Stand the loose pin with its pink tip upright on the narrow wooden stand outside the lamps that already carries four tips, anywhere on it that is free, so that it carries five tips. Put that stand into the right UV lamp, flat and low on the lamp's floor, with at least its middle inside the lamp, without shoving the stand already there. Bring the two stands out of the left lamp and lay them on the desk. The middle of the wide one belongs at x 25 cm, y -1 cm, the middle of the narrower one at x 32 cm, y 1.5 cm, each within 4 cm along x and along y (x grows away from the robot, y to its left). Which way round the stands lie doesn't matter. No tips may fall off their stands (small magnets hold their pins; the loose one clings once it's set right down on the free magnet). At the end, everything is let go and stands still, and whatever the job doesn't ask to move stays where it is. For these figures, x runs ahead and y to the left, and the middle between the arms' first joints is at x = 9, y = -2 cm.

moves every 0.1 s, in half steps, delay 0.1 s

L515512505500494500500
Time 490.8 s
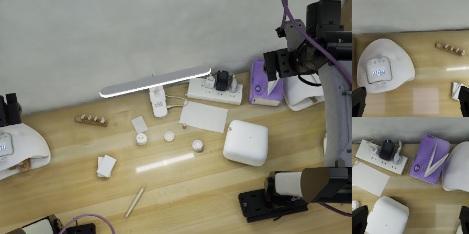C565 R567672362491589545598498522090 L394671325490588547598501520090

L530524511498488500500
L550540513498486498500
L557542510498484498500
L560540509500484498500
L536522506504484501500
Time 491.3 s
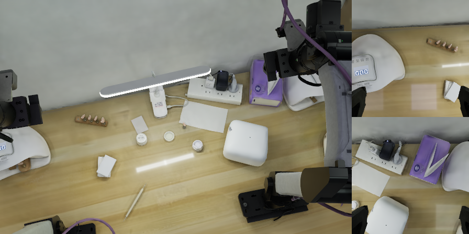C565 R567672362491589545598498522090 L404679327492590543598500519090

L536524504504486501500
L540528503504486501500
L557538502502490498500
L544530503500490498500
L540530503502488498489
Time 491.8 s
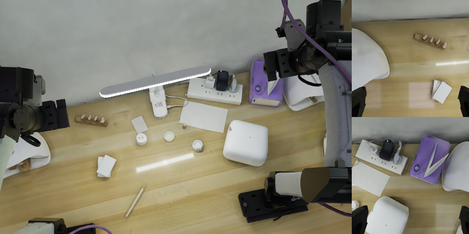C565 R567672362491589545598498522090 L419688328492591542598499519090

L544532503502488498489
L557548500500492500494
L543536501500492500500
L540536503500490500488
L546538506500488500488
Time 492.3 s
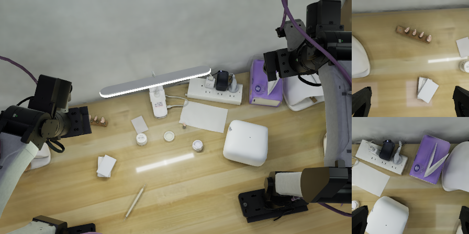C565 R567672362491589545598498522090 L430694328493591542598498520074

L559548502500490500494
L547542502500492500500
L542538503500490500489
L548536504502490502489
L561542503500492502494
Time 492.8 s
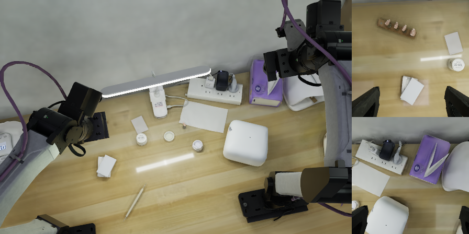C565 R567672362491589545598498522090 L441702328495591541598497519060

L549538500500492502500
L544536505502490502489
L545534508501490504489
L560540509501494504494
L548530506501494504500
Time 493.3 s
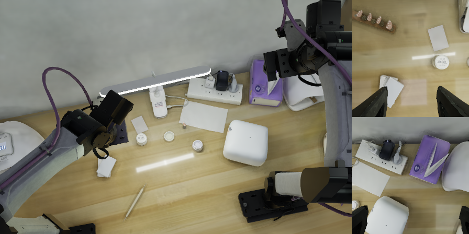C565 R567672362491589545598498522090 L457711328495592539599498517047

L548520514503492503489
L555516520506492501489
L568520525505494503494
L552516517505494503500
L550518517505494503491
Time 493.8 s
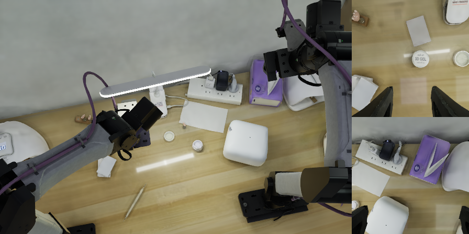C565 R567672362491589545598498522090 L471718329495592538599499516037

L552518517507492504491
L561524519507494504495
L569532513507494506500
L568534506507494506500
L550524507507492506500
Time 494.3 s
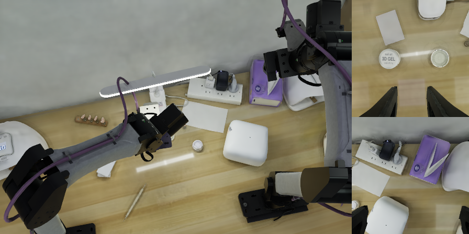C565 R567672362491589545598498522090 L484724331494591540599500516028

L543524507507494506500
L543526509507494506500
L545528518505494507500
L544530524503496507500
L535522528503496507500
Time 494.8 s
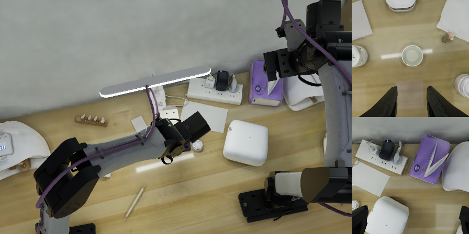C565 R567672362491589545598498522090 L497731332494591541599499516028

L524514532501496506500
L515508534500496508500
L511508535498498508500
L499510533496498509500
L491514531496496511500
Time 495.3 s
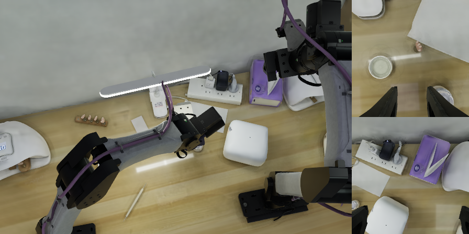C565 R567672362491589545598498522090 L505732338496590543599496516028

L487514530494498511500
L490516527494498511500
L489516524492500510500
L489518524492500509500
L484516515492500509500
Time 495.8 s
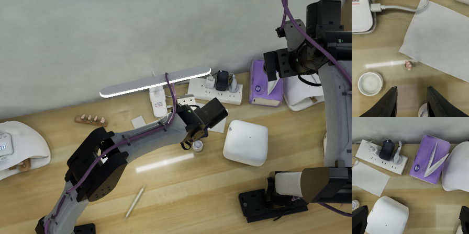C565 R567672362491589545598498522090 L507733344495590543599497517028

L485518513492500509500
L487518512494500509500
L489520514494500509500
L486518509494500509500
L482520508494498509500
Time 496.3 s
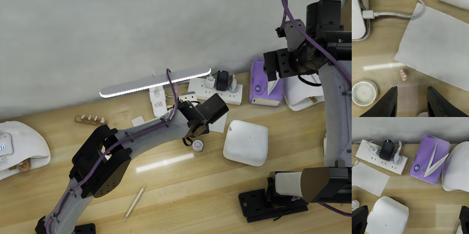C565 R567672362491589545598498522090 L508735347496591542599497517028

L482522508494498509500
L484524509494498507500
L482522506494498507500
L483518504494498507500
L483514503494500507500
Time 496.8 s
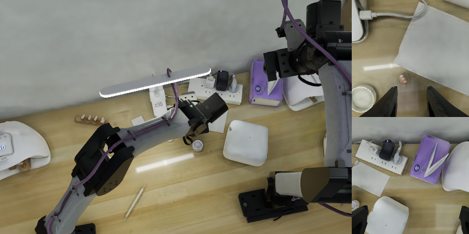C565 R567672362491589545598498522090 L508736348495591541598498517028

L483514503494500507500
L483514503494500507500
L483514503494498507500
L485512501496498507500
L490506500
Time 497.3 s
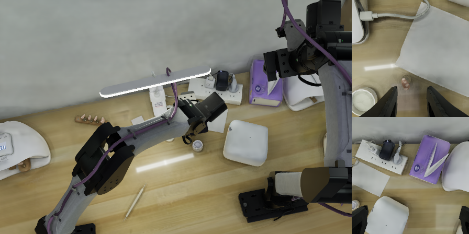C565 R567672362491589545598498522090 L507738349493591540598500518028

L495500497
L498496500
hold
hold
hold
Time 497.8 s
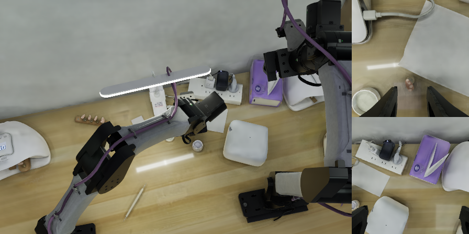C565 R567672362491589545598498522090 L506738348492592539598501518028

hold
L497508503
L496514507502498498500
L496522511
L493530513502496500500
L492534510
L492534509
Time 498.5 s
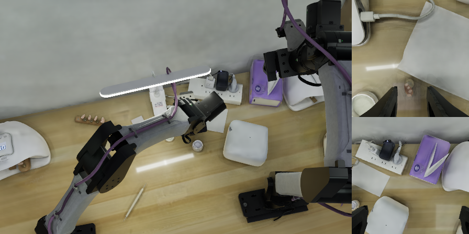C565 R567672362491589545598498522090 L506741349492592539598501518028

L494526507
L492522507
L491524504
L489528502
L490522500
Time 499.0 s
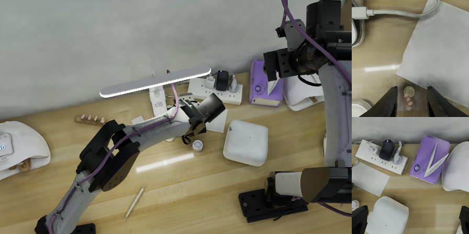C565 R567672362491589545598498522090 L506744350492592539598501519028

L492518500
L491512502500498502489
L492512500500498502489
L492510500500498502494
L493508503
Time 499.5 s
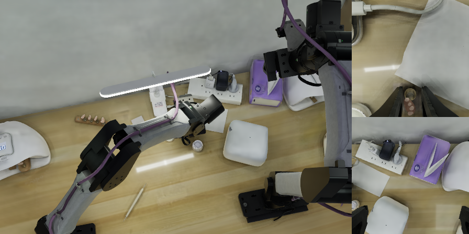C565 R567672362491589545598498522090 L506745350491592539598501519018

L493506503
L494506501
L494506499500498502490
L498504498500500500490
L498504498
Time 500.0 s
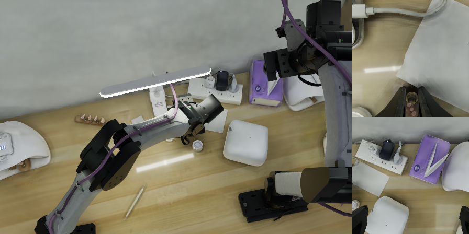C565 R567672362491589545598498522090 L505746351491591540598501520011

L499504496
L499504496
L499504494
L499504494
L499504494
L499504494
L499504494
L499504494
L499504494
L499504494
L499504494
L499504494
L499504494
L499504494
L499504494
L499504494
L488482481500492502500
L476458468501484504500
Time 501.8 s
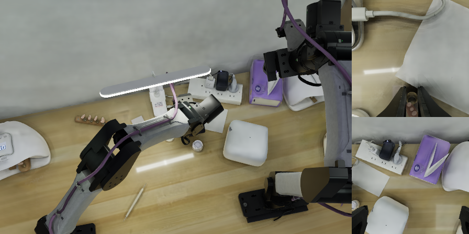C565 R567672362491589545598498522090 L505746351491591541598500520010

L453430441505472503500
L437402421510464502500
L430398428513466499500
L434400453518470492500
L442420475516474491500
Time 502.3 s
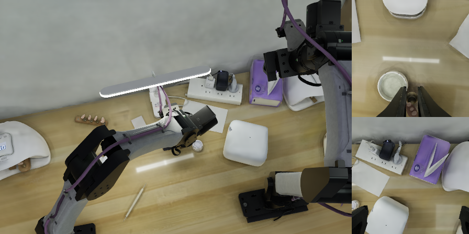C565 R567672362491589545598498522090 L493738337481590538593505536010

L433444490514476493500
L428458501512478492500
L418464503512478492500
L448460511514484491500
L454460515515484489500
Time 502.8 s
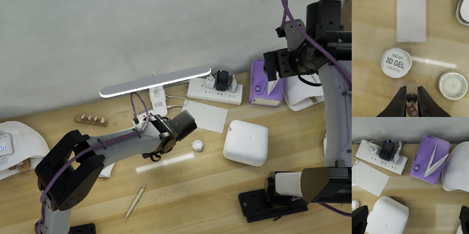C565 R567672362491589545598498522090 L475736332474590535587507548010

L452464514515484489500
L431470508512480492500
L445468511512484492500
L448468511514484493500
L445470511514482493500
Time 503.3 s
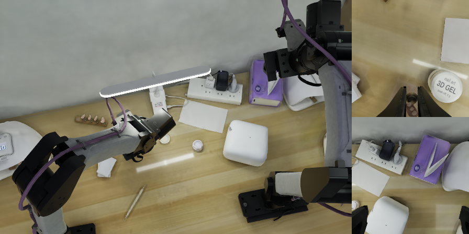C565 R567672362491589545598498522090 L462737331471590533582506557010

L428472509512480492500
L442472512512482492500
L443472516512482492500
L444476521511482494500
L430480520509478494500
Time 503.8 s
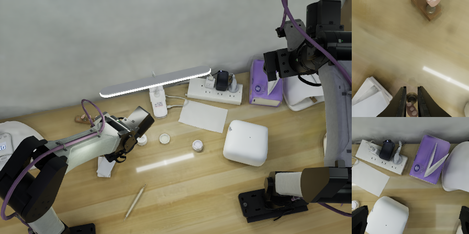C565 R567672362491589545598498522090 L447738330467590528573505568010

L447478519509484494500
L448476524508484493500
L445474527508482493500
L443474529508482493500
L437472527508480493500
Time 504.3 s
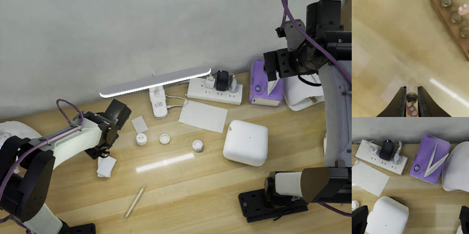C565 R567672362491589545598498522090 L432738332463590522560506579010

L436468529506480493500
L459468528508486493500
L464464533508486493500
L465460541509484494500
L460458551509478494500
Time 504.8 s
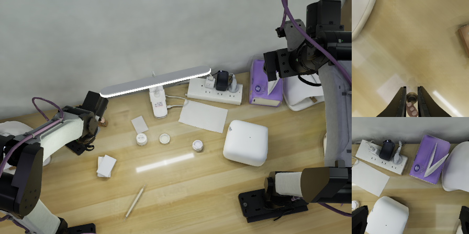C565 R567672362491589545598498522090 L421738334462591516550506586010

L459464550507474495500
L473472547503476497500
L484476546503476497500
L493478543503476497500
L497478542504478499500
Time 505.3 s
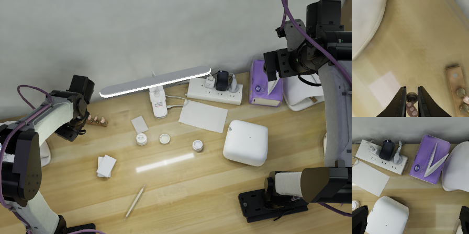C565 R567672362491589545598498522090 L414735344461591511534504594010

L500480539504478499500
L500482537504480499500
L503482535504480499500
L503484535504480501500
L503486533504482501500
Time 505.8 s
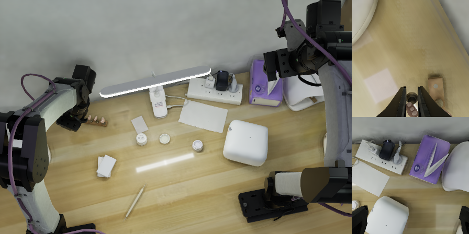C565 R567672362491589545598498522090 L414736350460591507524503597011

L504486529504484501500
L505484526504488501500
L504482519504492501500
L504484519504494501500
L504488517504494501500
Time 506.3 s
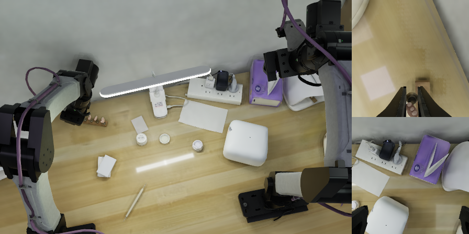C565 R567672362491589545598498522090 L415737353460591504517503598011

L506492522504496501500
L506490520
L504486517
L504480517
L504480517506498501500
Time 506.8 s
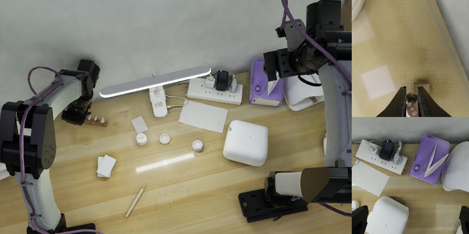C565 R567672362491589545598498522090 L415739354460591503516504599011

L504480517506498501500
L504480517
L504482517506500501500
L504484521508500500500
L503488523510500500500
L501492523510500500500
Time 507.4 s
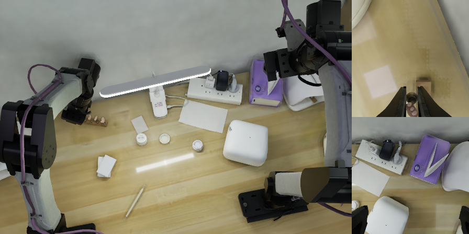C565 R567672362491589545598498522090 L415737353459591500515506599011

L500494518510500500500
L500494518508500500500
L500496518508500500500
L502496519508500500500
L502496519508500500500
L503496517508500500500
L503496517508500500500
L503496517509500498500
L503496517509500498500
L503496517507500497500
L503496515507500497500
L503496515507500497500
L503496515507500497500
L503496515506500499500
L503496515506500499500
L503496515506500499500
L503496515506500499500
L503496515506500499500
L501496515506500499500
L502490509507504497500
L502482502505508497500
L501474496505516497500
L502466492505524495500
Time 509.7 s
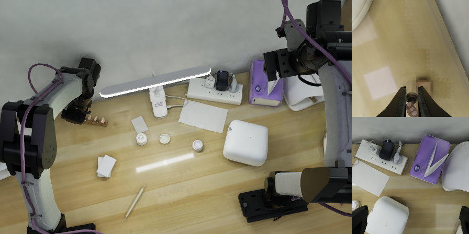C565 R567672362491589545598498522090 L415736354459591502517505598011

L500460480503536495500
L500500500500500500500
L500500500500500500500
L494520470483492503500
L485526454477490503500
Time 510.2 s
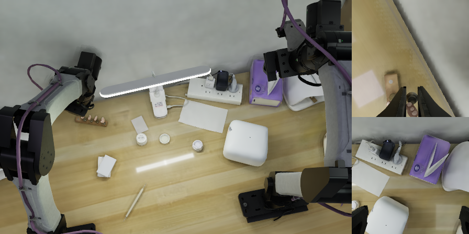C565 R567672362491589545598498522090 L420732364462590522527488596011

L476536450472488504500
L474546451471488504500
L474548458472490504500
L476548460474492505500
L475550462474494505500
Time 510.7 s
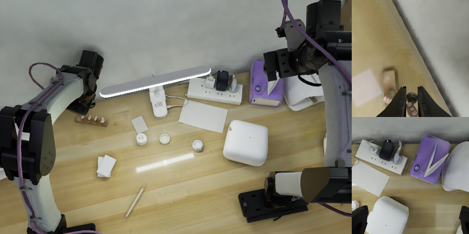C565 R567672362491589545598498522090 L420731363462590520524489596011

L475550464476494505500
L475550464476494505500
L475546454474498505500
L475542446472500504500
L476536431468506505500
L475530417464512505500
L473526404460516506500
L472520390456518505500
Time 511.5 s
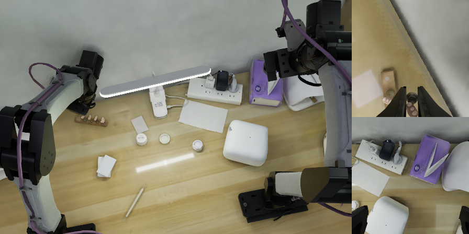C565 R567672362492589545598498522090 L420731364462590521527489596011

L473516378452516506500
L473514367447514507500
L476520362443514506500
L478528356441514508500
L477534358441512508500
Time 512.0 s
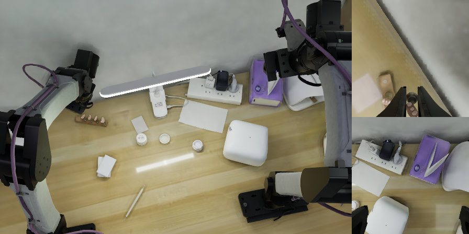C565 R567672362492589545598498522090 L419727364464590527535486593011

L479540360441508508500
L479540358439508507500
L479542358439506507500
L479542358439506507500
L479540360441504506500
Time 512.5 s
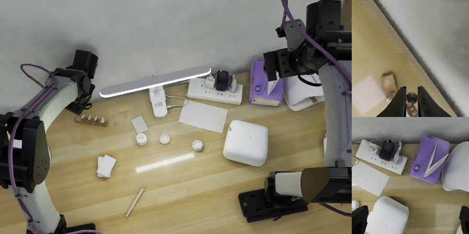C565 R567672362492589545598498522090 L419727363464589527538488592011

L481540361441504506500
L481540361441502506500
L481540361441502506500
L481538369443502506500
L481528377447504507500
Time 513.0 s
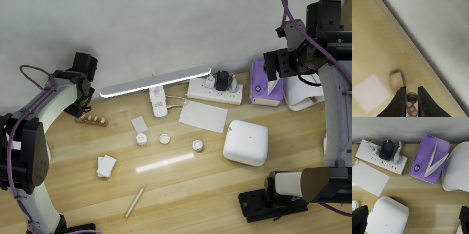C565 R567672362492589545598498522090 L418729358464591522539493592011

L484516392454506506500
L489508410462504506500
L489504426468502505500
L490508432468502505500
L490512432468502505500
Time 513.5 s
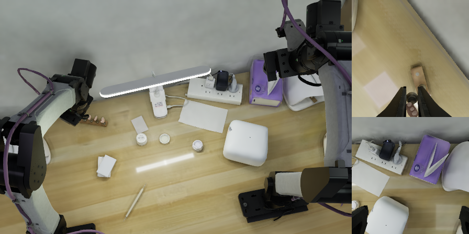C565 R567672362492589545598498522090 L417729353464592517541499591011

L490512432468500505500
L490512432468500505500
L491508439471500504500
L493506447475500503500
L493504456479500504500
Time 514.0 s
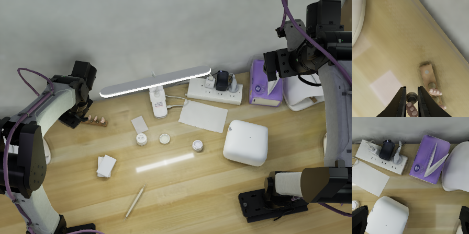C565 R567672362492589545598498522090 L417730349463592511542506591011

L495504466483500503500
L495502474487500501500
L497502485492500500500
L500502492
hold
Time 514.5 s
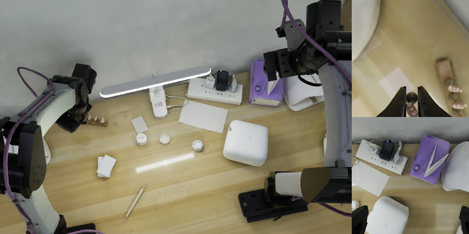C565 R567672362492589545598498522090 L416730344462593504542513590011

hold
hold
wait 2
L503498505502514498500
L507496506501530494500
L511490504502544492500
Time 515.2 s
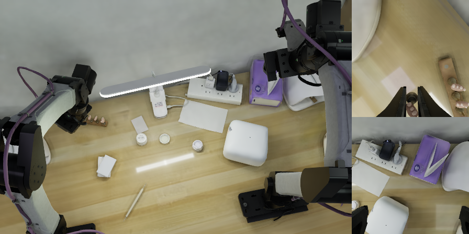C565 R567672362492589545598498522090 L416731343463593504546515587011

L513480507504552491500
R480514508506496501500 L515476507506556491500
R462528516512492503500 L515478505506558491500
R444544513514486503500 L513482505506552493500
R436544513518486504500 L513486505508546493500
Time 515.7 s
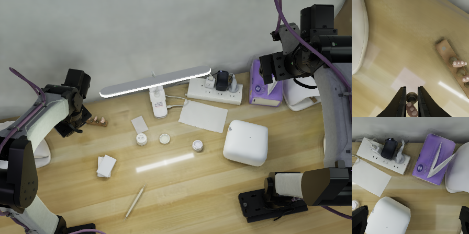C565 R563678362489589544596499527090 L417728340471595513572512569011

R436542513520486504500 L512486509508542493500
R452524516520492504500 L512488511507532495500
R454524515518492504500 L512488511507530495500
R451528510518490504500 L512490509507532495500
R440542502518486504500 L511488504509534494500
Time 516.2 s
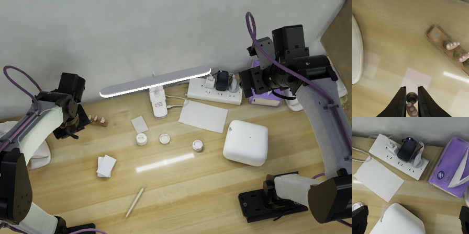C565 R551688361482587547593499537090 L418727339478596518585510552011

R451532502516490503500 L509486508509528496500
R448526503517492506492 L510486508509528496500
R444524504519490508492 L512488511509530496500
R435534496517488508495 L511490504509534494500
R447524499515492507500 L511490506509528496500
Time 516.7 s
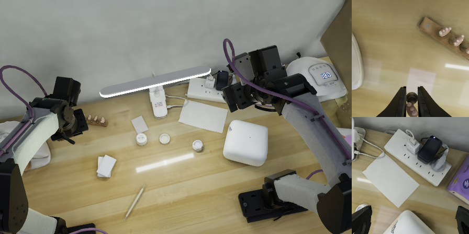C565 R540700357475585547588499548082 L419726336484596521593508536011

R443518500517492508489 L512488509511530496500
R437516499518490510489 L514488511511532496500
R426522492518486510494 L513488507509534494500
R440516495516490510500 L510488508509528494500
R437508499516492512490 L512488509511530494500
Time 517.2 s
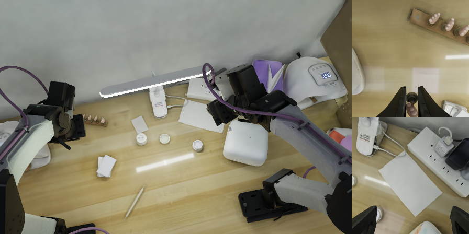C565 R529707353468582547582499557072 L419725334489596524598506521011

R431506497518490512490 L515490507511532496500
R418512491516486512495 L515490505511534496500
R432512494512490511500 L512488509511528496500
R431508497512492511490 L512490509511530494500
R425504498514490511490 L513490507511532494500
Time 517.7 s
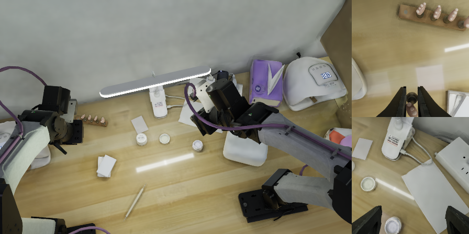C565 R516712348459578547575499567060 L420725332495596526600504504011

R412506491514486513494 L514490503511534494500
R428504495512490511500 L515490507511530496500
R427500497510490510490 L515490507511530494500
R420498499510488512490 L515492505511530494500
R407500494510486512494 L514492501511532494500
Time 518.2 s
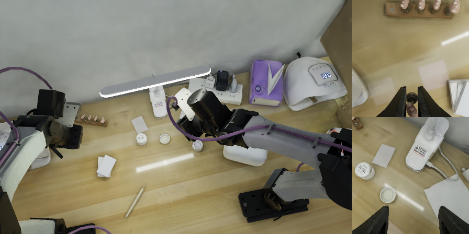C565 R501716344451575544566498575044 L421725329502596527599502486011

R418490501512488513500 L515490505511528494500
R411480505513490517491 L515490505511530494500
R406478510513490517491 L516492503511530494500
R394486508511488517495 L515494499511534494500
R410486507509490514500 L514492501511528496500
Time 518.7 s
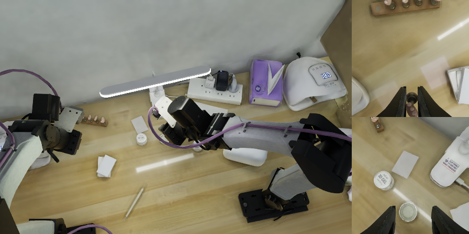C565 R486721342445574540557499582035 L421725327508596527595501470011

R412494510509490514500 L516492499511532494500
R410500509509490514500 L517494496511538494500
R410504507510490512500 L518496494509538494500
R409510507508488512500 L519496488509544494500
R408512509508486512500 L524496485509550494500
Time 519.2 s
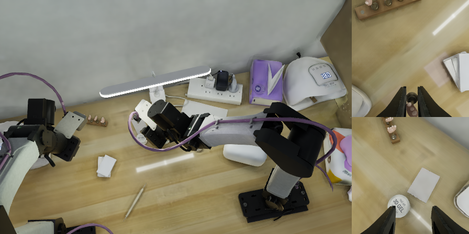C565 R473727342442572537552499585035 L422725324514595527588500452011

R426502511508488512500 L521496490509540494500
R431504508508486512500 L521496486509542494500
R431506506506484509500 L522498484508546491500
R425510508506482509500 L523500478508550491500
R427512509504480509500 L525500477508552491500
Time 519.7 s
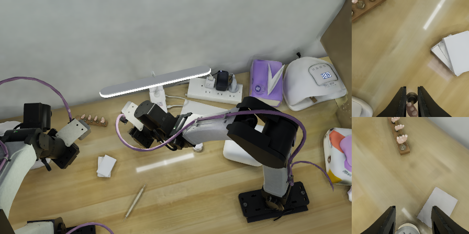C565 R462732344438571534547498588035 L423726320522595523573500431011

R435508509505476507500 L526500475508552491500
R438502511505476507500 L526498475508552490500
R444494515503474507500 L523500476508550490500
R453492519503476507500 L526500475508550490500
R463494521501476504500 L526502475508548490500
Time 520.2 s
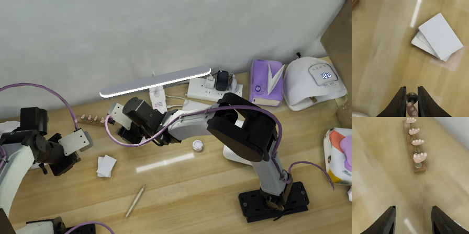C565 R452734346432569526535499594035 L425727315530594517550500413011

R470500516500476500500 L526502473507546487500
R471504512500474498500 L521502478505538487500
R473504513500474498500 L518502481504530489500
R482506506500480498500 L517500489503520488500
R484510507498484498500 L518500494502512490500
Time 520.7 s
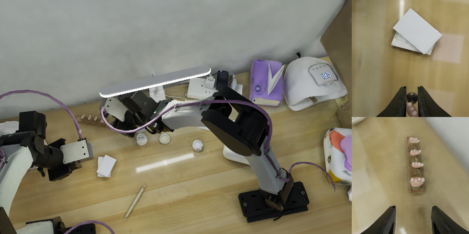C565 R447732350429568518523498597035 L426728311535593512531501405011

R484512507498486500500 L515498499502506490500
R481512510498488500500 L515500499500504490500
R486510509500490500500 L514498501500504492500
R488510508500492500500 L514500501500502492500
R487514505 L512500501500502492500
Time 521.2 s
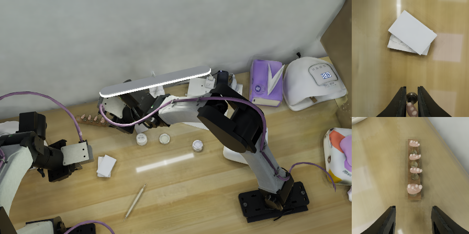C565 R445733352428568514518499598035 L427728311537592512528501404011

R484518507 L510500500
R486516507 L506500501
R491510506
R492502507
R492500507
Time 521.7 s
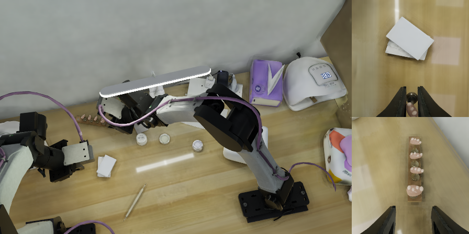C565 R444736352428569513517499599035 L428728311540591511528499404011

R493500505
R491500504
R493502505
R496504501
R500504500
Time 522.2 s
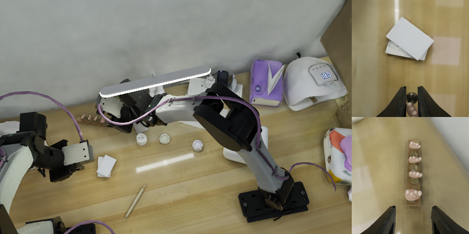C565 R443736353428568512516499599035 L428728311540591511528499404011

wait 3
R498508502
R494518501
R489526502
R487526501
R487512501
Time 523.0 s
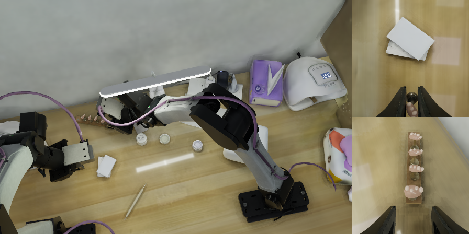C565 R444740353429569511516500599035 L428728311540591511528500404011

R481502504503502505495
R474496505503502505495
R474496507503502505500
R481504504
R484510501
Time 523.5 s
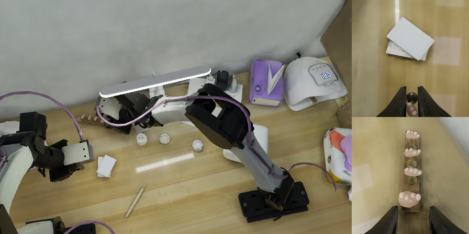C565 R441742354428569512516499599030 L428728311540591511528500404011

R484512499
R484508499
R486500497
R491500496
R493500494502502502495
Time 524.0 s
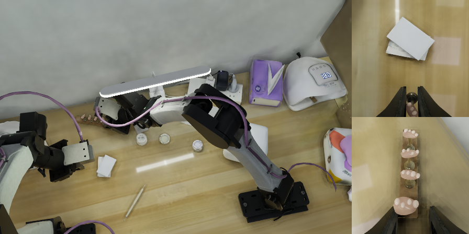C565 R440744355428569512516499599030 L428728311540591511528500404011

R493500494502502500495
R493502494
R495502495
R497502497
hold
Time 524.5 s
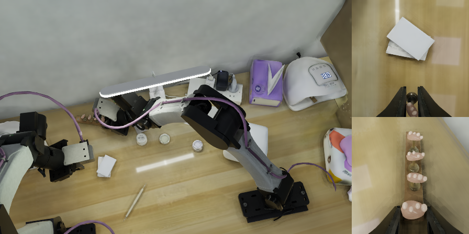C565 R439744354428568513516498599026 L428728311540591511528500404011

R502500502500502500484
R502502502500500500484
R502502500498500500491
R500502500500500500492
R500502500500500500492
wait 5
R502496498
R504490499498500498490
R504478499498502500490
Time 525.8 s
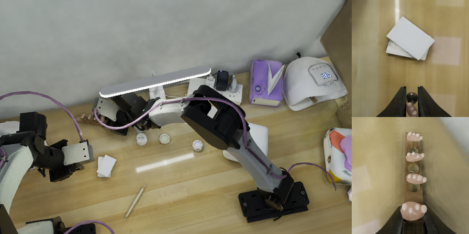C565 R439744354428568513517498599018 L428728311540591511528500404011

R504468499
R513444486499508504490
R520422474503514507490
R540416455502514509490
R544410446505514513490
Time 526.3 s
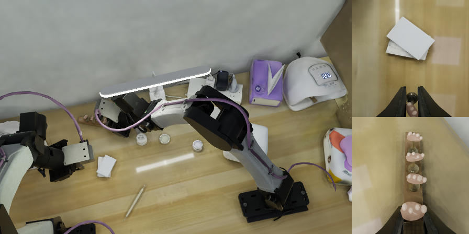C565 R443742350430570515521500598018 L428728311540591511528500404011

R548414449507512516490
R533426468507512516490
R535432473505504513490
R543434470506498511490
R560434458504492509490
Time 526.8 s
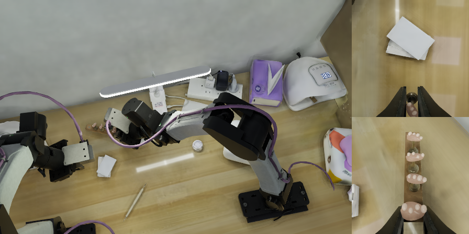C565 R452736340429569518524500597018 L428728311540591511528500404011

R544438465504492509490
R543438462504482509490
R550446458505474507490
R557456455503472505490
R563464456503468505490
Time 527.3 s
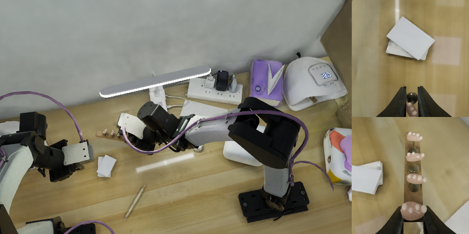C565 R464729332427568512516500599018 L428728311540591511528500404011

R566474461503466505490
R570490460503466503490
R566496457503464505490
R553502460503466505490
R547502463503468505490
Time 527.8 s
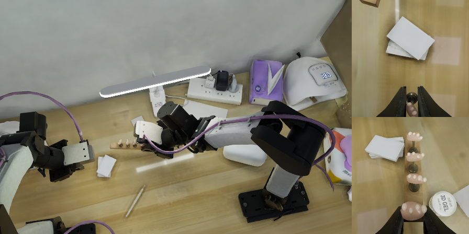C565 R477730326427568500500500600018 L428728311540591511528500404011

R537502469503472505490
R533502472503474507490
R530502476503478507490
R527502479503480507490
R520502482503482507490
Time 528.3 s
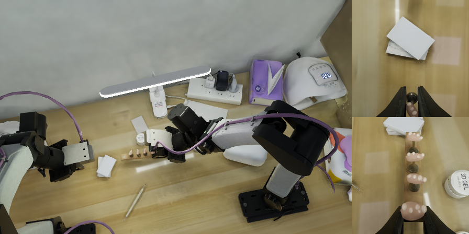C565 R483735323428569492489500599018 L428728311540591511528500404011

R516502485503482507490
R515508487503484507490
R515516487501486506490
R515520487499488504490
R510516490501490504490
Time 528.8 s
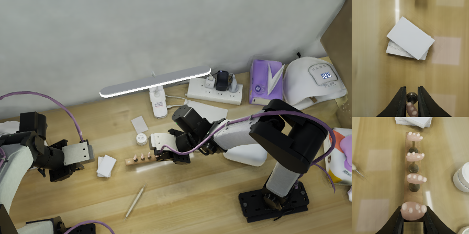C565 R485738322428569488483499599018 L428728311540591511528500404011

R506506491501492506490
R506504493501492506490
R508506491499494506490
R508510491497494503490
R508510490498494502490
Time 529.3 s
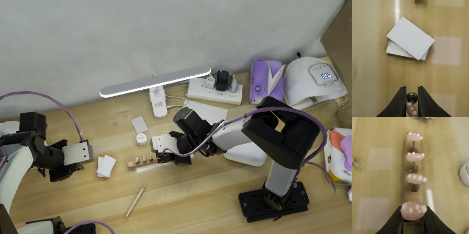C565 R486742321428569487481499598018 L428728311540591511528500404011

R506502491497494503490
R506496491499496504490
R506494491499496504490
R506494491497496503490
R506494491497496503490
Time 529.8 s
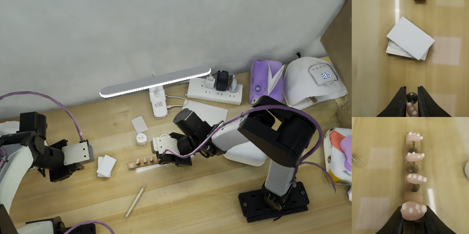C565 R487743321429569487481499598018 L428728311540591511528500404011

R506494493497496503490
R506494493
R503492497
R500492498
R498492500
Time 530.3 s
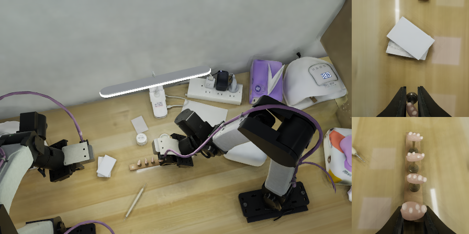C565 R487743320429568485480500598018 L428728311540591511528500404011

R498492500
R498494500
hold
hold
hold
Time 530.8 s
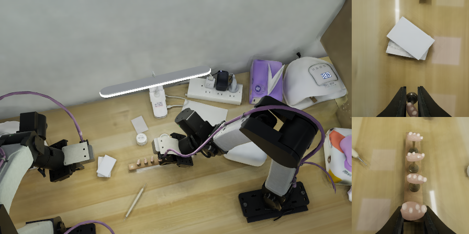C565 R487742320428567485479500598018 L428728311540591511528500404011

hold
R500504500
R500506502
R500508500
R502512500
R500512500
R500510500
R500510500500500498515 L522502511502496500500
R502512500500500498515 L546506524502494500500
R502512500498500498512 L570512527
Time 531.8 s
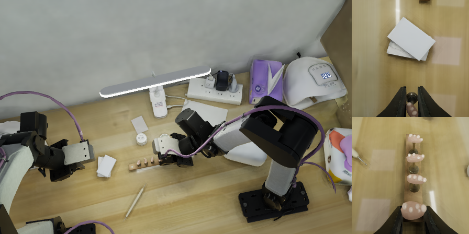C565 R487742320427567485479499598031 L431728312540591511526501404011

R502512500 L579518525500494500500
R502510498 L551516519500490500500
R506500499 L544518514498490500500
R513496499500498498500 L544518514500492500500
R525486499 L553522509
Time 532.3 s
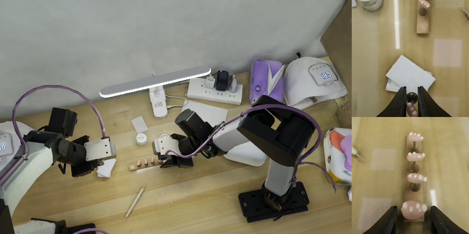C565 R487744320428568485479500598032 L443730315540591511525501403011

R535476499497498497500 L556522506500498500500
R543464501 L545520508
R545460499 L539520508500494500500
R543464501498498500500 L533520507500494500500
R539468500498498500500 L531520507
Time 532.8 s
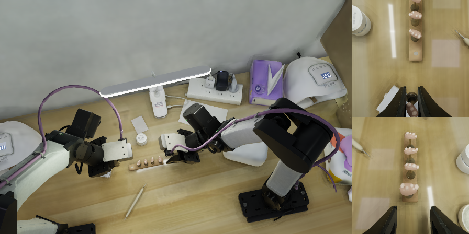C565 R493738322427567486480498598032 L454733315541591509522499402011

R528482496 L529518506502494500500
R518490492 L527518506502494500500
R511496488 L525520507502494500500
R508496491 L523522507
R508494493 L513518507
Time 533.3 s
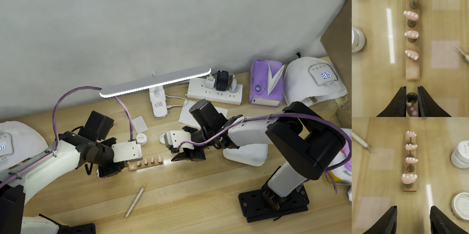C565 R496736323427567486479498598032 L460736315541591508522499402011

R505494495 L511518506
R505494497 L509518504
R503496497 L512522503
L508524500
L506524501502498502500
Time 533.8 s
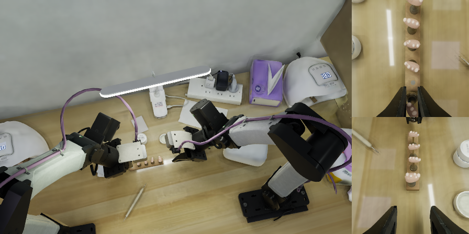C565 R497735322428567485479499598032 L463738316540591509523499403011

L504524501
L504520501
L502514500
L500508500
L500508500
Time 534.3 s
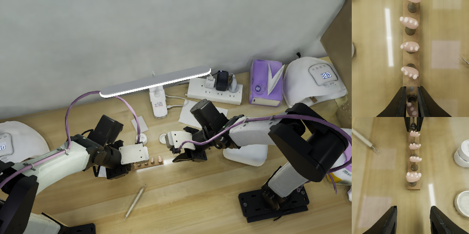C565 R497735322428567484479500598032 L463741316540591509523499403011

L500508500
L500506500
hold
hold
hold
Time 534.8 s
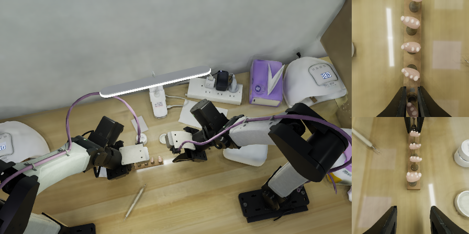C565 R497735322428567484479500598032 L463741316540591510524500403011

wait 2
L504504501
L507506504
L507510504
L507510506
L505508505
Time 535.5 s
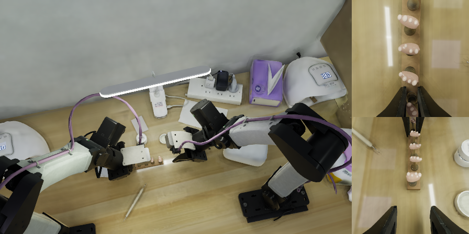C565 R497735322428567484479500598032 L464743315539592509524499403011

L502508502
L500508500
L498508498
L497508495498500502525
L495506495498500502525
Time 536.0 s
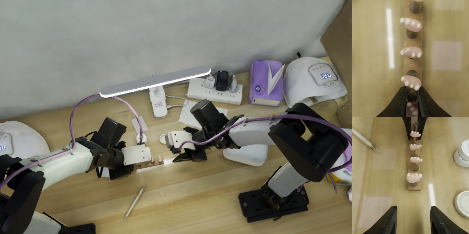C565 R497735322428567484479500598032 L465744316540591510524501403020

L493504492495500503516
L494498491
L492482490
L488468489495502503500
L485452493498498500500
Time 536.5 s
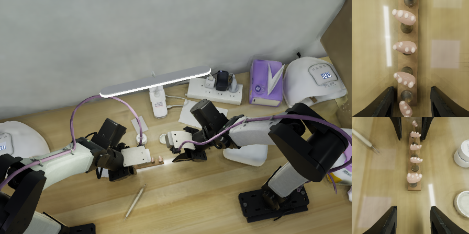C565 R497735322428567484479500598032 L464745314539592508524498403035

L485440501503496497500
L474440507505486495500
L463444509506480493500
L456454507504476493508
L451466500501474494508
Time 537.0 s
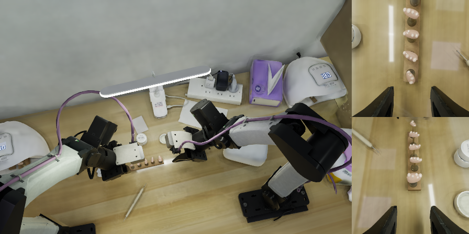C565 R497735322428567484479500598032 L459735315540591514532501405039

L455478492497476495508
L459482489497478495500
L465482491499480496505
L467482491499482494500
L471482492501482494500
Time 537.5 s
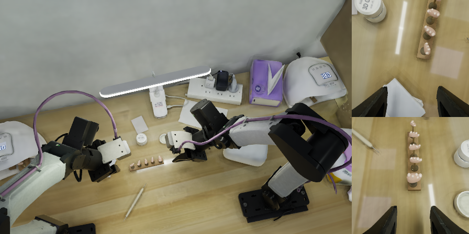C565 R497735322428567484479500598032 L450732314538590520545501411049

L471482494501482494500
L473484492499484494500
L473484494499484494500
L483488492499488494500
L488488491499490494500
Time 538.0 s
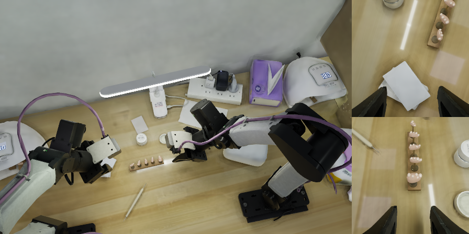C565 R497735322428567484479500598032 L444731314537590525555501417049

L488486491499490494500
L485486495501488494500
L485486495501488494500
L485486495501490494500
L485486495501490494500
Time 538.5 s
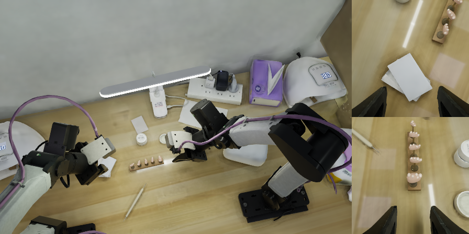C565 R497735322428567484479500598032 L442730313536589528560501420049

L491488496501494494500
L497492495501496494500
L501492496
L503492497
L502490498
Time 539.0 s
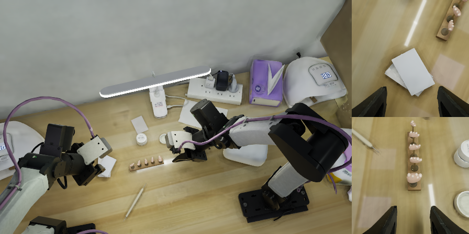C565 R497735322428567484479500598032 L440729313535589529563501422049

L502490498
L502492498
L502496498
hold
hold
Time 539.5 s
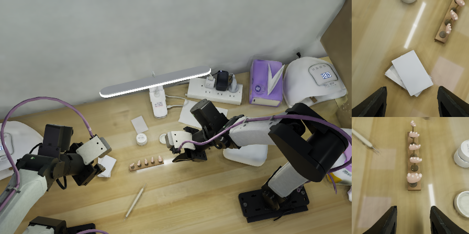C565 R497735322428567484479500598032 L440728313537588530563500423049

hold
hold
R489506502
R479510504502502500500
R475516503
R473524500500500498500
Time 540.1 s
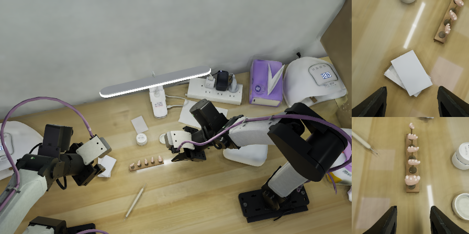C565 R495735322427567485478498598032 L441728313537588530563500423049

R473526502
R472524504
R470520506
R468516507
R465514509
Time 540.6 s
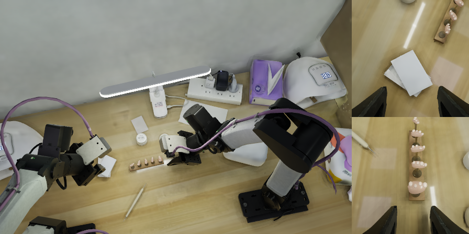C565 R492740321428567484477499597032 L441728313537588530563500423049

R468510507
R470506508
R476510507
R480516506498502500500
R483520503
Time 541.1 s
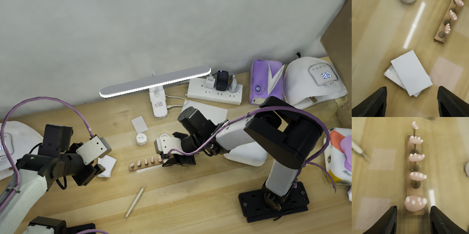C565 R489742320428567484477499597032 L441728313537588530563500423049

R485516503
R485508503
R487504505
R489506504500500498492
R491506504500500498492
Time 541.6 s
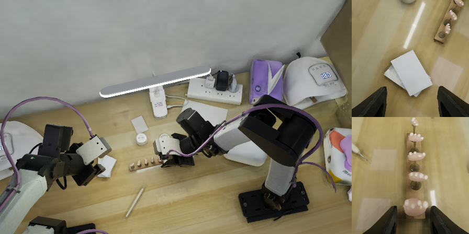C565 R488743320427567484477499597029 L441728313537588530563500423049

R493506503
R498506502
hold
hold
R500500500500500500485
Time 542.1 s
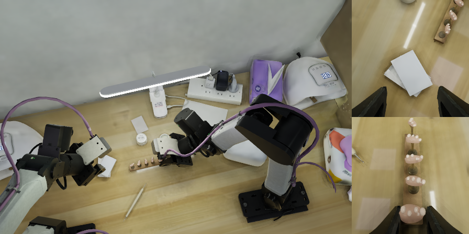C565 R487744321428567484477499597025 L441728313537588530563500423049

R502502500500500500485
R502502500500500500491
R502500500500500500492
R502500500500500500492
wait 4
R504496499498500498490
R507492495497500495490
R511486494495502493490
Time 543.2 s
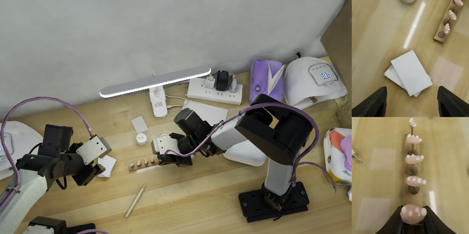C565 R487744321428567484477499597018 L441728313537588530563500423049

R518480494494504491490
R541454509494514489490
R560430523496522489490
R583418544498534489490
R602428550496544489490
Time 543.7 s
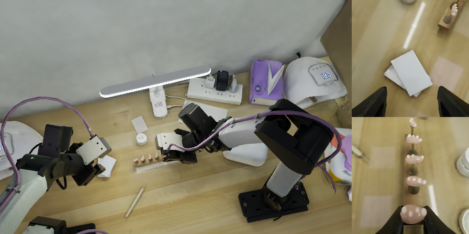C565 R493733325428569491487499599018 L441728313537588530563500423049

R606456539491544486490
R603474526487540485490
R585482516488532487490
R583482516490532490490
R582478518491534492490
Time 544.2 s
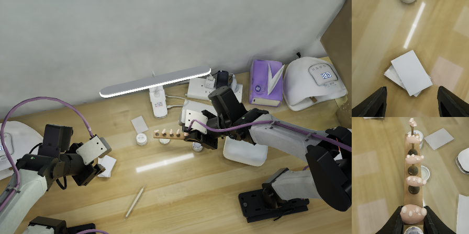C565 R509723335431572510513499599018 L441728313537588530563500423049

R575480514491532492490
R575480512491532492490
R579478513491534494490
R569478513495532497490
R569472513497532497490
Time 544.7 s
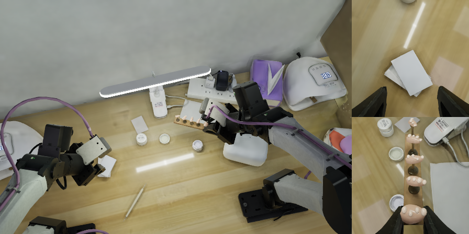C565 R525718341437574524537501593018 L440728313537588530563500423049

R571468513497534497490
R565470514497530497490
R566468514498532498490
R571468511500534498490
R562474507500530498490
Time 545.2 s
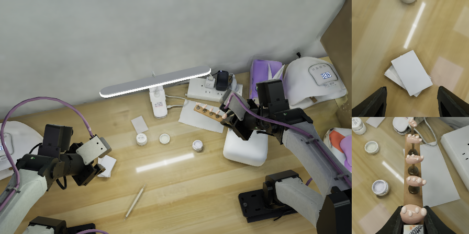C565 R538714344445576536557501582018 L440728313537588530563500423049

R566476506500530498490
R572480505500534498490
R562482505500528498490
R563482501501528496490
R570484499501530496490
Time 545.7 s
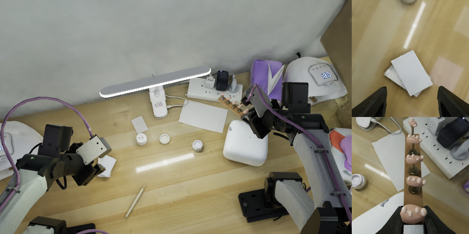C565 R552713346456577546574502567018 L440728313537588530563500423049

R562486499501526496490
R566486498503528495490
R568488496501528494490
R560486497503524495490
R562488495501526494490
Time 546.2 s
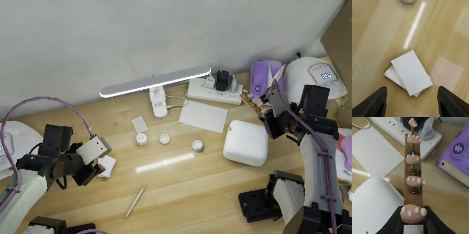C565 R567713346470578554588501547018 L440728313537588530563500423049

R569490494501530494490
R560490495503526495490
R562492495501526494490
R565496493501526494490
R573500493499530496490
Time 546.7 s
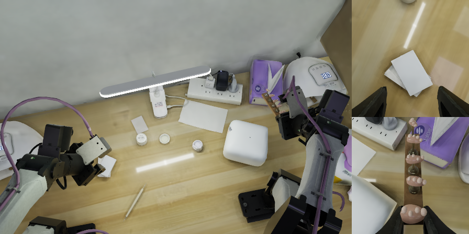C565 R578713345481579558595500530018 L440728313537588530563500423049

R573500493501528494490
R562500495501524494490
R558498498504520493490
R551496501504516493490
R547498500503516495490
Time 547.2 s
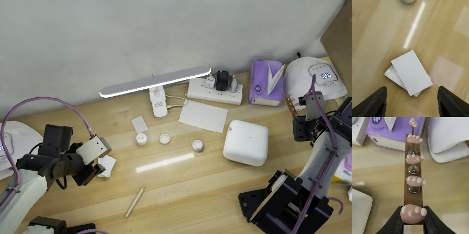C565 R592716343494581558600501509018 L440728313537588530563500423049

R543496501501514494490
R541494501504512493490
R539494500503510495490
R538492502504512493490
R536492502504510493490
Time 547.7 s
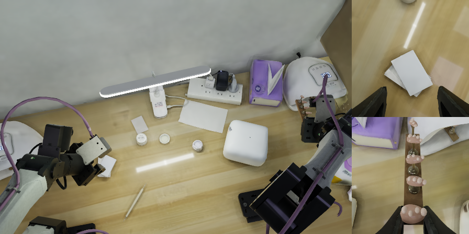C565 R599718341499583556600502499018 L440728313537588530563500423049

R536490504504510493490
R528490502503508495490
R526488503503506495490
R526486503504506493490
R528486502504508493490
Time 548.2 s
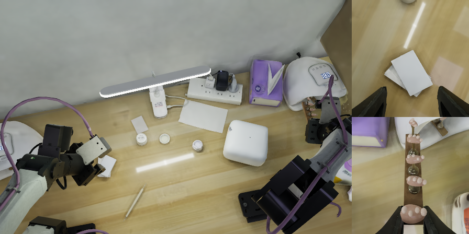C565 R602719341502583555600502494018 L440728313537588530563500423049

R524486503506506493490
R524486503505506495490
R524488503503506495490
R522490503503506497490
R520486504503504495490
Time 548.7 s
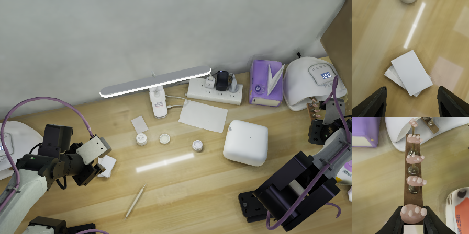C565 R605720340504584555599501490018 L440728313537588530563500423049

R516484503505504495490
R513482505505502495490
R511482504505502495490
R511482506505500495490
R509482506505500495490
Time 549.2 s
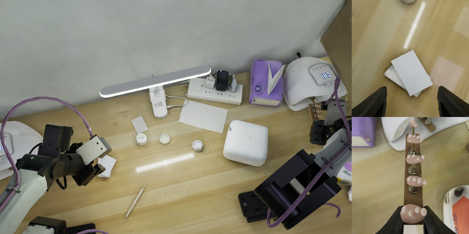C565 R606720340505584555599501489018 L440728313537588530563500423049

R507486506505500495490
R503490503
R502494502
R500496502
hold
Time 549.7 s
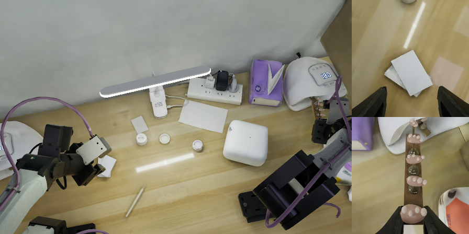C565 R607719340507583556599499488018 L440728313537588530563500423049

hold
hold
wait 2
R516518501490510500490
R535534501482520500490
R545548510471528502490
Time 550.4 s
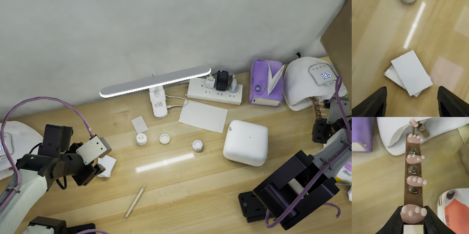C565 R609720341508584554599499486018 L440728313537588530563500423049

R547552518467532503490
R546534543471532502490
R549520560478530499490
R541508548484524497490
R545512547495520495490
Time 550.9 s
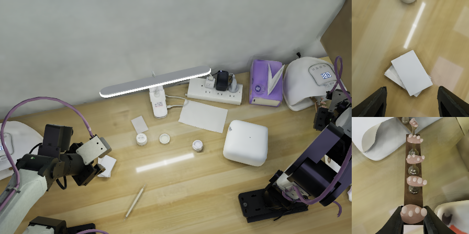C565 R615726351510591540597500475018 L440728313537588530563500423049

R548518545501516494490
R546526551509510494490
R546526555517504489490
R534524552523498489490
R524526548525492489490
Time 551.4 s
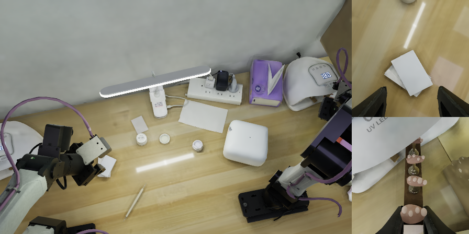C565 R623729360516588546595498470018 L440728313537588530563500423049

R509532537522490492490
R500536531517490496490
R500530531513490495490
R500526531511490494490
R502522529513490495490
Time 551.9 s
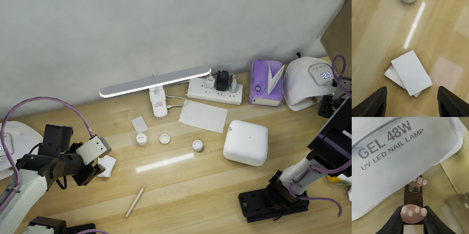C565 R624732366516581556597499474018 L440728313537588530563500423049

R498524530513488495490
R496524530518486494490
R495522532522484492490
R495524523524486493490
R501526516526488493490
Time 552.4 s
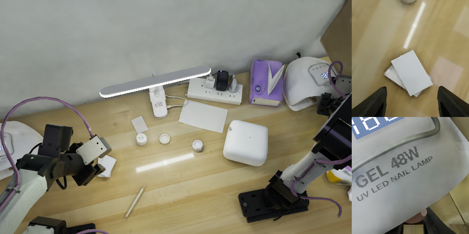C565 R625735372514573567598499481018 L440728313537588530563500423049

R500524508520492494490
R502522502511496496490
R500520500505498497490
R499524496
R496534491
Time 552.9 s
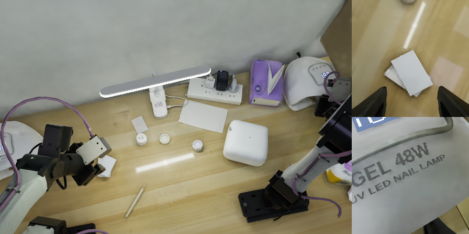C565 R625737374513566574599498485018 L440728313537588530563500423049

R495534487495500503490
R495530487
R495524487
R494522489
R494522489
R496522489
R496520489
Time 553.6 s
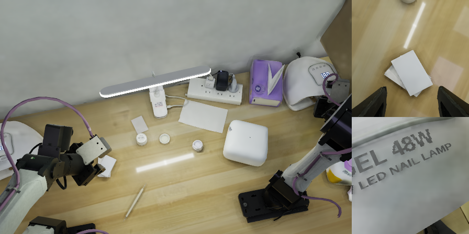C565 R625740374512567573599499485018 L440728313537588530563500423049

R498514491
R499506496
hold
hold
hold
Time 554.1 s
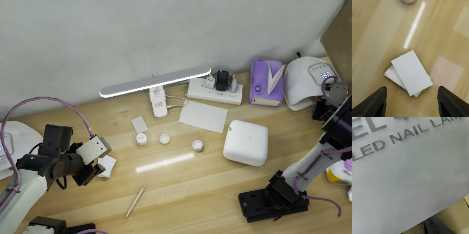C565 R624741373511568573599500485018 L440728313537588530563500423049

hold
hold
R500502498500500500514 L485502503503492497500
R500502498500500500508 L470504508507484495500
R500502498500500500505 L447508507510472492500
L438512503513466488500
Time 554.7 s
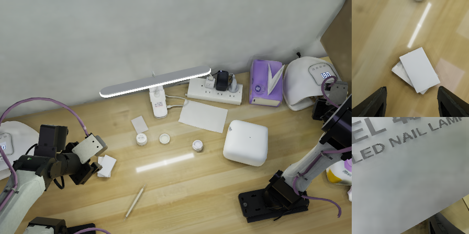C565 R624741373512567573599499485026 L435729314534587536571501429049

R496498491498500502500 L432514502513462486500
R493492484495500503500 L432514502515462487500
R491480486495500505500 L434512500517464489500
R492466488495500503500 L434510500519464490500
R492458490496500501500 L435508498520464492500
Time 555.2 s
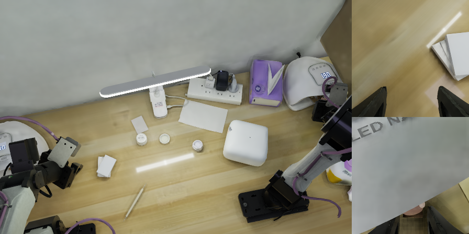C565 R624741371511569571599500485026 L420732313526583550589500454049

R493458486 L435508496520464492500
R491458476494500501500 L436506492522466494500
R491456467493500503500 L436506492522466494500
R490444469496498501506 L440504491521468496500
R489438475498496502506 L445502490521470498500
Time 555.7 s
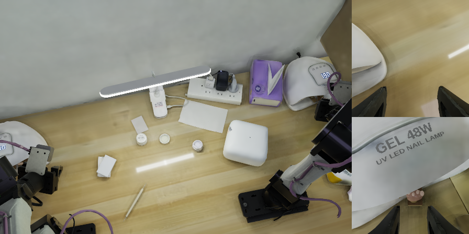C565 R623734368511570570599500484027 L404735311510577564599500485049

R486442479500496502505 L453500492518474500500
R488448481504496501500 L457498493518476502500
R488460479 L464498494516480501500
R487470477 L467500493516482501500
R483480474 L473498494514484501500
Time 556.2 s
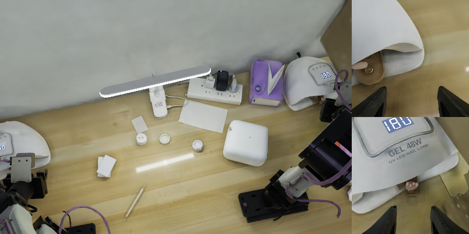C565 R623725363513569571599498484033 L393736307495571570600501507049

R477486473501496504500 L475498495513486499500
R473484472503496505500 L478498495513488499500
R473480472503496505500 L479500493513488499500
R475474472503496503500 L481500494510486500500
R477474473505498503500 L478498495510486500500
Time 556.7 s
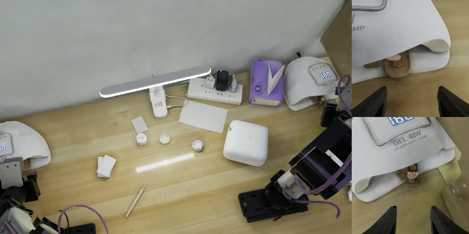C565 R621722357514569571599498483033 L386736305484567572598502521049

R478480481 L485498501510492502500
R480490488501496504500 L485500503510492502500
R482494496501496504500 L488500508508494502500
R486494497501496504500 L486500507508492502500
R486494499 L486498507508494502500
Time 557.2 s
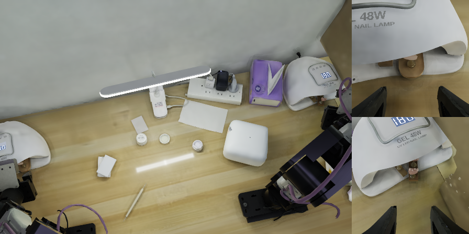C565 R620721355514568572599497483033 L382736305478565573596501527049

R488492499 L494506507
R490492500 L500510510502498498500
R492494500 L504514511
R496496499 L504510509500502498500
L501506504
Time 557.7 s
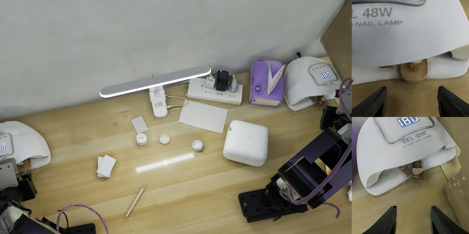C565 R619720355512568573599499484033 L382738306479565573596499528049

hold
hold
hold
hold
L503502503
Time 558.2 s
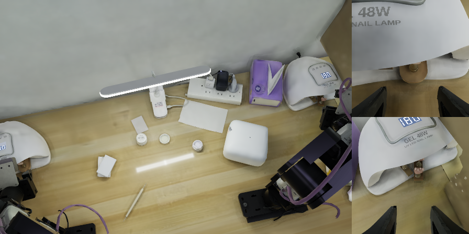C565 R618720355511568573599500485033 L381738306479564573596499528049

L504502501
L504502501
hold
L504502501
hold
L494498509503498503500
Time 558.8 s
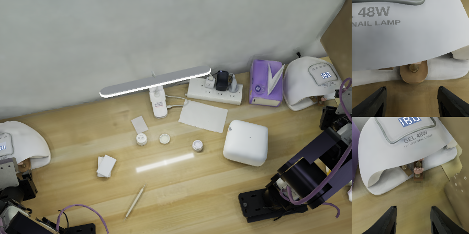C565 R618720355512568573599500485033 L382739306478564574596500528049

L484492519505494505500
L480494524507494508500
L476494526507492508500
L475496523507492508500
L476496526509492508500
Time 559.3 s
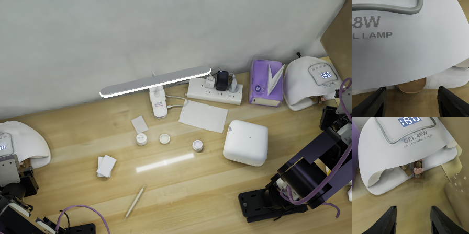C565 R618720355512568573599500485033 L381740310478563575596499528049

L478498524508492510500
L481498522508492510500
L480492518506492509500
L479492512505494507500
L484496507503494505500
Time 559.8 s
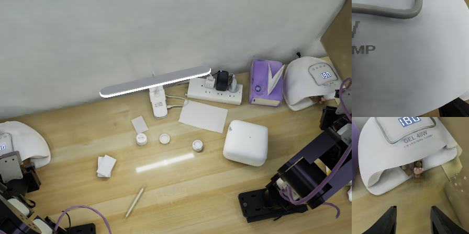C565 R618720355512568573599500485033 L380741314477560576596500529049

L491506504500496502500
L495510505498498500500
L495510503
L494504501
L491498502
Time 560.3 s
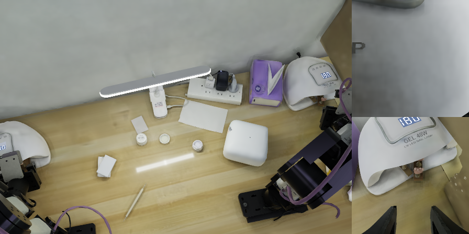C565 R618720355512568573599500485033 L381744314478562576596498529049

L491496502501498504492
L494498501499498504492
L494500499500498502495
L496500499
L496500499
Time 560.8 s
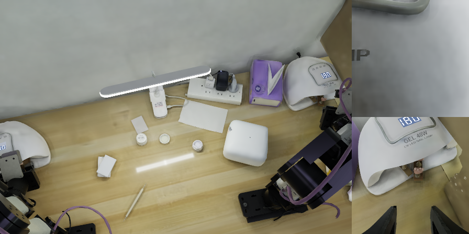C565 R618720355512568573599500485033 L380743314477561576596500530042

hold
L498500500498498500482
L500500500500498500482
L498500500500498500489
L498500500500500500489
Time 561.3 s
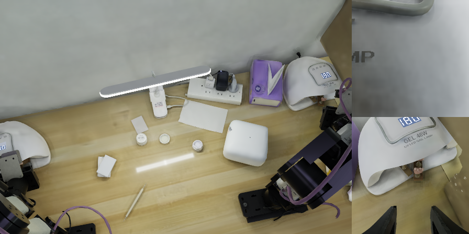C565 R618720355512568573599500485033 L380743314476561576595500530035

L500500500500500500489
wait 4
L513502488497506497490
L525504477495510493490
L532502466495514493490
L535500459497518493490
L536502457497520493490
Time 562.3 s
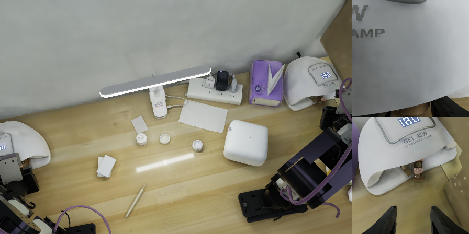C565 R618720355512568573599500485033 L380742311476562575595500530035

L539502459499520494490
L541502462500520492490
L541502464500520492490
L538500465499520494490
L535494471501520494490
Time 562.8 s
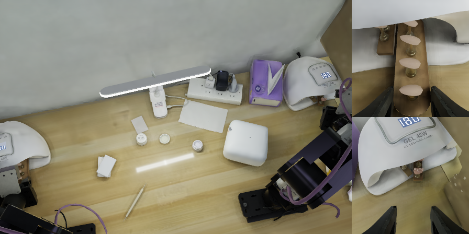C565 R618720355512568573599500485033 L382742302479564574596500527035

L531490470501516496490
L529488471501514496490
L529484471501512496490
L527482471499512494490
L527480471499510494490
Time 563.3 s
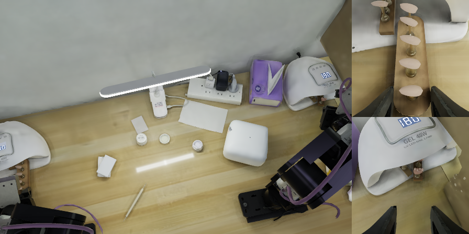C565 R618720355512567573599499485033 L384742293481567572597501525035

L529480471500510492490
L531478468496506489490
L532474466493504484490
L533468472483504482490
L536466477474502478490
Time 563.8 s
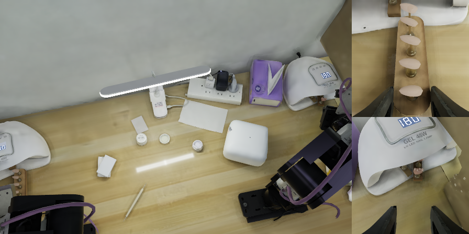C565 R618720355512567573599499485033 L385739285482571567596500527035

L542466495467506481490
L549468509466506478490
L556472516468506479490
L556474514470500479490
L553474511475496484490
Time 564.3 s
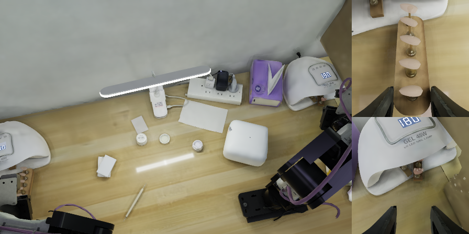C565 R618720355512567573599499485033 L390732287489584553599503515035

L550476513478494487490
L544476516484490490490
L541476521487488493490
L542472532493486496490
L548470543496484499490
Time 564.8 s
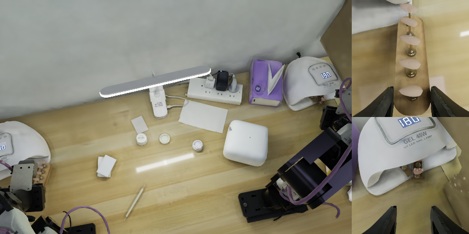C565 R619720355512568573599499485033 L402729293497590543600501506035

L528474533500480500490
L523472536506476501490
L525470544512474503490
L535466548514484503490
L542464552516482501490
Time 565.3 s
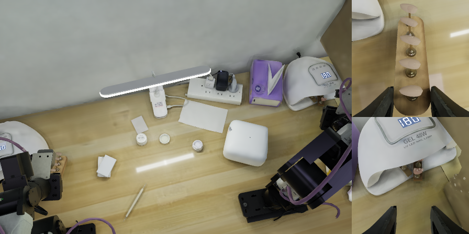C565 R619720355512568573599499485033 L413727299498591541600501504035

L542464552518476500490
L550466554518480500490
L557466551521478496490
L557466549523474497490
L566464547525476497490
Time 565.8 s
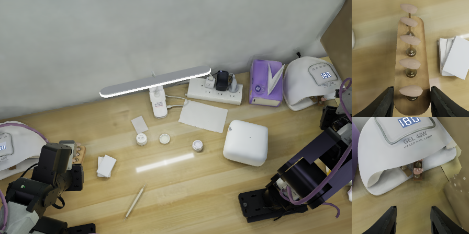C565 R619720355512568573599499485033 L426725305498589545600500504035

L548466541523478497490
L550468535524478495490
L555472530523478497490
L575472524525484497490
L560472525523484497490
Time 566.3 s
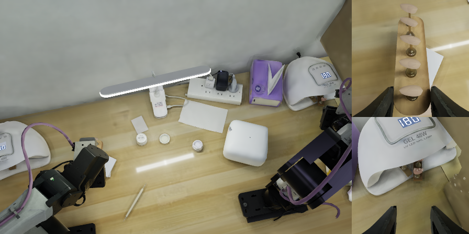C565 R619720355512568573599499485033 L441725308497586551600500506035

L557478520523482497490
L560478517523484497490
L576484510523488499490
L561482511521488496490
L558486508523486497490
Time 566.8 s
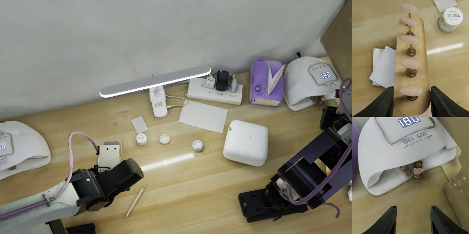C565 R619720355512568573599499485033 L458727307497582557600500506035

L560488505525486499490
L572494499526488503490
L559492502522488501490
L554496503525486499490
L554502503526486502490
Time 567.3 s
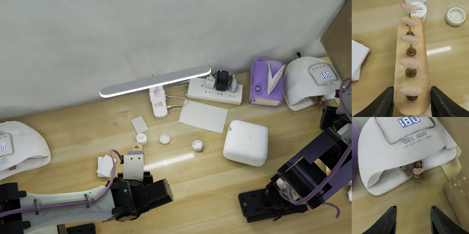C565 R619720355512568573599499485033 L471729305496578563600500507035

L564510499529488506490
L553506501526492503490
L547510508526490502490
L540514513526490503490
L542520515525490505490
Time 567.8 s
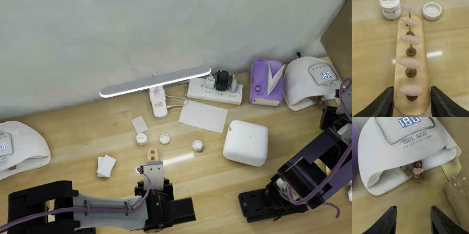C565 R619720355512568573599499485033 L485736303492570571599499512035

L534516511525494505490
L526506512523494505490
L516502512519496506490
L508504512517496508490
L499504512514498509490
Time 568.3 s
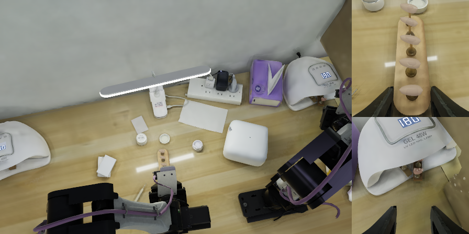C565 R619720355512568573599499485033 L492743303490565575599498514035

L497504512512498509490
L498502510512500509490
L500504508510500508490
L501508506510500510490
L499506506508500510490
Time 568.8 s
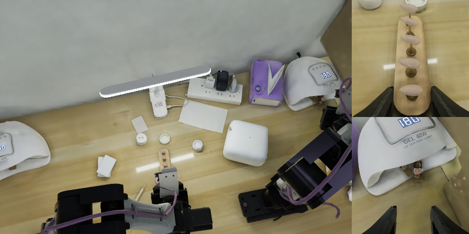C565 R619720355512568573599499485033 L493745304489562578599498515035

L497502503504500509490
L494502501502500509490
L493502503503500507490
L493502503503500507490
L494502501502500509490
L494502501502500509490
L494502501501500506490
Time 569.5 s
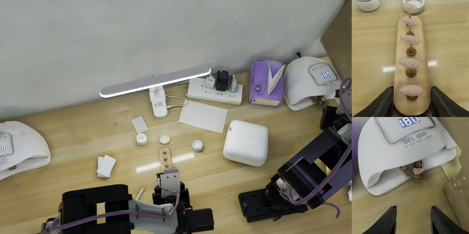C565 R619720355512567573599499485033 L493745304489560579599499515035

L492502500
L492502500
L492502498
L492502498
L494502499
L492502498
L494502499499500504514
L494502499499500504512
L494502499499500504508
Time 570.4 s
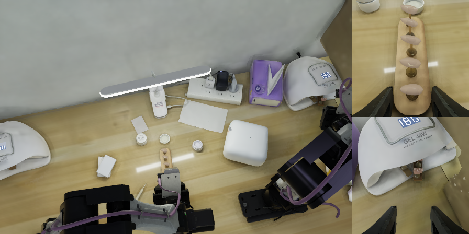C565 R619720355512567573599499485033 L493745304488560579599501515046

hold
hold
hold
L499488494498500502500
L497478487497502503500
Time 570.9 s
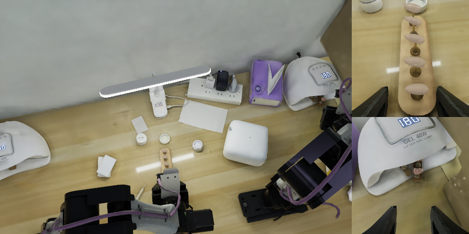C565 R619720355512567573599499485033 L492745304487560579599503515046

L504452482493508505500
L515424479489516502500
L514406493487520495500
L511402506486524491500
L481428522485522493500
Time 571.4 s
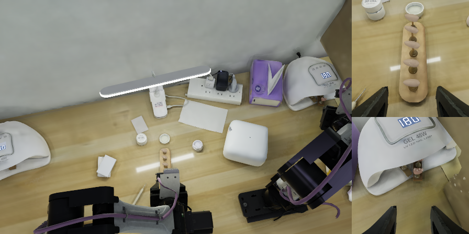C565 R619720355512567573599499485033 L492734301493564576600504506046

L451456539486518497500
L448474540488516497500
L455480539491514496500
L461482539491514492500
L452484543494514491500
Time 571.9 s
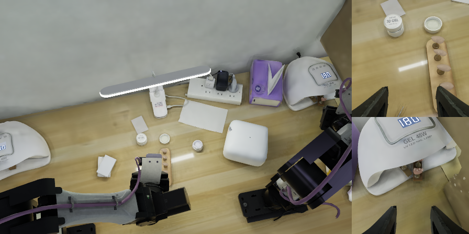C565 R619720355512567573599499485033 L478730307494570571600507501046

L468484534496512489500
L471482533498514489500
L470484535499514487500
L450486541501512488500
L468482534503512488500
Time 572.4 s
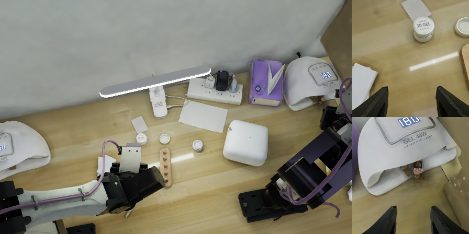C565 R619720355512567573599499485033 L461731314495575566600508499046

L472482533504514489495
L468484536504516489495
L448486540506514489500
L468482534508514490500
L475482531511516488500
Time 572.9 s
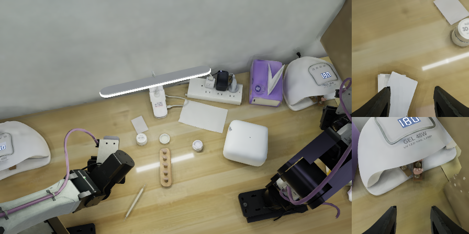C565 R619720355512567573599499485033 L447733317495577563600507499042

L469482532513516488500
L445484535515514487500
L468480534517516489500
L472478533519516490500
L469478532522516491500
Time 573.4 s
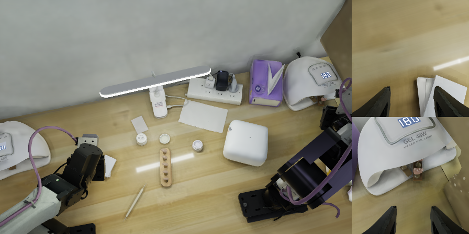C565 R619720355512567573599499485033 L435736319498578562600505497042

L446478533524512491500
L460474532524512493500
L465472529526514495500
L459472528529514496500
L440474522531508497500
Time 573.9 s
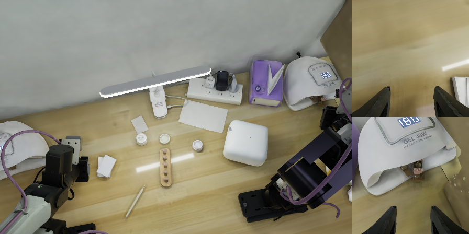C565 R619720355512567573599499485033 L422739319498578563600502500042

L456470525529510498500
L460466524531512500500
L452464522534510503500
L447466519532506505500
L451464518533506507500
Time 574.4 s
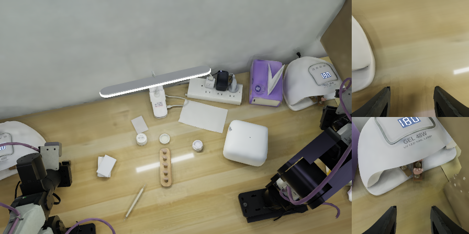C565 R619720355512567573599499485033 L407742315495575566600499509042

L455458521533510509500
L448460515535506509500
L444458513534508511500
L443456508534508513500
L440456505534506515500
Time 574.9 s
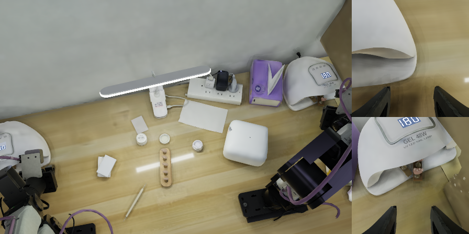C565 R619720355512567573599499485033 L397742312491570571599496516042

L443454506535506518500
L445452507534508522500
L452452506532508521500
L454454506530508523500
L456454507528508522500
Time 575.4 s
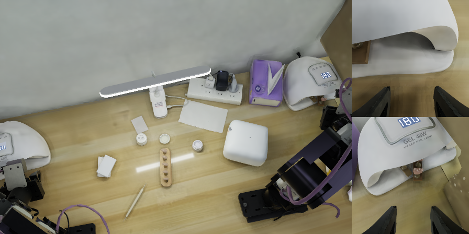C565 R619720355512567573599499485033 L386743306486564576597493524042

L458454507526508524500
L456452507525506526500
L453450508525506526500
L449452508525506526500
L447452509523504527500
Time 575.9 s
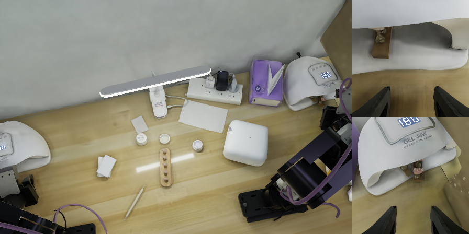C565 R619720355512567573599499485033 L382743303483559579596491527042

L452450514520506529500
L452450516520506531500
L452452516518506528500
L450456514519504527500
L454454515516504528500
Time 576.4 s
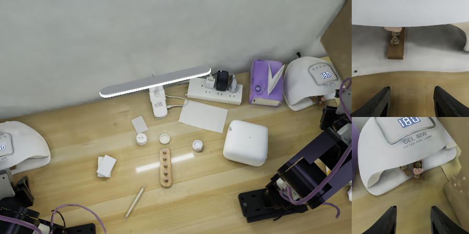C565 R619720355512567573599499485033 L378742303480556581595492529042

L459460518515504526500
L467464522514506521500
L473472523513506517500
L473470523513506517500
L471464520512506519500
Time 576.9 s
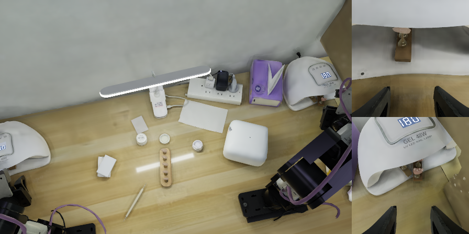C565 R619720355512567573599499485033 L376743303479555581595492530042

L470462518512504521500
L472462516512504521500
L472462515512504521500
L475466513510504519500
L479468512509506516500
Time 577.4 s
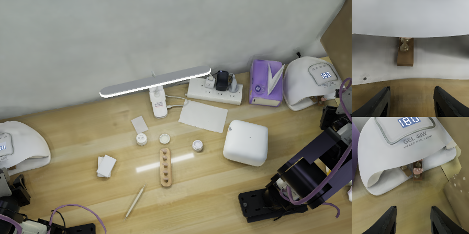C565 R619720355512567573599499485033 L375742304477552582595495530042

L485474511508506512500
L494484507504504509500
L499492504
hold
hold
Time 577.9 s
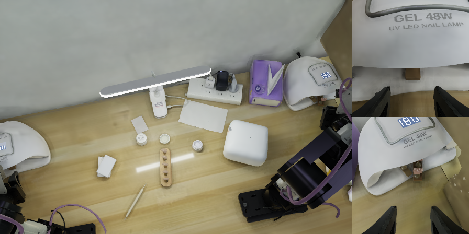C565 R619720355512567573599499485033 L372738306476548584596500528042

L504504499
L504504499
L504504499
L504504499
L502504498
L503504497
L503504497
L503504497
L504504499
hold
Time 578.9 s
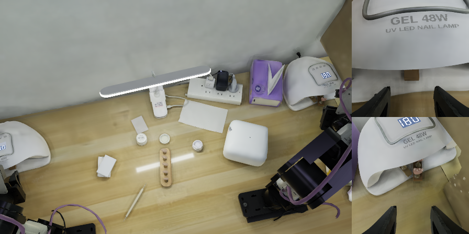C565 R619720355512567573599499485033 L372738306476548584596500527042

hold
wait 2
L489498506503496503500
L479494514505492505500
L475496519507492506500
L473494523507490508500
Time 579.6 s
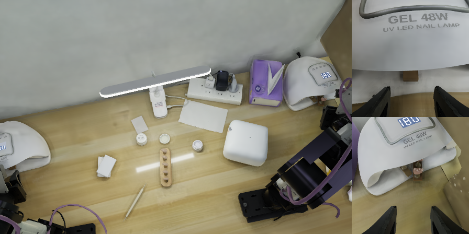C565 R619720355512567573599499485033 L372739307476547585596499527042

L471494522507490508500
L472492525508490510500
L473492523508490510500
L475494523508488510500
L475492519508488510500
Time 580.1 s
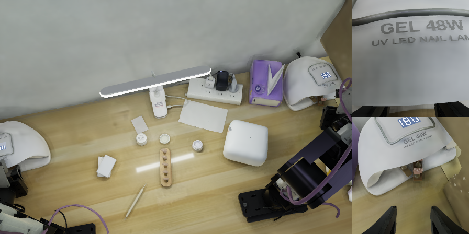C565 R619720355512567573599499485033 L371741312474545585596499529042

L478494518509490508500
L481496512507492508500
L484500509505494505500
L488502508503494505500
L491506506502496502500
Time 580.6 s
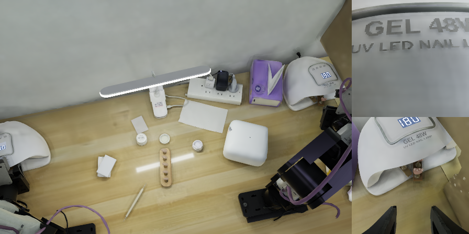C565 R619720355512567573599499485033 L371743314472544586595499531042

L491506506
L489502504
L487500503
L487498503502496502484
L489498504502496502484
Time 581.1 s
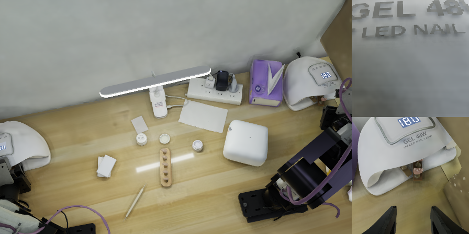C565 R619720355512567573599499485033 L371744315472544586595499531038

L489498502502496502491
L489498502
L489498502
L491498502
L496498501500498500483
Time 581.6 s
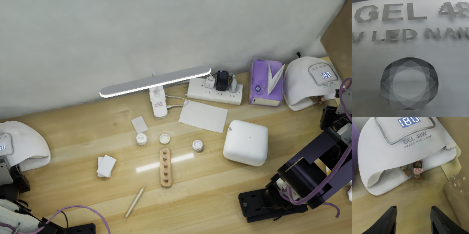C565 R619720355512567573599499485033 L370744315471543585594500533026

L500500500500500500483
L500500500498500500490
L500500500498500500490
L500500500498500500490
L502502498
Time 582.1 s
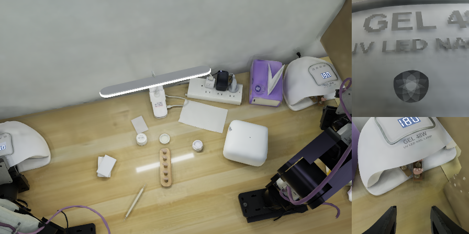C565 R619720355512567573599499485033 L369744315470543585594500533020

hold
hold
hold
L513502488497504495490
L523502478496508491490
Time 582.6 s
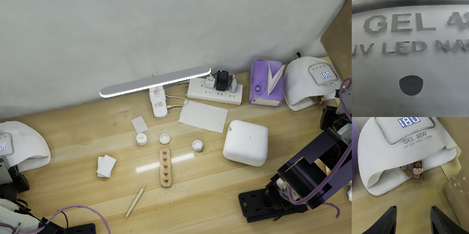C565 R619720355512567573599499485033 L369744315470543585594500533020

L531500468496512491490
L533500462498514491490
L535502462500514492490
L538502465500514492490
L540500468500514492490
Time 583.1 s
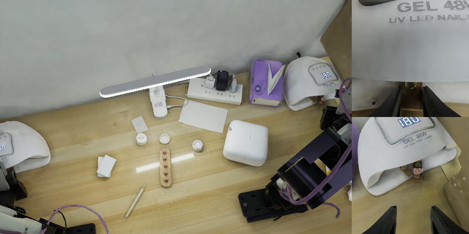C565 R619720355512567573599499485033 L371742307472547584595499532020

L539498470501514494490
L539498470501514494490
L541502472502512492490
L540500474502512492490
L540496476502512492490
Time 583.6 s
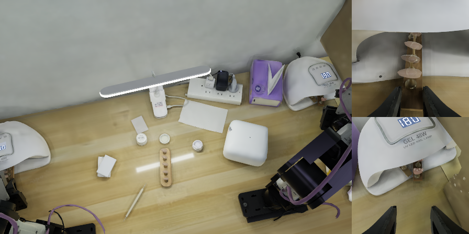C565 R619720355512567573599499485033 L373741301472549583595500531020

L538494477502510492490
L535490479504510493490
L537490481504510493490
L539490482504508493490
L538488484502508492490
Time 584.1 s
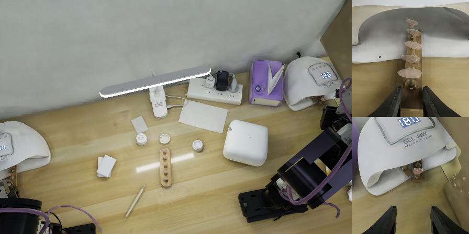C565 R619720355512567573599499485033 L377741294474553581595500531020

L540486484502508492490
L540484486500508490490
L540484486498508489490
L542482486495508487490
L544482487491510486490
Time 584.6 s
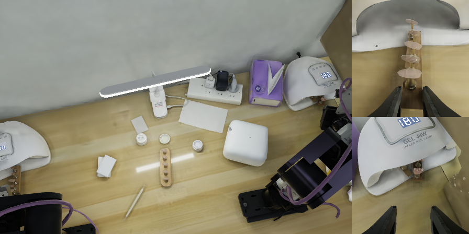C565 R619720355512567573599499485033 L381739289476557578596501529020

L546480487485512483490
L548478488479516481490
L548474494476520480490
L551472501472524480490
L556474516473528482490
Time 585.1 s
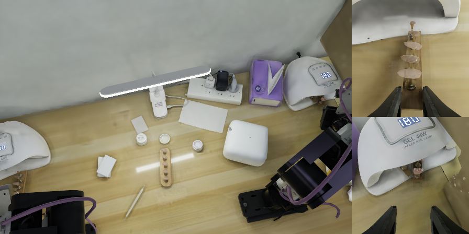C565 R619720355512567573599499485033 L386734286485570570598502518020

L557476522473526482490
L556480533479520485490
L551480538484514486490
L549480549492508488490
L545478559498502489490
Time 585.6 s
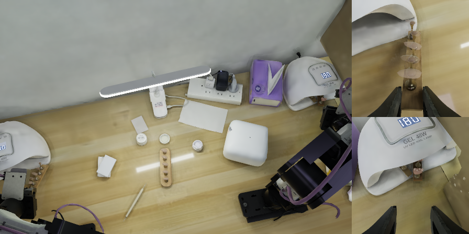C565 R619720355512567573599499485033 L397729294502580561600503493020

L521480543500494492490
L516478548506490493490
L516478557509488496490
L533472577516498499490
L539474578519494498490
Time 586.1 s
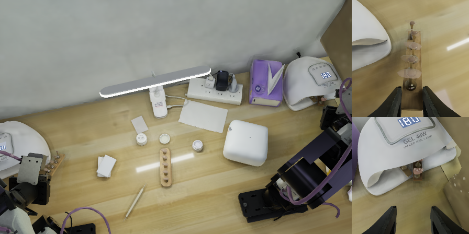C565 R619720355512567573599499485033 L407726304509579561599501484020

L537476577519490496490
L537478575520486494490
L521478564519484496490
L528480561519484496490
L538482559522486494490
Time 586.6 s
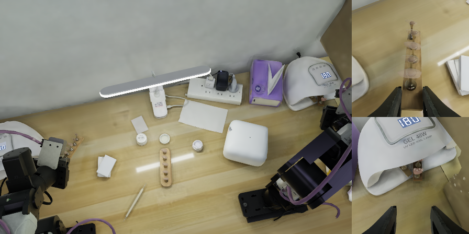C565 R619720355512567573599499485033 L418724315511574567598501482020

L556480563524492495490
L541480556522488494490
L542478554524486493490
L548478551524486493490
L567480549526490491490
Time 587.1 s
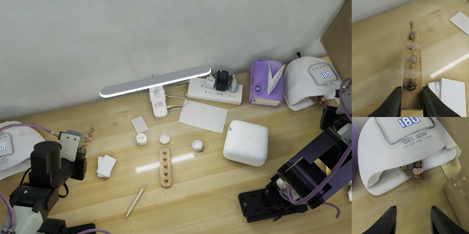C565 R619720355512567573599499485033 L431724321515569571598501478020

L554478544522490491490
L550476541524486491490
L555476538527484489490
L574478534529488490490
L559480531525488489490
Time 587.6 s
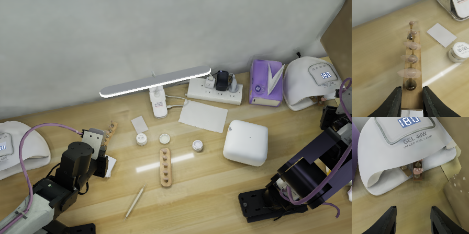C565 R619720355512567573599499485033 L445726324518565574597502475020

L555478528527484487490
L562476528530482486490
L577482521530484486490
L563478522528484485490
L562472526530480482490
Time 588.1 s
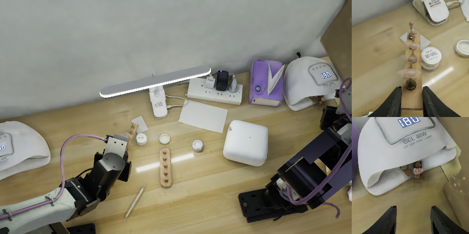C565 R619720355512567573599499485033 L460730323518560578596505474020

L564468526531480480490
L567474521528482482490
L560478517527484481490
L545476520525482481490
L531484519520484484490
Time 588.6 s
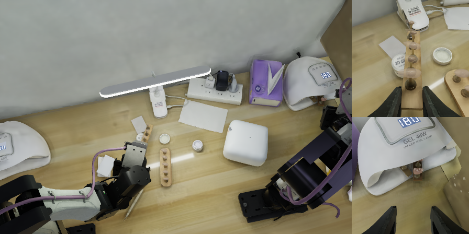C565 R619720355512567573599499485033 L473732323517550585597505477020

L519490516515488487490
L514494513513490488490
L512498511510492490490
L512500509508494491490
L512500509508494493490
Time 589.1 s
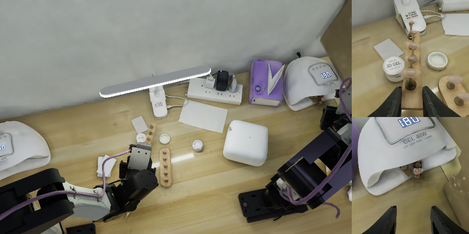C565 R619720355512567573599499485033 L475734324516547587598504480020

L510502508508494493490
L510500508508494493490
L508494510508494493490
L508488510508494493490
L508488512508494493490
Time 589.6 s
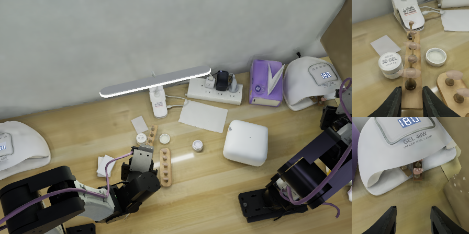C565 R619720355512567573599499485033 L476736324515546587598505480020

L506488509506494493490
L504490509506494493490
L502492509505496495490
L501496504
hold
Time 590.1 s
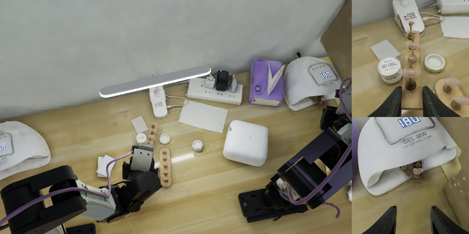C565 R619720355512567573599499485033 L476735325515544589598502482019

hold
hold
hold
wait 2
L504506501500500498490
L506512501
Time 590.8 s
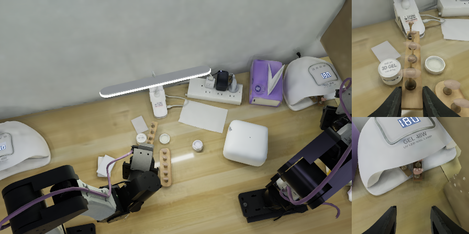C565 R619720355512567573599499485033 L476734325515543589599502483019

L506522499
L506528499
L504526499
L504522501501500494490
L504512501504500493490
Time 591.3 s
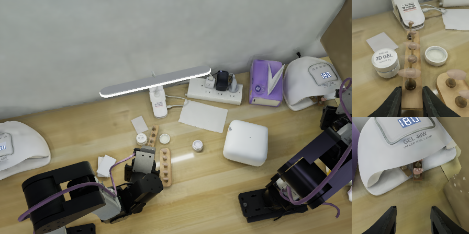C565 R619720355512567573599499485033 L477740325514544589598503483019

L502510500503500495490
L498512500
L496512499
L495514497500500500490
L491516496497500503490
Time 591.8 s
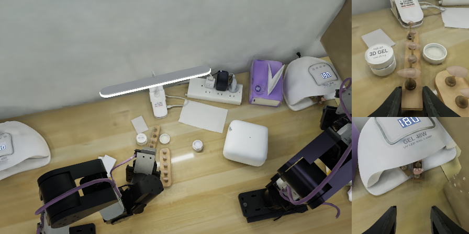C565 R619720355512567573599499485033 L478743325515542589598501483019

L491514496
L493510496
L493510494
L493508496
L493508496
L493508496498500502514
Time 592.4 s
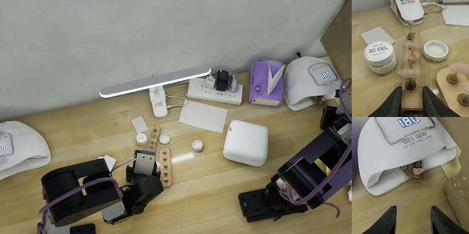C565 R619720355512567573599499485033 L478744325515542589598501483019

L493508496498500502512
L495506497500500502509
L495506497
L495506497
L496502499
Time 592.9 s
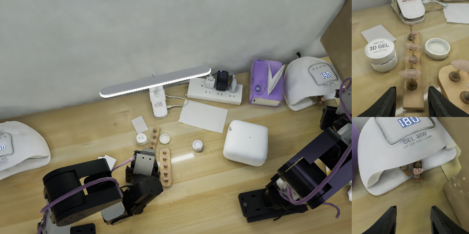C565 R619720355512567573599499485033 L477745325515543589599502483030

hold
hold
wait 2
L493494492497498503500
L488488487494498509500
L485480484492498509500
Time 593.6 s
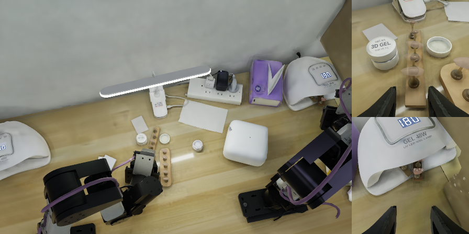C565 R619720355512567573599499485033 L476745324514544589598503483030

L485470484491498506500
L480470479488496510500
L477472473485498513500
L480460467483498511500
L484446468484498509500
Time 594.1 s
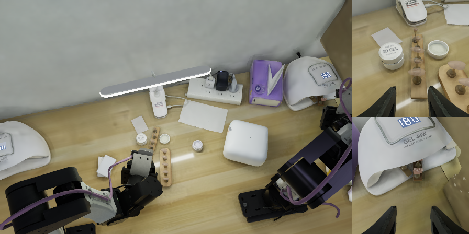C565 R619720355512567573599499485033 L474737320513549586598505483030

L499438475487498501500
L508438483493500496500
L503466488494500501500
L497486493495500503500
L497496495
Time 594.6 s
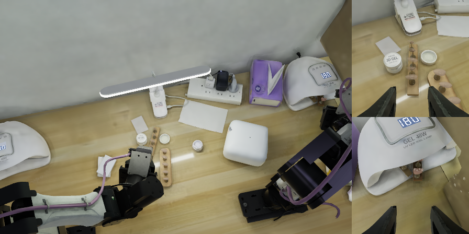C565 R619720355512567573599499485033 L476727317514551585598502483030

L502492498
L504488499
L506488499
L506486499
L506488501
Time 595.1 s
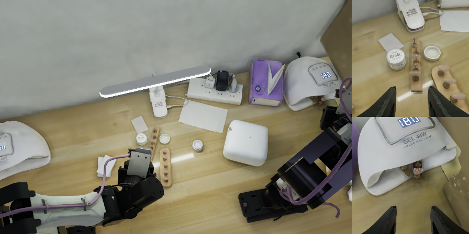C565 R619720355512567573599499485033 L475727317513552584598504483030

L504492501
hold
hold
hold
hold
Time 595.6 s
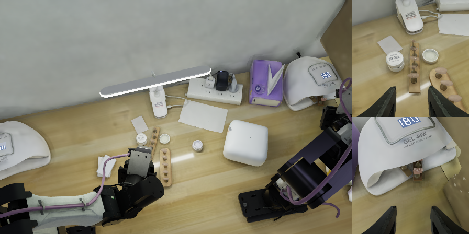C565 R619720355512567573599499485033 L475726317513552584599503483030

hold
hold
hold
hold
hold
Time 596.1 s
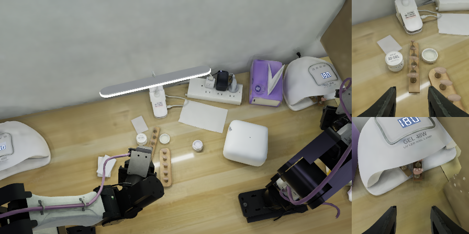C565 R619720355512567573599499485033 L475726317513552584598502483030

hold
hold
hold
hold
hold
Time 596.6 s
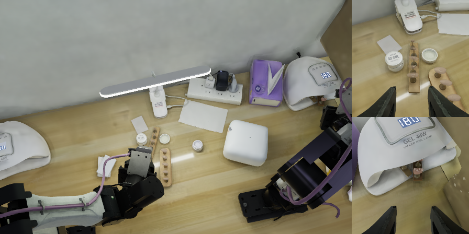C565 R619720355512567573599499485033 L475726317514552584598502483030

done
